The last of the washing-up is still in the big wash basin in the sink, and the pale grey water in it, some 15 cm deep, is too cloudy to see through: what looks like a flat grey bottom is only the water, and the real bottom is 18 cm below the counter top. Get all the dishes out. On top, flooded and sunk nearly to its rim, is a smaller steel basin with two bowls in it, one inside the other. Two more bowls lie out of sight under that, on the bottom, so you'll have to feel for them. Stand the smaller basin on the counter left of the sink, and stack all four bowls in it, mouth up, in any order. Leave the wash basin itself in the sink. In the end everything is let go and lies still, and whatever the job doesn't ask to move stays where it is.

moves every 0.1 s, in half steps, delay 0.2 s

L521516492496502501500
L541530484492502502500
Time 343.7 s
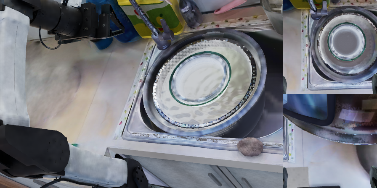C545 R544603314514589544594502466099 L420603383518588544595497468098

L560542477488504503495
L562540476490500503495
L557538475492498502500
L557538475492496502500
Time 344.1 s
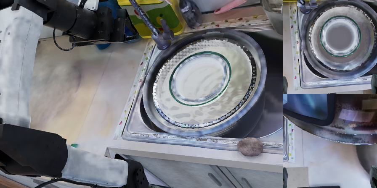C545 R544603314514589544594502466099 L428609380519591537593496463095

L559538475492496502500
L560538477492496502500
L559544479490496503493
L562550482488496503493
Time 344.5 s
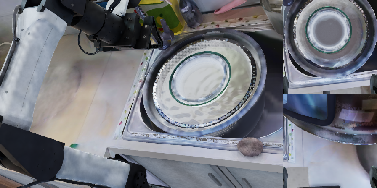C545 R544603314514589544594502466099 L439617375518594530592495461094

L562550482488498503500
L562552484486498502500
L563552486486498502500
L563554488486498502500
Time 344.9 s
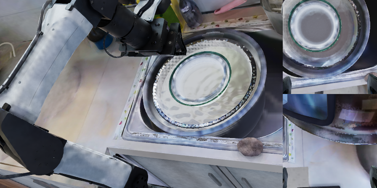C545 R544603314514589544594502466099 L449625371516596523591494459087

L563556488486500502494
L564558490484500501494
L564558490483502499500
L566562492481502499500
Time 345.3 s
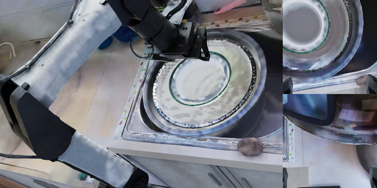C545 R544603314514589544594502466099 L459634370514598516591493458083

L569560493480504497500
L569558495480504495500
L571552501481504493494
L576546503485504492494
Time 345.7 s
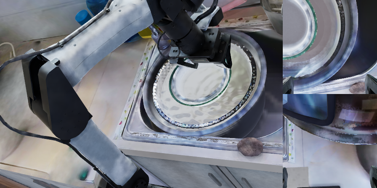C545 R544603314514589544594502466099 L468646369511599505590492458082

L578544505485504490500
L568546506487504491500
L554542507491502490500
L545536506493502491500
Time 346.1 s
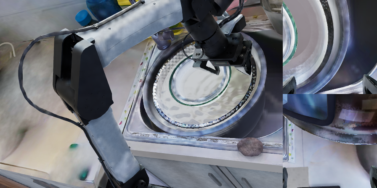C545 R544603314514589544594502466099 L477657369511599495589488457076

L539528506496502493500
L534520503496502493500
L528514504498502492500
L526510505500502492500
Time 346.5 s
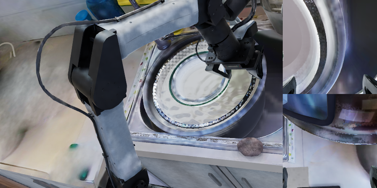C545 R544603314514589544594502466099 L481665370512599491589485457076

L522512504500502494500
L517516501
L515518500
L512522499
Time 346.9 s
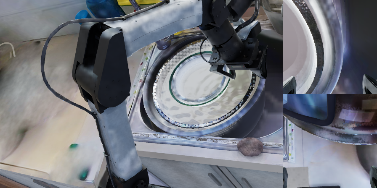C545 R544603314514589544594502466099 L483667371514599491589484457076

L509522495
L507518494
L504512493
L507508494
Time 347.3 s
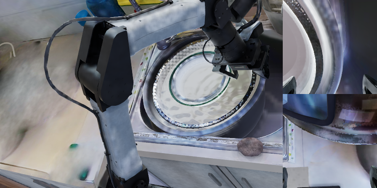C545 R544603314514589544594502466099 L484669372514599492589484457076

L507508494
L507508494
L507508494
L507508494
L507508494
L507508494
L505506495
L505504495
L503502495
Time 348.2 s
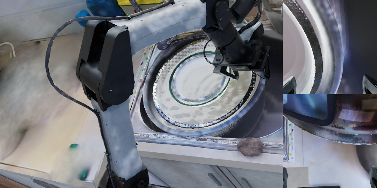C545 R544603314514589544594502466099 L484670372514599491589483457076

L503502497
L503502497
hold
hold
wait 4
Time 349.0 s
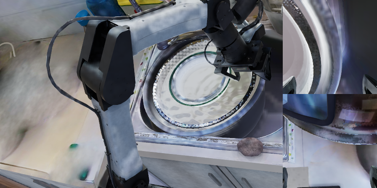C545 R544603314514589544594502466099 L485670372515598490588482457076

hold
L499524498
L501550496
L497566490
L493568491
L493562496
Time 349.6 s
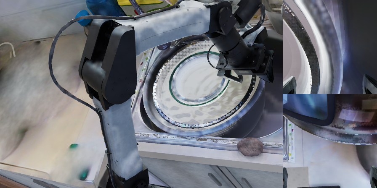C545 R544603314514589544594502466099 L485675372516598491588482456076

L493560498
L513542486495500497500
L532524472492502494500
L555500459490504486500
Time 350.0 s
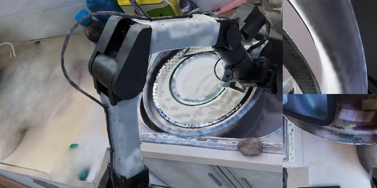C545 R544603314514589544594502466099 L485687371515598490588482456076

L574488448486504481500
L595480433480508474500
L618472418474512466500
L616470419471512465500
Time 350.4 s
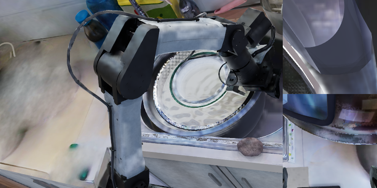C545 R544603314514589544594502466099 L486689370513599492589485456076

L638462402466516455500
L638462402463516452500
L637460403463516450500
L637460403460518449500
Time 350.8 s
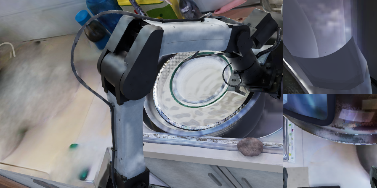C545 R544603314514589544594502466099 L486690370508600496590491457077

L637460403460518449500
L637460403460518447500
L637460403460518447500
L637458403460520447500
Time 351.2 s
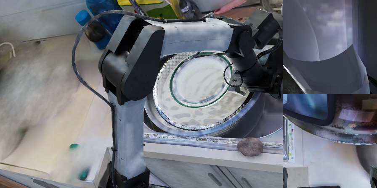C545 R544603314514589544594502466099 L486690370507600496590492458077

L637460403460520447500
L637458403460520447500
L637458403460520447500
L637460403460518447500
L637460403460520447500
L636460401460520447500
L500500500500500500500
hold
L505498496
L507498496
L507498496
L505472496500502500500
L505446496501504502500
L508410500503506503494
L518378513508506500494
L509368533517510501493
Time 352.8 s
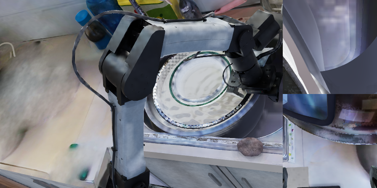C545 R544603314514589544594502466099 L484689368503600494590495458076

L492372546524512506495
L462414555529514513492
L441450563532516518494
L439468557528514519500
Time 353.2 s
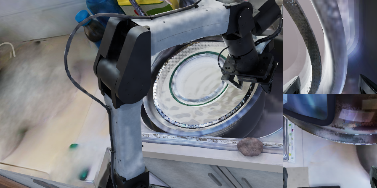C545 R544603314514589544594502466099 L483675368495600493588501453065

L427488556525512522500
L421502558525510522500
L429518551521508517500
L432534546516504518500
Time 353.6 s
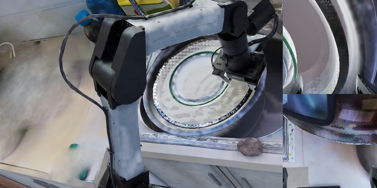C545 R544603314514589544594502466099 L477674372487599502584512447061

L456518535512502511500
L465522529509500510500
L472526525506500507500
L471530521504500507500
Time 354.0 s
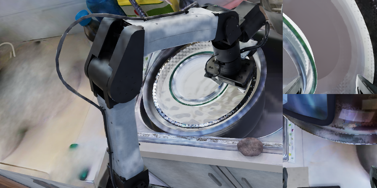C545 R544603314514589544594502466099 L470680377482598509581520445061

L470526517502498508500
L473522514502498506500
L477518515
L479518512
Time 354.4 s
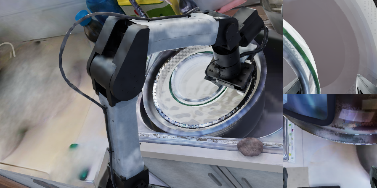C545 R544603314514589544594502466099 L468684379481598511580522444061

L479520512
L480520510
L480518510
L482512509499496504460
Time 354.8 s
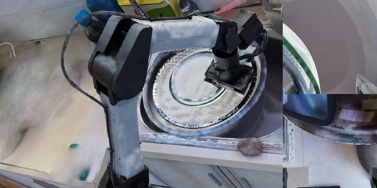C545 R544603314514589544594502466099 L467687379481597512580522444061

L484506509501498504460
L493506504498498501460
L494504502498498499478
L500510492493496496482
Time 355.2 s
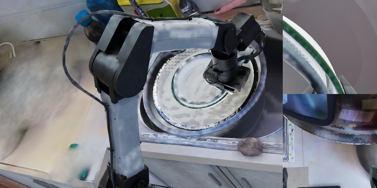C545 R544603314514589544594502466099 L465688381479597513580525446022

L503512489490498495483
L503512489490498495483
L502512491490496495490
L502512491490496495490
L504512491490496495490
L503512489490498495490
L503512489490498495490
L503512489490496495490
L501512489490496495490
L502512491490496495490
L500490492496498499490
L496468495501502504490
L494438502511504509490
L491412507518504512490
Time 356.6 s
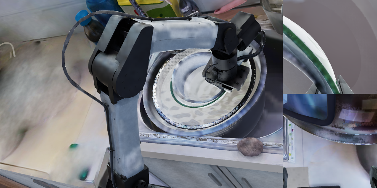C545 R544603314514589544594502466099 L464687382476596517579529446017

L490382509524506510490
L490354522533508507490
L480330526538510502490
L484356538539508499490
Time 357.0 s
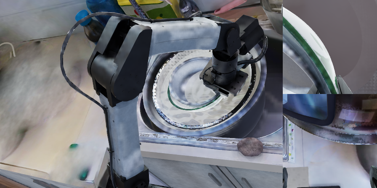C545 R544603314514589544594502466099 L461684376469594512574532441016

L474354534538510502490
L460354520533514505490
L451340510531516506490
L467364524534512503490
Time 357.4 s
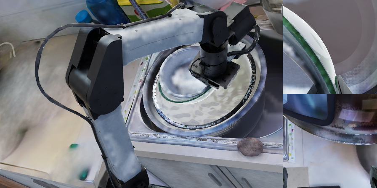C545 R544603314514589544594502466099 L459668374470594517572533439016

L470382527534510503490
L472396527531508506490
L477404527530508504490
L488410537533506499490
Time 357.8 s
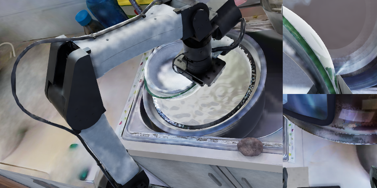C545 R544603314514589544594502466099 L454656370471594519568534435016

L494420543535504498490
L493426541534502501490
L491426542534502501490
L491426542534502501490
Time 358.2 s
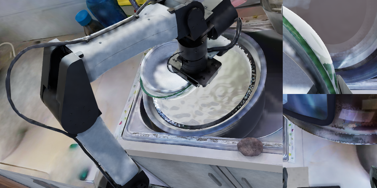C545 R544603314514589544594502466099 L453654369470594518567534434016

L491428542534500501490
L491426542533500499490
L461426546534500501490
L431426551534500503490
L433428548532500503490
L411436546529498508490
L401444547528498511490
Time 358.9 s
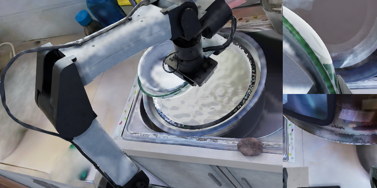C545 R544603314514589544594502466099 L450652370473594520567534433016

L386446545527498513490
L406442543527498513490
L408442543527500513490
L402444543527500513490
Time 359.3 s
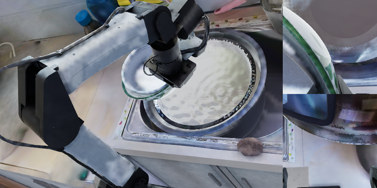C545 R544603314514589544594502466099 L439651372472594520568534435016

L385444541527498515490
L404444536525498516490
L404446536524500518490
L399446539524500518490
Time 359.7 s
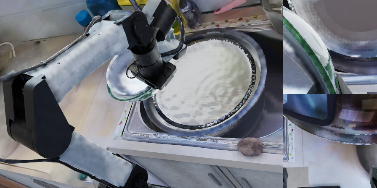C545 R544603314514589544594502466099 L429651374472594520569534436016

L384446537524498518490
L402444530524500518490
L404444527522500519490
L398444529520500519490
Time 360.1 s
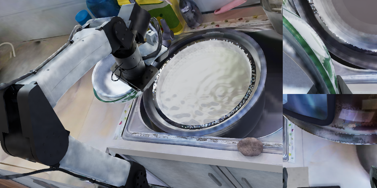C545 R544603314514589544594502466099 L416651377471593521569535437016

L384444531520498519490
L403444526520498519490
L407444522520500519490
L403444524520500519490
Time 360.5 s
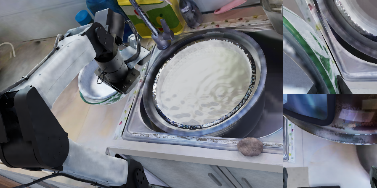C545 R544603314514589544594502466099 L404651380470593521569536438016

L387442526520498519490
L404442519518498520490
L405442519516498520490
L402444522516498520490
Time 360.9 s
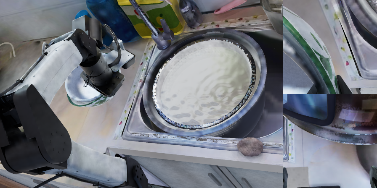C545 R544603314514589544594502466099 L394651382470593522569537438016

L389442526518496520490
L407444522516496520490
L407444522514498519490
L401440530516500518490
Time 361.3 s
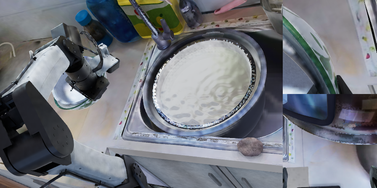C545 R544603314514589544594502466099 L380651383468592522569539439016

L385434535518498518490
L402426534518498520490
L401418539521498521490
L396418542523498521490
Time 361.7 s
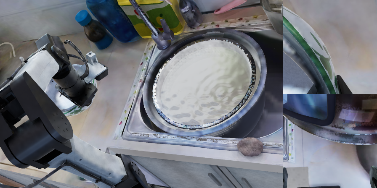C545 R544603314514589544594502466099 L371653382469593520570536438016

L379420543523496521490
L398420535521496521490
L399418533519498522490
L394416537521500521490
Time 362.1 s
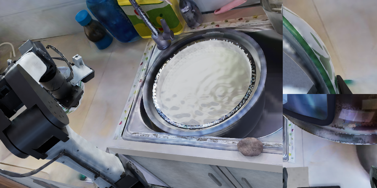C545 R544603314514589544594502466099 L359653385469593520570537439016

L377416537521498521490
L395416532521496521490
L396414530521496523490
L393412533521498521490
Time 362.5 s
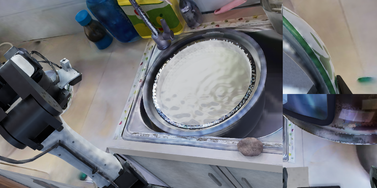C545 R544603314514589544594502466099 L346653386469593520571536439016

L377412535521498521490
L394410528519496524490
L396412523519498522490
L393412524517498522490
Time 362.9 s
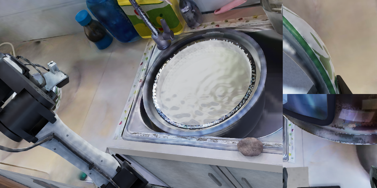C545 R544603314514589544594502466099 L334653389468593521571537440016

L377410527519498522490
L396408521517496522490
L397408517517496522490
L391408521517498522490
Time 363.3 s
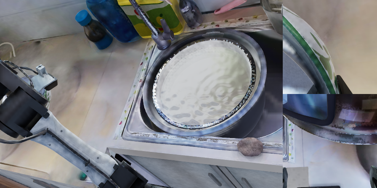C545 R544603314514589544594502466099 L322654391468593520571537440016

L378408524519498524490
L399408516519496524490
L410428513517496522490
L415446514516498520490
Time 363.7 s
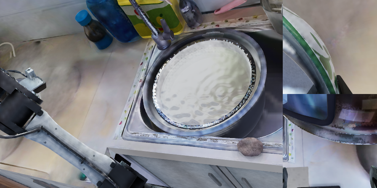C545 R544603314514589544594502466099 L310654393468593520571538441016

L426444517516498520490
L443454510516498518490
L455452509516498518490
L459438510516498520490
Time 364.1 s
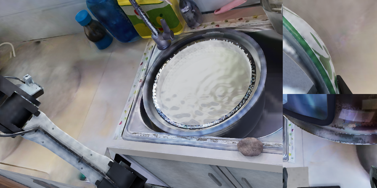C545 R544603314514589544594502466099 L304661393469593519572536440016

L469454501512498513490
L476466494509496510490
L474468497509496510490
L476468494509496510490
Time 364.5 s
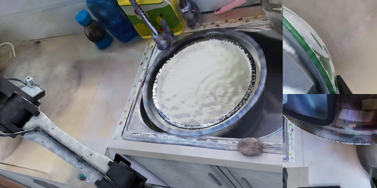C545 R544603314514589544594502466099 L303663394468593520571537440016

L477472494507496509490
L481478491506496507490
L482482488504496505490
L484488488
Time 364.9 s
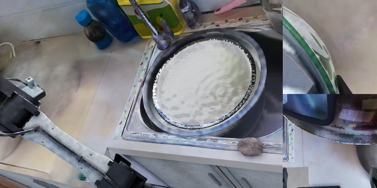C545 R544603314514589544594502466099 L302663395467592521570539441016

L486492487501496502490
L487496485
L487494485
L489494484
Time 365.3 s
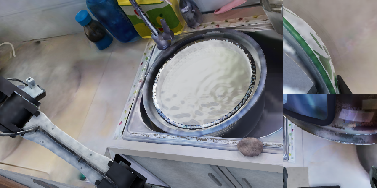C545 R544603314514589544594502466099 L302664395466592522570540441016

L489494484
L487494485
L487494485
L487494485
L487494485
L489494484
L487494485
L489494484
L489494484
L489494484
L489494484
L489494484
L490494486
L490494488
L490494488
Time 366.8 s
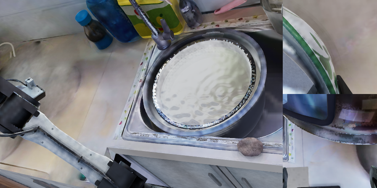C545 R544603314514589544594502466099 L302664395467592523570540441016

L490494488
L491494490
L493494490
L493494490
L493494490
L493494490
L493494490
L493494490
L493494491
L493494491
L496494495
L497494497
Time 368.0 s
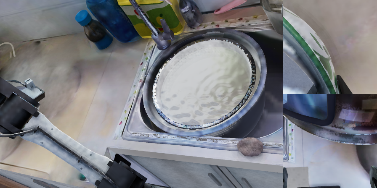C545 R544603314514589544594502466099 L301664394467592523571540441016

L497494497
L497494497
L504488499499498502528
L509482502499498502528
L518458497501498502521
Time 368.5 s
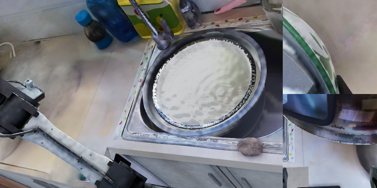C545 R544603314514589544594502466099 L301664394467592522571540441016

L534432503
L543408504508504500500
L543396506511506501500
L560412508511506501506
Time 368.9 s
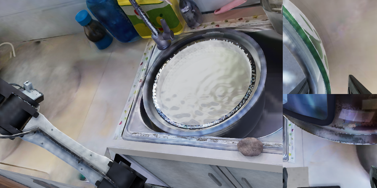C545 R544603314514589544594502466098 L302661389466593516573537442043

L578430511511506501506
L586448511508506500500
L596462516508508498505
L605472520505508496505
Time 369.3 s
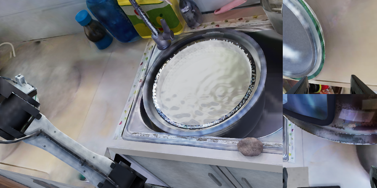C545 R544603314514589544594502466098 L307650385464592517573539444048

L609476519505508495500
L581478523507506496500
L582482518507506494500
L592488515504504493500
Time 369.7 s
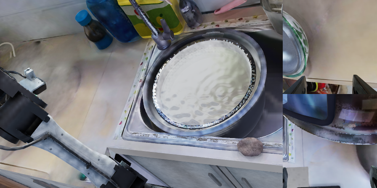C545 R544603314514589544594502466098 L322646382465592517573538443053

L608490515504504491500
L585486520507504494500
L584488516506504492505
L591494512504502491505
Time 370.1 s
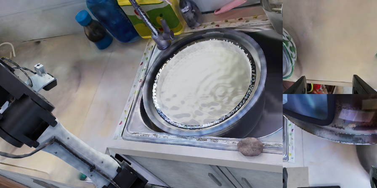C545 R544603314514589544594502466098 L334645381467593516574536443053

L607498511501504489500
L584494516504504491500
L582494512504502491500
L592496509503500489500
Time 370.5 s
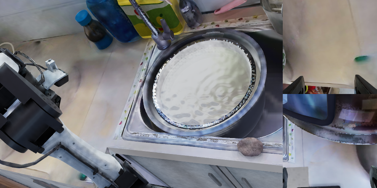C545 R544603314514589544594502466098 L345645380469594514575533443057

L608498507501502487500
L582494512504502491500
L582496510504500491505
L591498505503500489505
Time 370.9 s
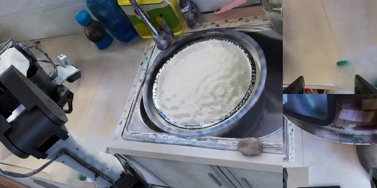C545 R544603314514589544594502466098 L357645378473595512577529443057

L609498502502500487500
L585496505503500489500
L583498506503498489500
L592500501501498489500
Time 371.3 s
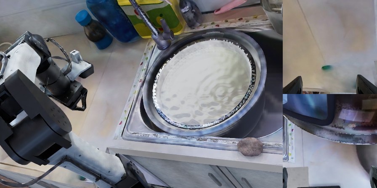C545 R544603314514589544594502466098 L369645377475596510578526443062

L608500498501500487500
L584498501503498489500
L582498502503496489505
L593500496500498485505
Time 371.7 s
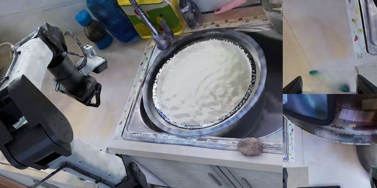C545 R544603314514589544594502466098 L380646376478597509579523444062

L609502494500500485500
L584500497501498487500
L586500496500496485500
L596500493499496484500
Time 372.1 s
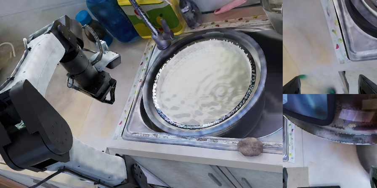C545 R544603314514589544594502466098 L391646375480598507581521444066

L612502491497498482500
L590500493499498484500
L591502493499496484500
L599502490497496482500
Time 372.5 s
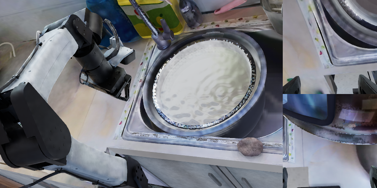C545 R544603314514589544594502466098 L402647374482598506582518445066

L615504486495498481500
L590504489493496483500
L591504493493496483506
L600502494495496481506
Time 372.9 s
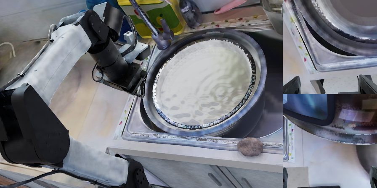C545 R544603314514589544594502466098 L414647372486599505583515446066

L619500493494498479500
L596496495495496483500
L596496495495496483500
L604498493495496481500
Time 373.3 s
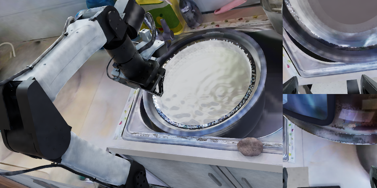C545 R544603314514589544594502466098 L425649370489599503584510447072

L618502491492498479500
L597500491493498481500
L598500493493496481500
L609502494493496481500
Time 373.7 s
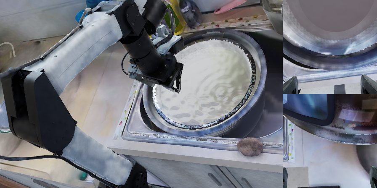C545 R544603314514589544594502466098 L435650370492600501585507449072

L623504494492498479500
L602504492493498481500
L600504492492498479500
L609504494492498479500
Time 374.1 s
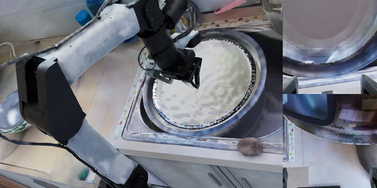C545 R544603314514589544594502466098 L448652369497600498587502451072

L625508493491500477500
L602506487491500482500
L600506486491500482500
L609506488490498480500
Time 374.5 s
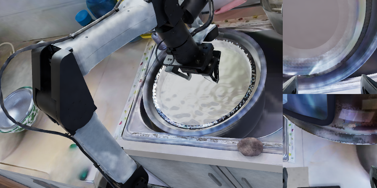C545 R544603314514589544594502466098 L459654370502600497588497453072

L623510488490500478500
L601508484489500482500
L589520485489502484500
L584528488489502484500
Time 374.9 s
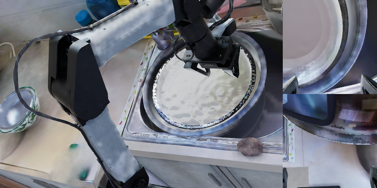C545 R544603314514589544594502466098 L469656371507600495589492455072

L582534487489504484500
L574532481490504486500
L563518480492504488500
L553516481493506490500
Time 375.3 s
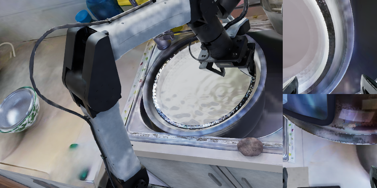C545 R544603314514589544594502466098 L478663372511599493590487458072

L545518483493506490500
L543520482493508491500
L537522477491508492500
L533526476490508495500
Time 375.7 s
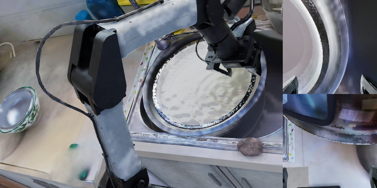C545 R544603314514589544594502466098 L481665373513599494590486459072

L530528473488508495500
L527532471489508497500
L527528471489508497500
L525520470491508496500
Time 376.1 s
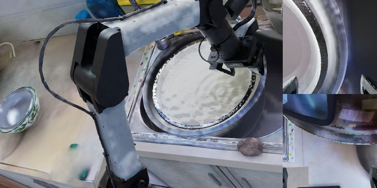C545 R544603314514589544594502466098 L482667374515599495590485458072

L525516470491508496500
L525514470491508496500
L525512472490508495500
L525512472490508495500
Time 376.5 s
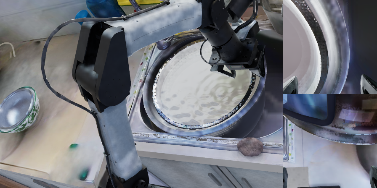C545 R544603314514589544594502466098 L482669374514599494590485458072

L525512472491508496500
L525510472491508496500
L525510472491508496500
L525510472491508496500
L525510472491508496500
L525510472491508496500
L524508476493506496500
L518502484495504495500
L511498495
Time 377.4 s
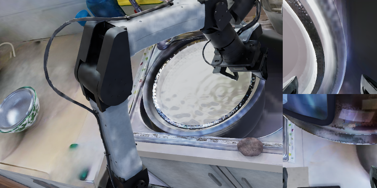C545 R544603314514589544594502466098 L484670372514599492589484457072

L508496498
L508496500
L506498500
L506498500
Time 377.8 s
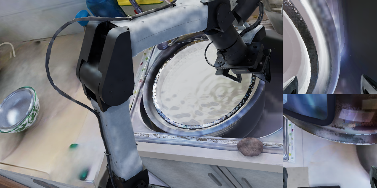C545 R544603314514589544594502466098 L485671370515598490588482457072

L506498500
L506498500
L506498500
L506498500
L506498500
L504498501
L505496503
L505496503
L505496503
L503520503
L503544503
L496564499
L484576488495500505500
L482574488495500505500
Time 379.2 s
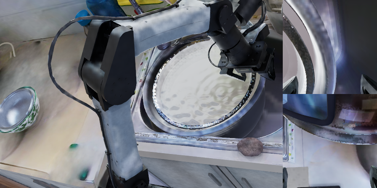C545 R544603314514589544594502466098 L487674372519598492588480456072

L485568490495500505500
L507550479495500505500
L528536467495500505500
L552520456
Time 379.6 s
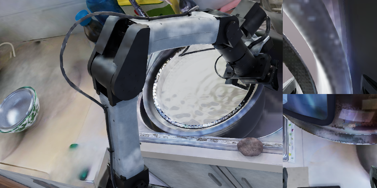C545 R544603314514589544594502466098 L487684372518598491588480456072

L576514447
L589494439491504492500
L603476431485506484500
L604448429480508474500
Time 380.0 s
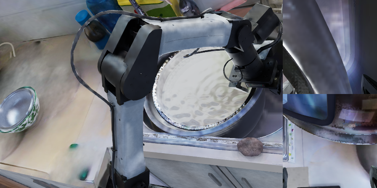C545 R544603314514589544594502466098 L487687372508600497590491458073

L608422428478508467500
L607428430477508463500
L607416432478510460500
L606422434480510458500
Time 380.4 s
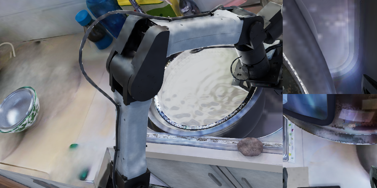C545 R544603314514589544594502466098 L488686371498600499591502459074

L609406436482510457500
L607412436482510457500
L605418439482510457500
L596408443485510461500
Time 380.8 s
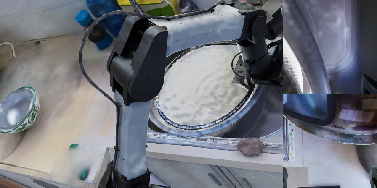C545 R544603314514589544594502466098 L490682369497600498592502460074

L599388440484510459500
L596396443484510459500
L593394446487510460500
L593400448488510458500
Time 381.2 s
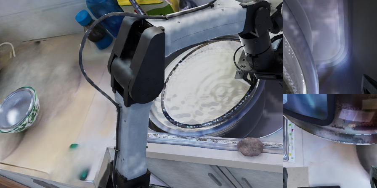C545 R544603314514589544594502466098 L492677368497600496591501459074

L595390448488510458500
L593400446488510458500
L593408448490510457500
L591420447490510457500
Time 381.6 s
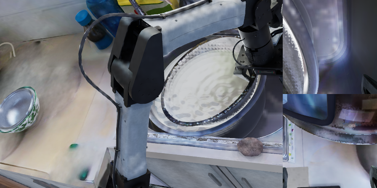C545 R544603314514589544594502466098 L492673368496600495591501459074

L588420446490510457500
L590420445490508457500
L588420446490508457500
L588420446488508458500
L588420446487510456500
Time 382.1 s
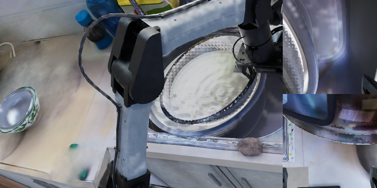C545 R544603314514589544594502466098 L493672368496600495591502459074

L580418452487510456466
L569416457487510456466
L568414456486510452460
L572414452483512449460
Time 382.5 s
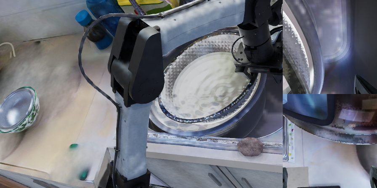C545 R544603314514589544594502466098 L491671369493600497592505460049

L569416451483512449471
L573420444478512446488
L566424446479510448489
L554428449477508450489
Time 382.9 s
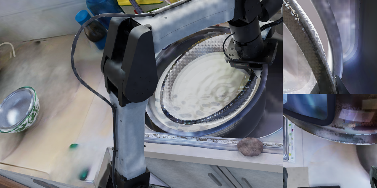C545 R544603314514589544594502466098 L487669372493600500591506459012

L548440457486512466490
L537456460493512483490
L524470468503512503490
L517474472511514516490
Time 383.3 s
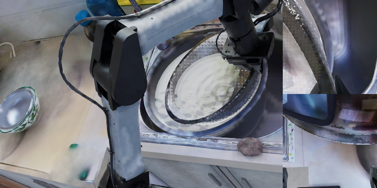C545 R544603314514589544594502466098 L489664371502600497591497459012

L509484487520512526490
L494496502524508535490
L482500511528504540490
L476498519533504543490
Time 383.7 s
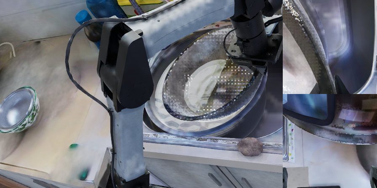C545 R544603314514589544594502466098 L490662368495600501588505453012

L471494529539504543490
L467488538544504546490
L457470533546508545490
L451454526548514543490
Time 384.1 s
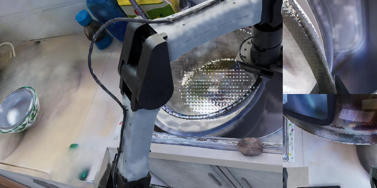C545 R544603314514589544594502466098 L488665365472596509582528450012

L442418500544524529490
L429394477537532519490
L423386470529534508490
L431390482527532501490
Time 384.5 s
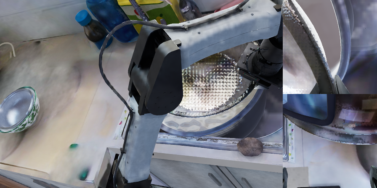C545 R544603314514589544594502466098 L482664362456587523570550449012

L436416493523528502490
L444440499520524505490
L457452504518520505490
L463454509520518505490
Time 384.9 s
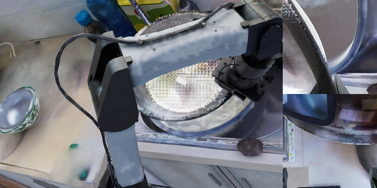C545 R544603314514589544594502466098 L473652354460586532564551443012

L465456510520518505490
L466456512520516503490
L469458515520514503490
L471460516520514503490
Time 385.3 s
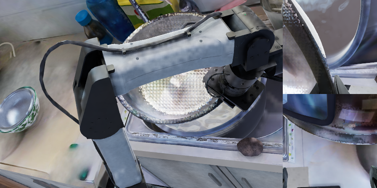C545 R544603314514589544594502466098 L469650351461585534560552439012

L471462516520514503490
L471462516520514503490
L474462518519512501490
L479464521520510503490
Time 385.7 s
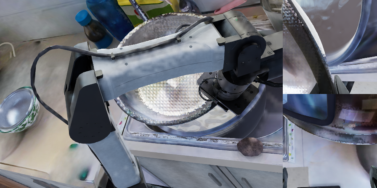C545 R544603314514589544594502466098 L466649349462585536558552437012

L482466524520510503490
L484468523520508503490
L482468524520508503490
L482468524520508503490
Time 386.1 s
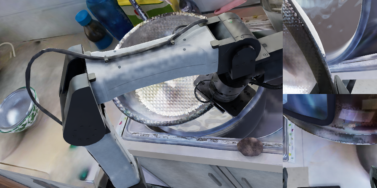C545 R544603314514589544594502466098 L465648348463585537557552436012

L482468524520508503490
L484468525520508503490
L484468525520508503490
L486472525518506503490
L488476522516506504490
L487478520516506504490
L487478520516506504490
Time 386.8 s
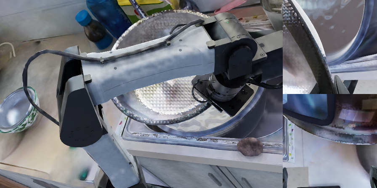C545 R544603314514589544594502466098 L465647349464585539557553437012

L487478520516506504490
L487478520516506504490
L489478520516506504490
L491480519513504502490
L492482517511504503490
L492484515511504503490
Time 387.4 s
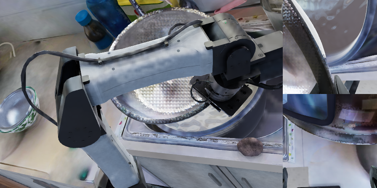C545 R544603314514589544594502466098 L464646349464584540556554437012

L492484515511504503490
L492484515511504503490
L492484515511504503490
L492484515511504503490
L494486514509504504490
L495490510507502502490
L495494505
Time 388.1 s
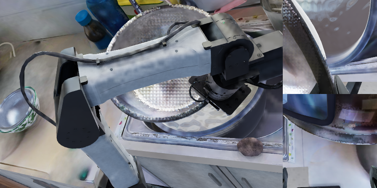C545 R544603314514589544594502466098 L464645350464583543555556438012

L497496503
L497498503
L496498501
L496498501
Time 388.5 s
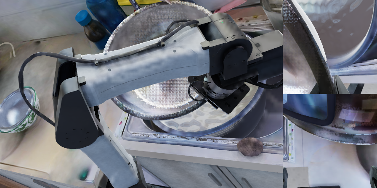C545 R544603314514589544594502466098 L464644351464582545555557439012

L493504498491502496490
L490508493483502490490
L482516487470502482490
L475522484459502479490
L448522494465502485490
L434518502473504491490
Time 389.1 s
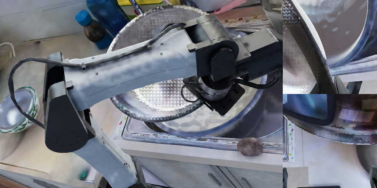C545 R544603314514589544594502466098 L462645350471587540556549434012

L424514511482504495490
L448510513487504498490
L450508514491504498490
L443510518493504498490
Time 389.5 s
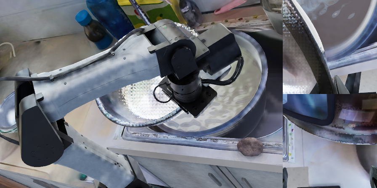C545 R544603314514589544594502466098 L449647351474592529558539429012

L426510523493504498490
L447506519496504499490
L450506521496506499490
L443508525496506499490
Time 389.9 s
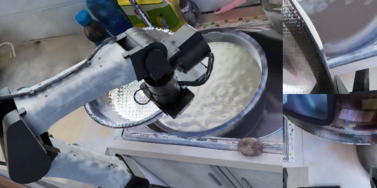C545 R544603314514589544594502466098 L438647353474593527558538428012

L425508530496504499490
L448504523496506499490
L451506524496510499490
L446508530498510499490
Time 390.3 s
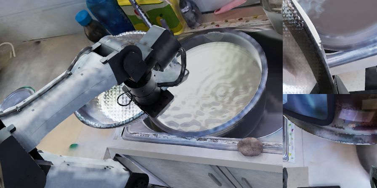C545 R544603314514589544594502466098 L427648357474593527559537428012

L431508534498508499490
L451504526496510499490
L454504530495512497490
L450506537496512495490
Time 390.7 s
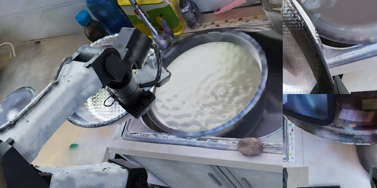C545 R544603314514589544594502466098 L415649361473592527558538428012

L437506543498510494490
L457504531496512495490
L460504534496514495490
L455506546498512492490
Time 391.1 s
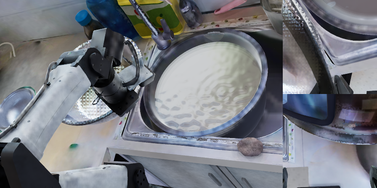C545 R544603314514589544594502466098 L404649365472592526557538427012

L441508556500510492490
L461506544499512490490
L462498550501514489490
L457494562505512488490
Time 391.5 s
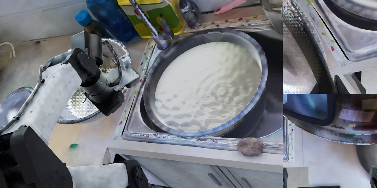C545 R544603314514589544594502466098 L394651369471593523556536426012

L442490575509510489490
L459484568512510490490
L459490568512510490490
L452498574511510488490
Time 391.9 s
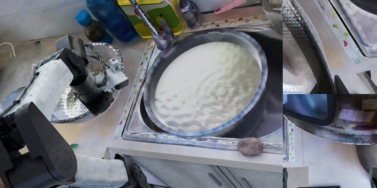C545 R544603314514589544594502466098 L386653372472594520555533423012

L445502576513508488490
L466516562513508488490
L489522549513508488490
L501526541513508486490
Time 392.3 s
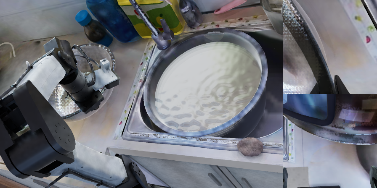C545 R544603314514589544594502466098 L376656378472594519554532422012

L506534527508506485490
L507530519506504486490
L509526518506502484490
L510522520508502485490
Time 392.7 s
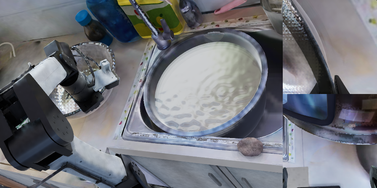C545 R544603314514589544594502466098 L374659382472593522552534421012

L510522520508500485490
L511526516506500484490
L512530513503500482490
L513534511501502483490
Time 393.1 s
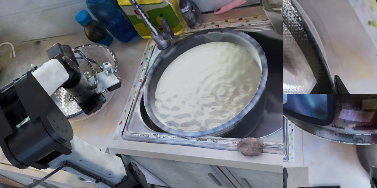C545 R544603314514589544594502466098 L374661382473594522551534421012

L515534508501502481490
L514532504499502482490
L516532504499502482490
L516532504499502482490
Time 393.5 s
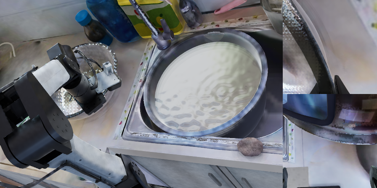C545 R544603314514589544594502466098 L374662383473593524551535421012

L516532504499502484490
L516532504497502482490
L515532502497502482490
L515530502497502482490
L515530502497502482490
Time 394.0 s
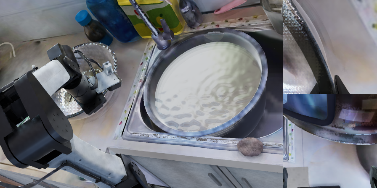C545 R544603314514589544594502466098 L374662383473593524551535422012

L516530504497502482490
L515530502497502482490
L515530502497502482490
L516530504497502482490
L516530504497502482490
L515530502497502482490
L515530502497502482490
L516530504497502482490
L516530504497502482490
L515530502497502482490
L516530504497502482490
L515530502497502482490
L515530502497502482490
L516530504497502482490
L516530504497502482490
L515530502497502482490
L516530504497502482490
L515524500497502482526
L513518496497502482526
L518492491499502484519
L524466489501502483500
L536434494506500486505
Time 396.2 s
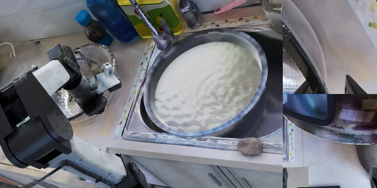C545 R544603314514589544594502466098 L375663381474594521552532421037

L546414501513500488505
L565428509515500487514
L582450512515498485512
L592470509512496484506
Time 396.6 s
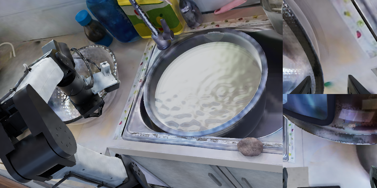C545 R544603314514589544594502466098 L379654374474595518551529419045

L566480514510494485500
L569486516510490483510
L581490514505488480510
L599490513504488476500
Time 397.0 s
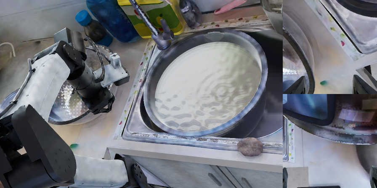C545 R544603314514589544594502466098 L389649373475595520549530419056

L574490518504488478500
L576498520502484477507
L588506518497484474507
L605510518492484471500
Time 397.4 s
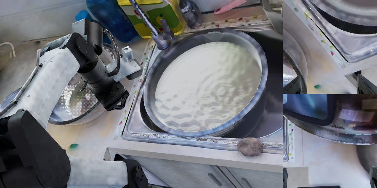C545 R544603314514589544594502466098 L400647372476595519551529419065

L581508514494484473500
L585508515494484471508
L597510512491484469508
L616514513488484466500
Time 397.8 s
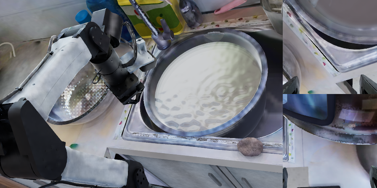C545 R544603314514589544594502466098 L410648373479596517555526421071

L592512509489484470500
L593512507487484468507
L604512506487484468507
L620516505484484465500
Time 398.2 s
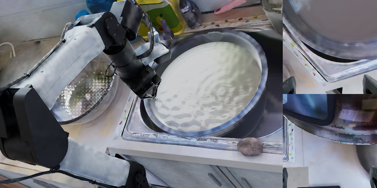C545 R544603314514589544594502466098 L421649374483598514559521422079

L594514500485486469500
L594514500483484470507
L604514501483484470507
L621518501481486468500
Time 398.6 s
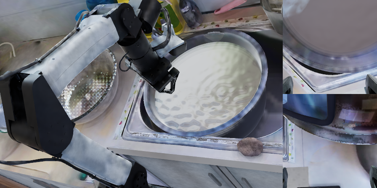C545 R544603314514589544594502466098 L432650375489599510563515424085

L595516496482486472500
L593526496482486472506
L597536497482486472506
L612548497479488471500
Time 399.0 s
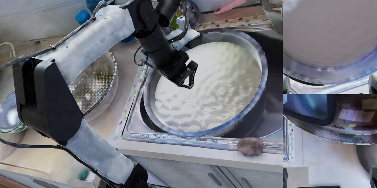C545 R544603314514589544594502466098 L443652375494600506567508426091

L601562496480488473500
L586572496483488476500
L574582491483490478500
L555598482480492483500
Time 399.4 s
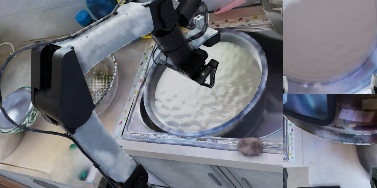C545 R544603314514589544594502466098 L455659376500600504569502428095

L540608474478494488500
L534610472478494490500
L530580473478496490500
L525574472480496489500
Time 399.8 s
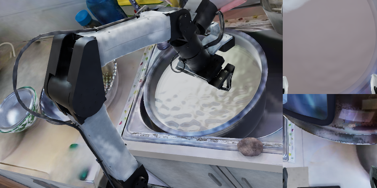C545 R544603314514589544594502466098 L460670378504600505571501430095

L527572478482496487500
L524576474480498489500
L521572471478498490500
L523556473482498488500
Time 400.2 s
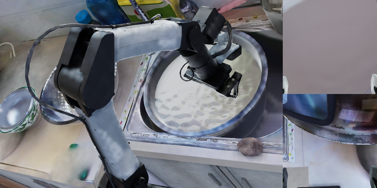C545 R544603314514589544594502466098 L462681378504600504572500430095

L521550473482498488500
L521548473482498488500
L520548474482498488500
L519546472482498488500
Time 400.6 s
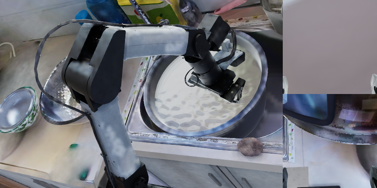C545 R544603314514589544594502466098 L462687378504600504571500430095

L519544472482498488500
L519544472480498489500
L518544474480498489500
L518538474482498488500
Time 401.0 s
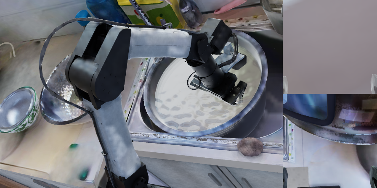C545 R544603314514589544594502466098 L462690378504600504571500430095

L520530474482498488500
L518526474482498488500
L518526476482498488500
L520526474482498488500
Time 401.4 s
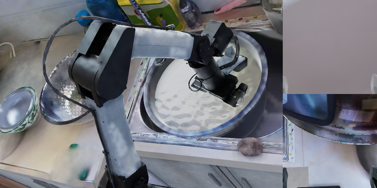C545 R544603314514589544594502466098 L462692378503600503571500430095

L520526474482498488500
L520526474482498488500
L520526474482498488500
L518526474482498488500
L519520478484498488500
L516510485488498489500
L515506487491498490500
L513506488491498490500
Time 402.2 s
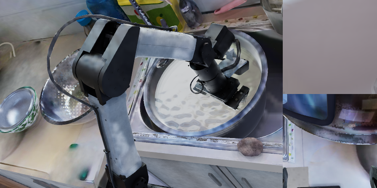C545 R544603314514589544594502466098 L463694376504600499572496430095

L513506488491498492500
L513506488491498492500
L513506488493498491500
L514506490493500491500
L511506488491500492500
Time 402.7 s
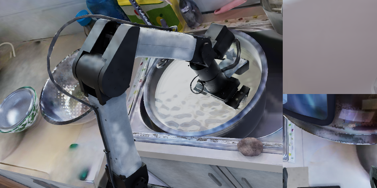C545 R544603314514589544594502466098 L463694376505600499572496431095

L511506488491500492500
L511506488491500492500
L511506488491500492500
L511506488491500492500
L511506488491500492500
L510504491494500493500
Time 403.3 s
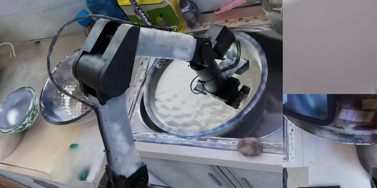C545 R544603314514589544594502466098 L463694376505600499572495431095

L507502494496500495500
L503508497
L499514496
L497514497
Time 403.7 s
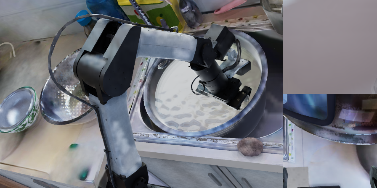C545 R544603314514589544594502466098 L465695375508600497572492431095

L496516495
L498516499
L498514499
L496516499
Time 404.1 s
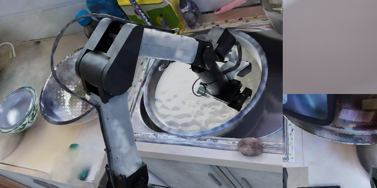C545 R544603314514589544594502466098 L465697375509600497572491431095

L496516499
L495516497
L494516500
L494516502
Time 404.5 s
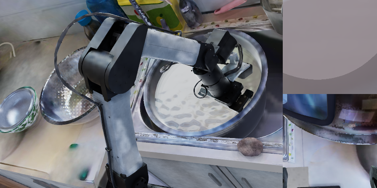C545 R544603314514589544594502466098 L465699374509600497572491431095

L494514502
L494516500
L494516502
L494516500
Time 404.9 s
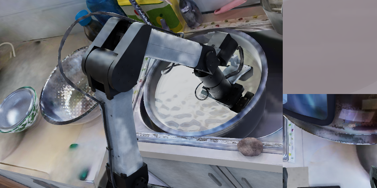C545 R544603314514589544594502466098 L465702374509600497572491431095

L494516500
L494516502
L492514502
L490516503
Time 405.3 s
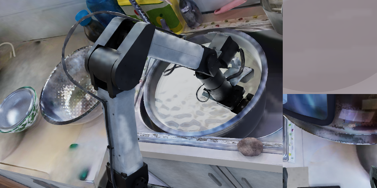C545 R544603314514589544594502466098 L465704374509600497572491431095

L491516505
L489514505
L487514506
L486516508
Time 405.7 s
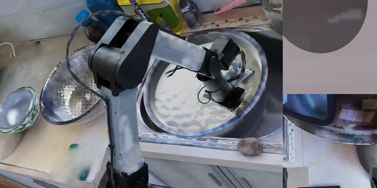C545 R544603314514589544594502466098 L465706374509600496572491431095

L486516508
L484516509
L486516510
L486516510
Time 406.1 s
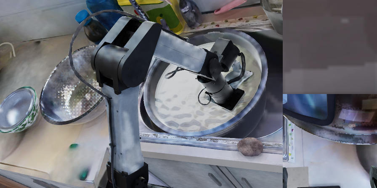C545 R544603314514589544594502466098 L464709375509600496572491431095

L486516510
L486516510
L486518508
L487514504
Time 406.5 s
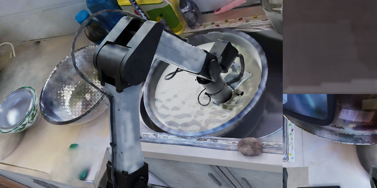C545 R544603314514589544594502466098 L463711376509600497572491431095

L488512501
L490510501
L489510499
L492508500
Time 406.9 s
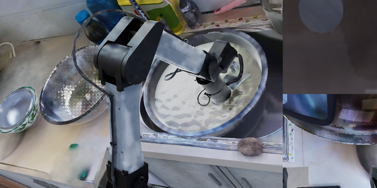C545 R544603314514589544594502466098 L463711377509600498571492430095

L490510501
L490510501
L490510501
L492510500
L492510500
L493508498
L495506497
L495506497
L495506497
L495506497
L495506497
L488508503496498501460
L484510509499498502460
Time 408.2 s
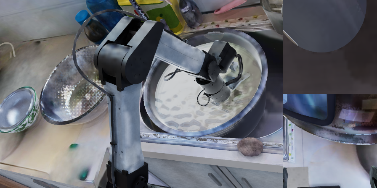C545 R544603314514589544594502466098 L462712377509600498571492430095

L486508510501500502460
L488502516503502503460
L483504521505502503460
L477514515501502504472
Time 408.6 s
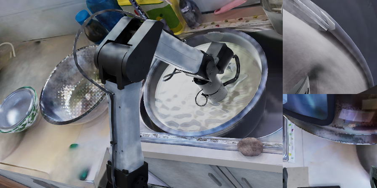C545 R544603314514589544594502466098 L460712378508600497572492432038

L479522506499502504477
L480524502500502506477
L479524500500502508477
L479524500503502510490
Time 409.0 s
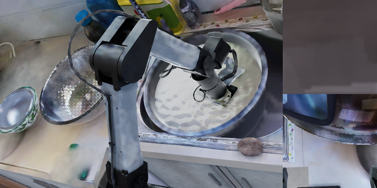C545 R544603314514589544594502466098 L460710381508600500572494431024

L479498500507502519490
L477470500513502525490
L479434500522502533490
L485400500527500536479
L505368495536500531481
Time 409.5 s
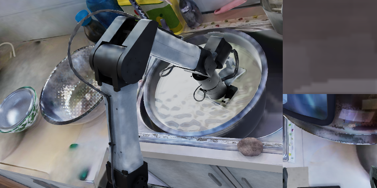C545 R544603314514589544594502466098 L458708381502600503572501430021

L522350496543500525486
L531332506554502522487
L525362528551498512488
L528354540557498511488
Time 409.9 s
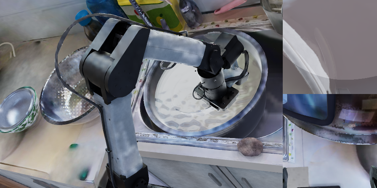C545 R544603314514589544594502466098 L456695373482598507566518427013

L515340531554500514488
L509316518556504513490
L517348530552502502490
L499350532546502495490
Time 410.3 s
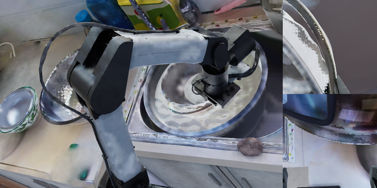C545 R544603314514589544594502466098 L456682371472594517562532428012

L470346519537502498490
L447330511532506497490
L470362525535506492490
L462366527533508493490
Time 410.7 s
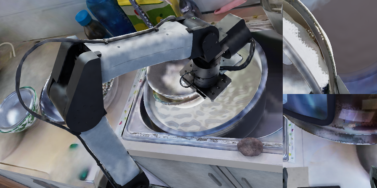C545 R544603314514589544594502466098 L453662368469591527558541430012

L427376527527508499490
L395366526525508499490
L395380532526510497490
L399406527523512502490
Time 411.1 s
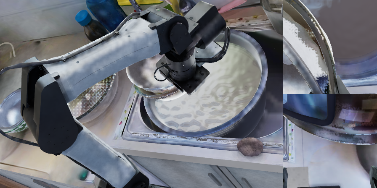C545 R544603314514589544594502466098 L445648368472591531558542430012

L404430521519514507490
L427448513515514508490
L429452514513512509490
L422454518514512506490
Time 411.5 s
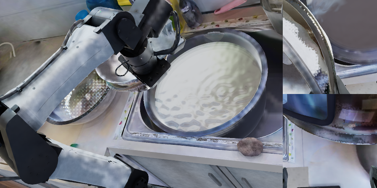C545 R544603314514589544594502466098 L430637371475590535558543431012

L408450520516510506490
L429452514516510506490
L432458517514512506490
L426464523514510506490
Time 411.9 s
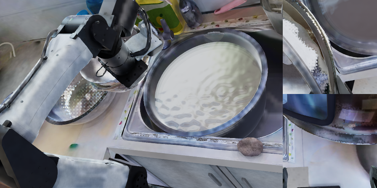C545 R544603314514589544594502466098 L419634373476590535556543429012

L412464525512510507490
L434462515513510509490
L439464519513512509490
L433466527514510506490
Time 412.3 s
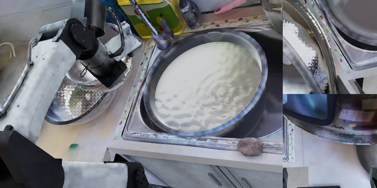C545 R544603314514589544594502466098 L407633377476591535556542429012

L418468534514508506490
L440472523513508509490
L444474529510510507490
L437472533512508507490
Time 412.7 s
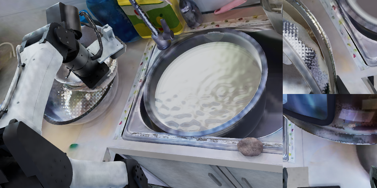C545 R544603314514589544594502466098 L395633381477590536555543429012

L422472539512506507490
L441462535515508508490
L443452539517508510490
L442446546519508509490
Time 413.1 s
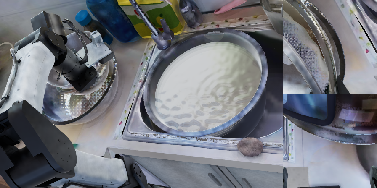C545 R544603314514589544594502466098 L385637384478592534555540427012

L436446545520506511490
L444448539517506510490
L460446534517506510490
L464444533520504511490
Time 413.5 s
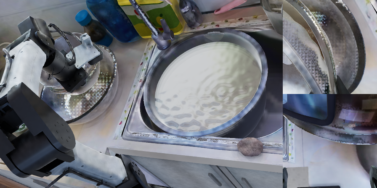C545 R544603314514589544594502466098 L376638388479592534554540426012

L468442532520504511490
L469442530520502511490
L470442527520502511490
L472442527520500511490
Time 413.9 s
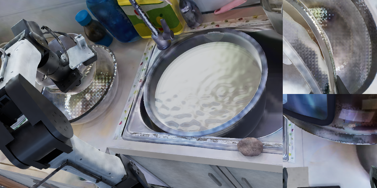C545 R544603314514589544594502466098 L372639391480592534553539425012

L472442527520500511490
L472442527520500511490
L476442526520500511490
L481440522518500512490
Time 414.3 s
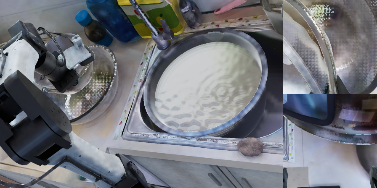C545 R544603314514589544594502466098 L369639392480592534553540425012

L485440521517500510490
L487438520517500510490
L488440518517500510490
L490442515517500510490
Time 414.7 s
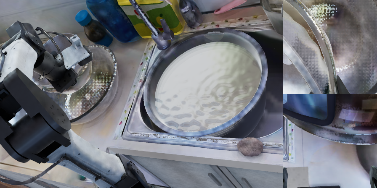C545 R544603314514589544594502466098 L368639393480592535553540425012

L489444513517500510490
L489444513517500510490
L489444513517500510490
L489444513517498510490
L489444513517498510490
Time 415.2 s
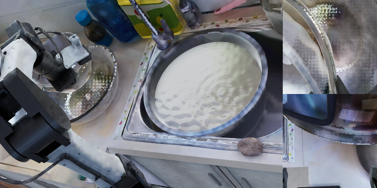C545 R544603314514589544594502466098 L367639393481591536552540425012

L489444513517498510490
L489444513517498510490
L489444513515498510490
L489444513517498510490
L491448511515498510490
L492452509513498509490
L492452509513498509490
L492452509515498508490
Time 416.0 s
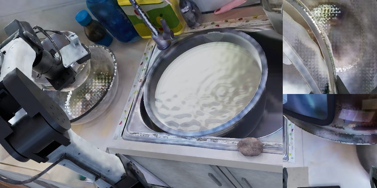C545 R544603314514589544594502466098 L367638394480591537552541425012

L492454509513498509490
L492454509513498509490
L492454509513498509490
L492454509513498509490
L492454509513498509490
L493460506513498509490
L494468502510498507490
L496478501505500505490
L498488499
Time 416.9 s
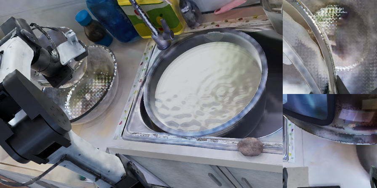C545 R544603314514589544594502466098 L367635395479589539552544427012

L496490501
L498492499
L496492499
L498494499
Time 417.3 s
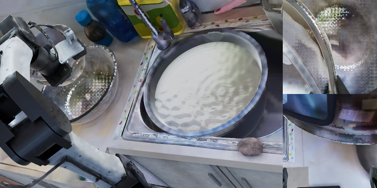C545 R544603314514589544594502466098 L366633395478588541551547428012

L497494497
L497494497
L497494497
L500518492
L502544487
L507574481
L513598471494498500490
L511582474494498500490
L510576478494498500490
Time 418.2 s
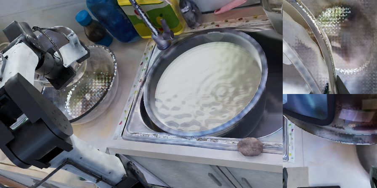C545 R544603314514589544594502466098 L366638396476586545550550430012

L506568486
L506568486
L511568480491500496490
L513566482488500495490
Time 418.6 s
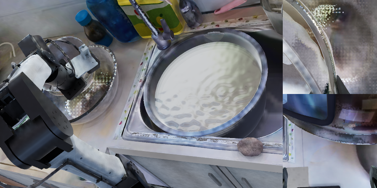C545 R544603314514589544594502466098 L366649395476586545550551430012

L512564484488500495490
L512564482488500495490
L511554480488500495490
L513550482488500495490
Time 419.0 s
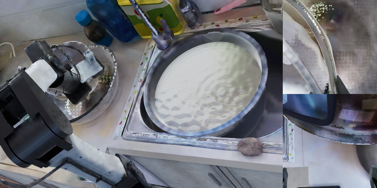C545 R544603314514589544594502466098 L367654395476586545550551430012

L512548484488500495490
L513552482488500495490
L513554482486498496490
L513554482488498495490
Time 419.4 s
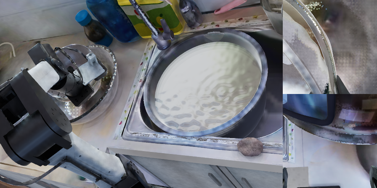C545 R544603314514589544594502466098 L367656394476587544550549429012

L512548482488498495490
L513542482488500495490
L512538482490500495490
L512536482491500496490
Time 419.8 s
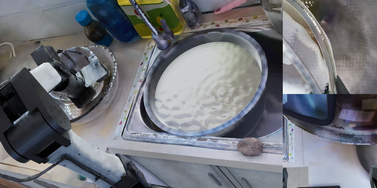C545 R544603314514589544594502466098 L367659394477587543551548429012

L512536482491500496490
L512536482491500496490
L512534482491498496490
L512534482491500496490
L510534483491498496490
L510534483491500496490
L510534483491500496490
L512534482491500496490
L512534484491500496490
L512534484491500496490
L512534482491500496490
L510534483491500496490
L510534483491500496490
L512534482491500496490
L512534484491500496490
L512534484491500496490
L512534482491500496490
L510534483491500496490
L512534482491500496490
L512534484491500496490
L512534484491500496490
L512544482491500496490
L511552480491498496490
L512558478489498497490
L514560475488500495490
L515560473486500496490
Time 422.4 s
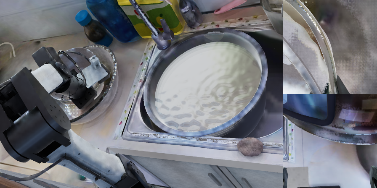C545 R544603314514589544594502466098 L367660394476587543551549429012

L517562472486500494490
L516562470484500494490
L518560468483500492490
L518558468481500493522
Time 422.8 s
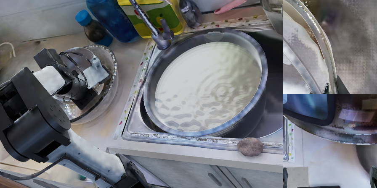C545 R544603314514589544594502466098 L366661395475586545550551431012

L520558467481500493522
L518558468481500493516
L518556468483500492500
L518556468483500492500
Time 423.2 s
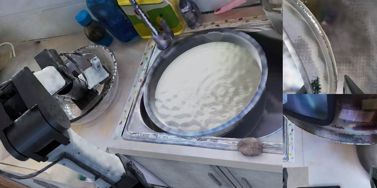C545 R544603314514589544594502466098 L366661395475586545550551431033

L520556467483500492500
L525532457483500492500
L531508448483500492500
L533480441486500494500
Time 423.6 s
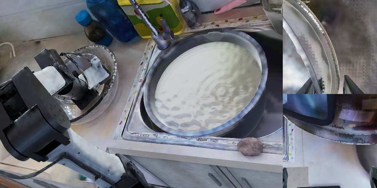C545 R544603314514589544594502466098 L366662395475586545551551430033

L531454448491500496500
L516444456493498498507
L504438463495496497507
L471458477495492495508
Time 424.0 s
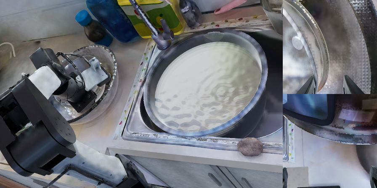C545 R544603314514589544594502466098 L370655387477589540552546428034

L440482488493490496505
L426504494490490493500
L454526492485496490500
L457528494486498487505
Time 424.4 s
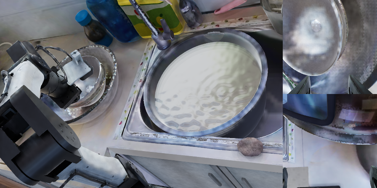C545 R544603314514589544594502466098 L363643385473587541556548432044

L449522496486496487505
L432520496488494487500
L455526496488496487500
L455528496488498487500
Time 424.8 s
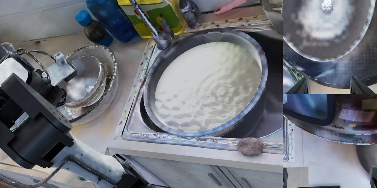C545 R544603314514589544594502466098 L351641385473589536560545434048

L449528498487496485500
L431528499489494484500
L453532497490496486500
L454534499489496484507
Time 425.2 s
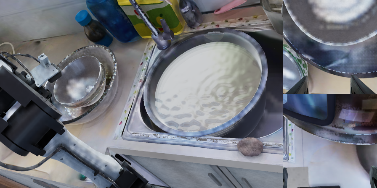C545 R544603314514589544594502466098 L340640386472590533565543437048

L450534500489496482507
L430536501491494482500
L453542497491496482500
L456544500493498481500
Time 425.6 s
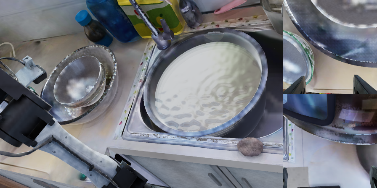C545 R544603314514589544594502466098 L328638387473592530569540439054

L457542502493498481500
L451544504493496481500
L460548499491496482500
L473548501493498483500
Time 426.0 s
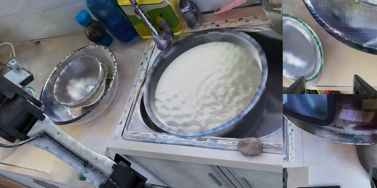C545 R544603314514589544594502466098 L317638387475593528573537442055

L484552502494500485500
L492556502494502485500
L498560501493502483500
L501562498493502483500
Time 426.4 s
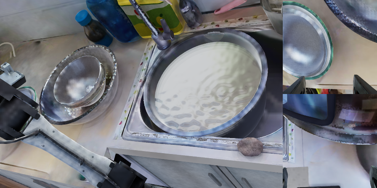C545 R544603314514589544594502466098 L310639388475593526575536444055

L501560498494502485500
L500558500494502485500
L498558501494502487500
L502556499494502487500
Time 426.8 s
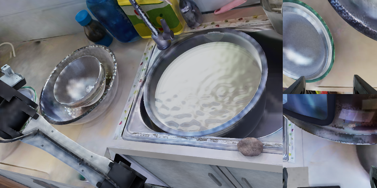C545 R544603314514589544594502466098 L308642389477594526575534444055

L506552498494502487500
L508548498494502487500
L506548498494502487500
L508548498494502487500
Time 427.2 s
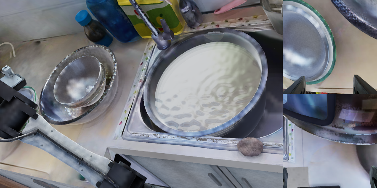C545 R544603314514589544594502466098 L307643389477594526576534444055

L509548495494502487500
L509548495494502487500
L509548495494502487500
L509548495494502487500
L509548495494502487500
L510548497494502487500
L510542497494502487500
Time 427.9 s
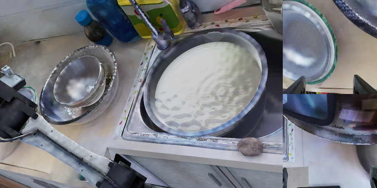C545 R544603314514589544594502466098 L307643389477594526576534444055

L512530497495502491500
L509520495496502493500
L509516495496502495500
L509516495496502495500
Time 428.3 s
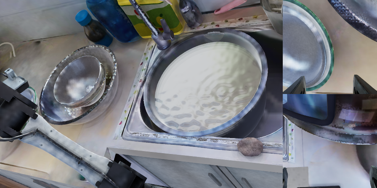C545 R544603314514589544594502466098 L307647390480595525576531443055

L509516495498502494500
L509516495498500494500
L509516495496500493500
L509516495496500493500
L509516495496500495500
L508514498
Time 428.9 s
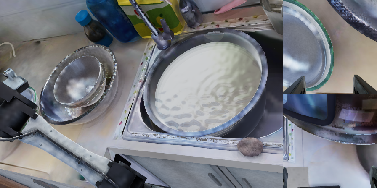C545 R544603314514589544594502466098 L307647390480595525576531443055

L508514498
L507514496
L508514498
L508514498
L501532502
L496550507
L493570510496500495500
L498582507495500491500
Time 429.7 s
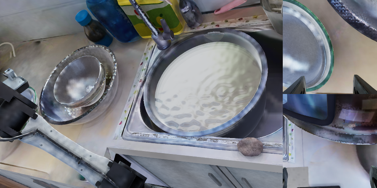C545 R544603314514589544594502466098 L306647390479595525576532443055

L507574502493500490500
L510566499493500490500
L511556501495500491500
L511556501495500491500
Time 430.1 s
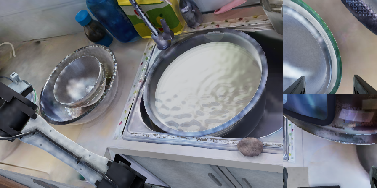C545 R544603314514589544594502466098 L304654392479594526576533443055

L515554500493500490500
L515552500493500490500
L515548500495500491500
L513544502496500493500
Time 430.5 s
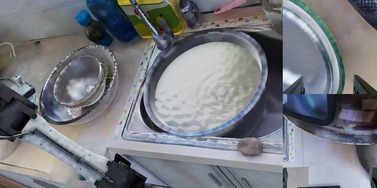C545 R544603314514589544594502466098 L302657393479594526576533443055

L515546502495500491500
L516548499495500491500
L516546499495500491460
L520538498495500491460
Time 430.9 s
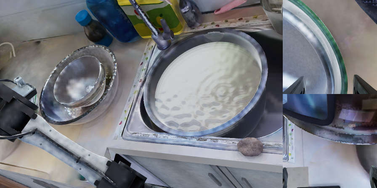C545 R544603314514589544594502466098 L301660394479594526575533443055

L520534498495500491467
L518532497493500491483
L520532496493500491485
L520532496493500491485
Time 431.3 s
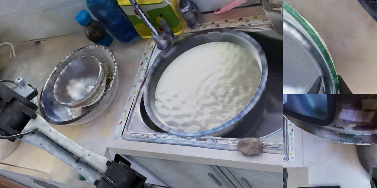C545 R544603314514589544594502466098 L301661394479594526575533443016

L520534496493500491485
L520532496493500491490
L520534496493500491490
L520532496493500491490
L520534496493500491490
L520534496493500491490
L520534496493500491490
L520534496493500491490
L520532496493500491490
L520504496496500495490
L518476497498502499490
L518440499501502504490
L515402500505502511490
L513374501507502517490
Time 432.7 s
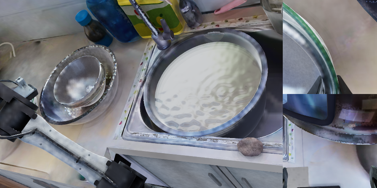C545 R544603314514589544594502466098 L301661394479594527575533442015

L504342507513504523490
L494350514516502527490
L485360521519502530490
L500336521523504535490
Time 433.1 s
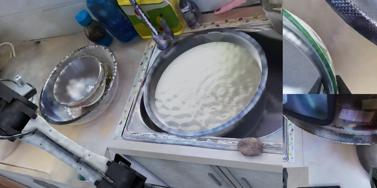C545 R544603314514589544594502466098 L305657391484596522576527441014

L503344518521504531490
L502350516519504530490
L516332518521506531490
L512350520519506530490
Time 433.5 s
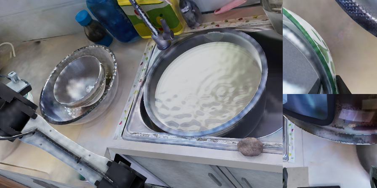C545 R544603314514589544594502466098 L305651391480595524575531441014

L510358522519506530490
L542346523521510531490
L539356520519508530490
L573344517520510527490
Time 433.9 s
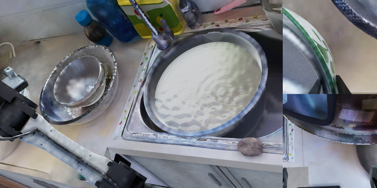C545 R544603314514589544594502466098 L306646391479594525574532441014

L558368515517508524490
L572388511516508518490
L577404509513506517490
L591410505513504515490
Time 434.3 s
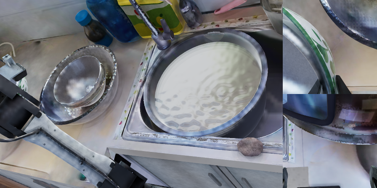C545 R544603314514589544594502466098 L314634393475592530569539439014

L571410509515504516490
L571410509518502518490
L576416505516502518490
L591422505515502516490
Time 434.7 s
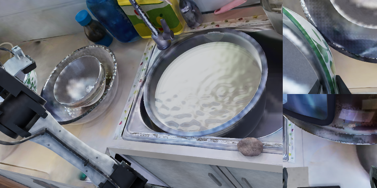C545 R544603314514589544594502466098 L326631394476592530567538436014

L569424509517502516490
L568430512517500516490
L571438509517498516490
L585446507515498515490
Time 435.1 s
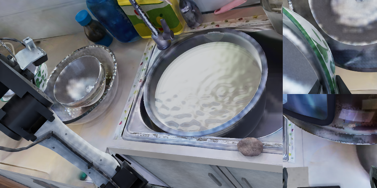C545 R544603314514589544594502466098 L338629394477592531564538434014

L566442506516500514490
L562442507519498515490
L558444506519496515490
L561446503516496514490
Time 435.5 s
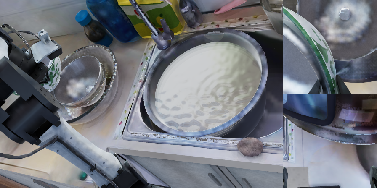C545 R544603314514589544594502466098 L350630396478593531563538432014

L555448505516498514490
L540448503516496514490
L529448500516494514490
L520446498517494516490
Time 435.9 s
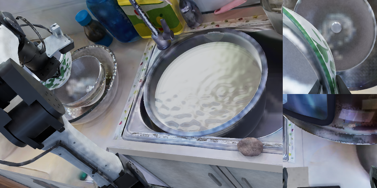C545 R544603314514589544594502466098 L360630397479592532562538431014

L518446499517494516490
L516446499517496516490
L517446501517496516490
L515448500517496516490
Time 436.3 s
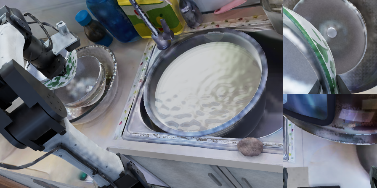C545 R544603314514589544594502466098 L365631397479593531562538431014

L515448500517496516490
L510448499516496514490
L504446499517496516490
L499446498517496516490
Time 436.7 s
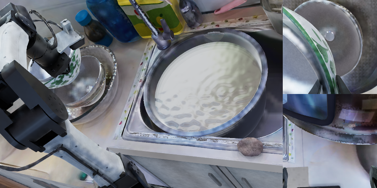C545 R544603314514589544594502466098 L368631397479592532562538431014

L497446497517496516490
L498446499517496516490
L498446499516496514490
L498446499516496514490
L498446499517496516490
L498446499517496516490
L500474500520498519490
L501500502521500523490
L503524497518502520490
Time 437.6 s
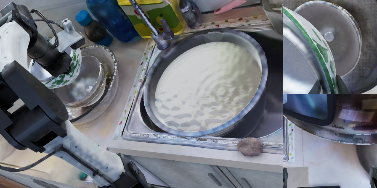C545 R544603314514589544594502466098 L368631398478592533562539432014

L502534493513500517490
L498532494511500516490
L498518499511500516490
L497496503513500517490
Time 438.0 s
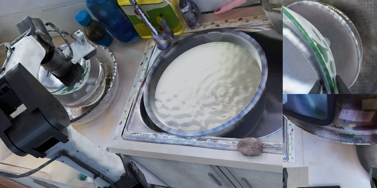C545 R544603314514589544594502466098 L369644397476590536560543433014

L495490504513500515490
L495488504510500514490
L496492501508500512490
L499492498505500511490
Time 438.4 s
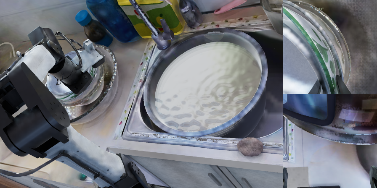C545 R544603314514589544594502466098 L369651397475590537560544433014

L501496496503500510490
L502500493502500508490
L504506493502500508490
L505510490500500506490
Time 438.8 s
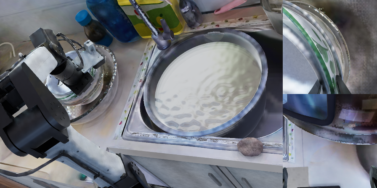C545 R544603314514589544594502466098 L369652398474589538559546434014

L507514490
L507514488
L507514488
L509512487
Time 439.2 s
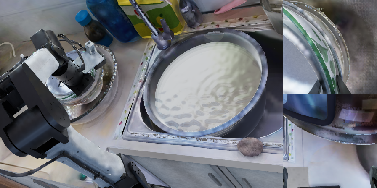C545 R544603314514589544594502466098 L368652398473588539559547434014

L509512487
L509512487
L509512487
L509512487
L509510487
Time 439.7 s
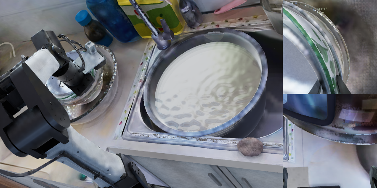C545 R544603314514589544594502466098 L368653398472587540558548435014

L507510488
L507508488
L507508490
L507508490
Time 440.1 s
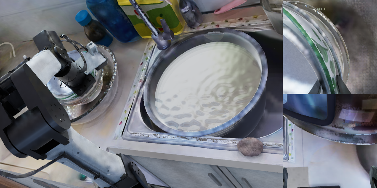C545 R544603314514589544594502466098 L368653398471587540557550435014

L505508490
L505508490
L505508490
L507508490
L505508490
L505508490
L505508490
L505508490
L505508490
L505508490
L506508492
L505506495
L503506497
L501506498
L499500502497500497514
L494496508497500497513
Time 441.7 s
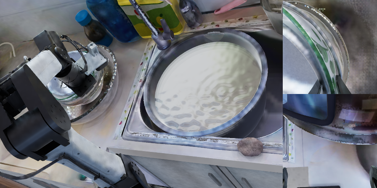C545 R544603314514589544594502466098 L369653398470587540557550434014

L501478502498500499520
L505464495499500498511
L513444486502500499511
L515410494511500501505
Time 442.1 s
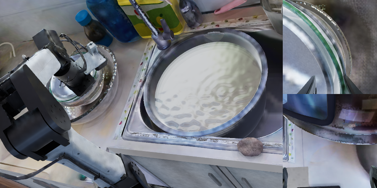C545 R544603314514589544594502466098 L369653396471589536557546432033

L521390488513500502512
L523384487516498504510
L532388474518498505536
L540394459518496503532
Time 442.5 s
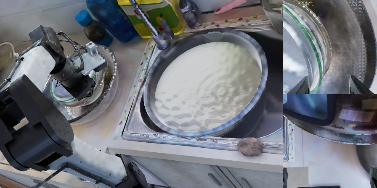C545 R544603314514589544594502466098 L374645388473591531558541429048

L535410463518496503531
L526420476518496503516
L511442495516494504508
L501458510513494502500
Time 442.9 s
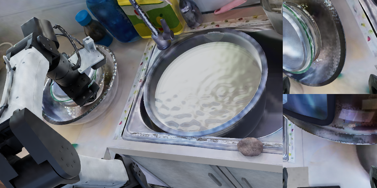C545 R544603314514589544594502466098 L382634378473590533556543429094

L494464516513496502500
L494468516511496501500
L495468518511498501500
L495466518511498503500
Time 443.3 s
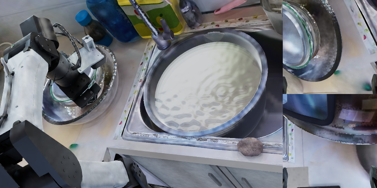C545 R544603314514589544594502466098 L383632376473590534557544431097

L495466518511498503500
L495466518511498503500
L495466518511498501500
L495468518513498501500
L495468518513498501500
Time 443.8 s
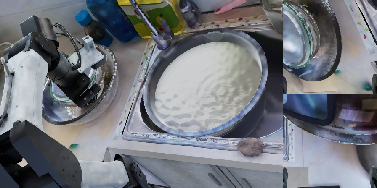C545 R544603314514589544594502466098 L383632376472590534557544431097

L495468518511498501500
L495468518511498501500
L495468518513498501500
L495468518513498501500
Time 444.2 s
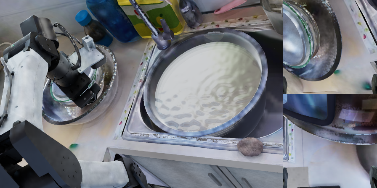C545 R544603314514589544594502466098 L383631376472590534557544431097

L495468518511498501500
L495468518511498501500
L495468518513498501500
L495468518513498501500
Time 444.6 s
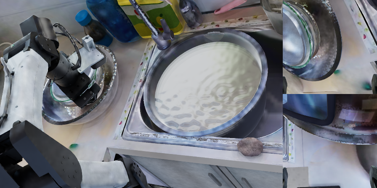C545 R544603314514589544594502466098 L383631376472590534557544431097

L495468518511498501500
L495468518511498501500
L495468518513498501500
L495468518513498501500
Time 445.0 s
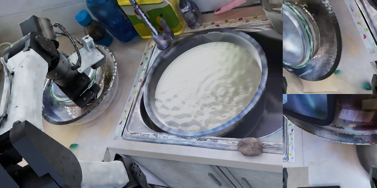C545 R544603314514589544594502466098 L383631376472590534557544431097

L495468518511498501500
L495468518511498501500
L495468518513498501500
L495468518513498501500
L495468518511498501500
L495468518511498501500
L495468518513498501500
L495468518511498501500
L495468518511498501500
L495468518513498501500
L495470518513498501500
L495470518511498501500
done
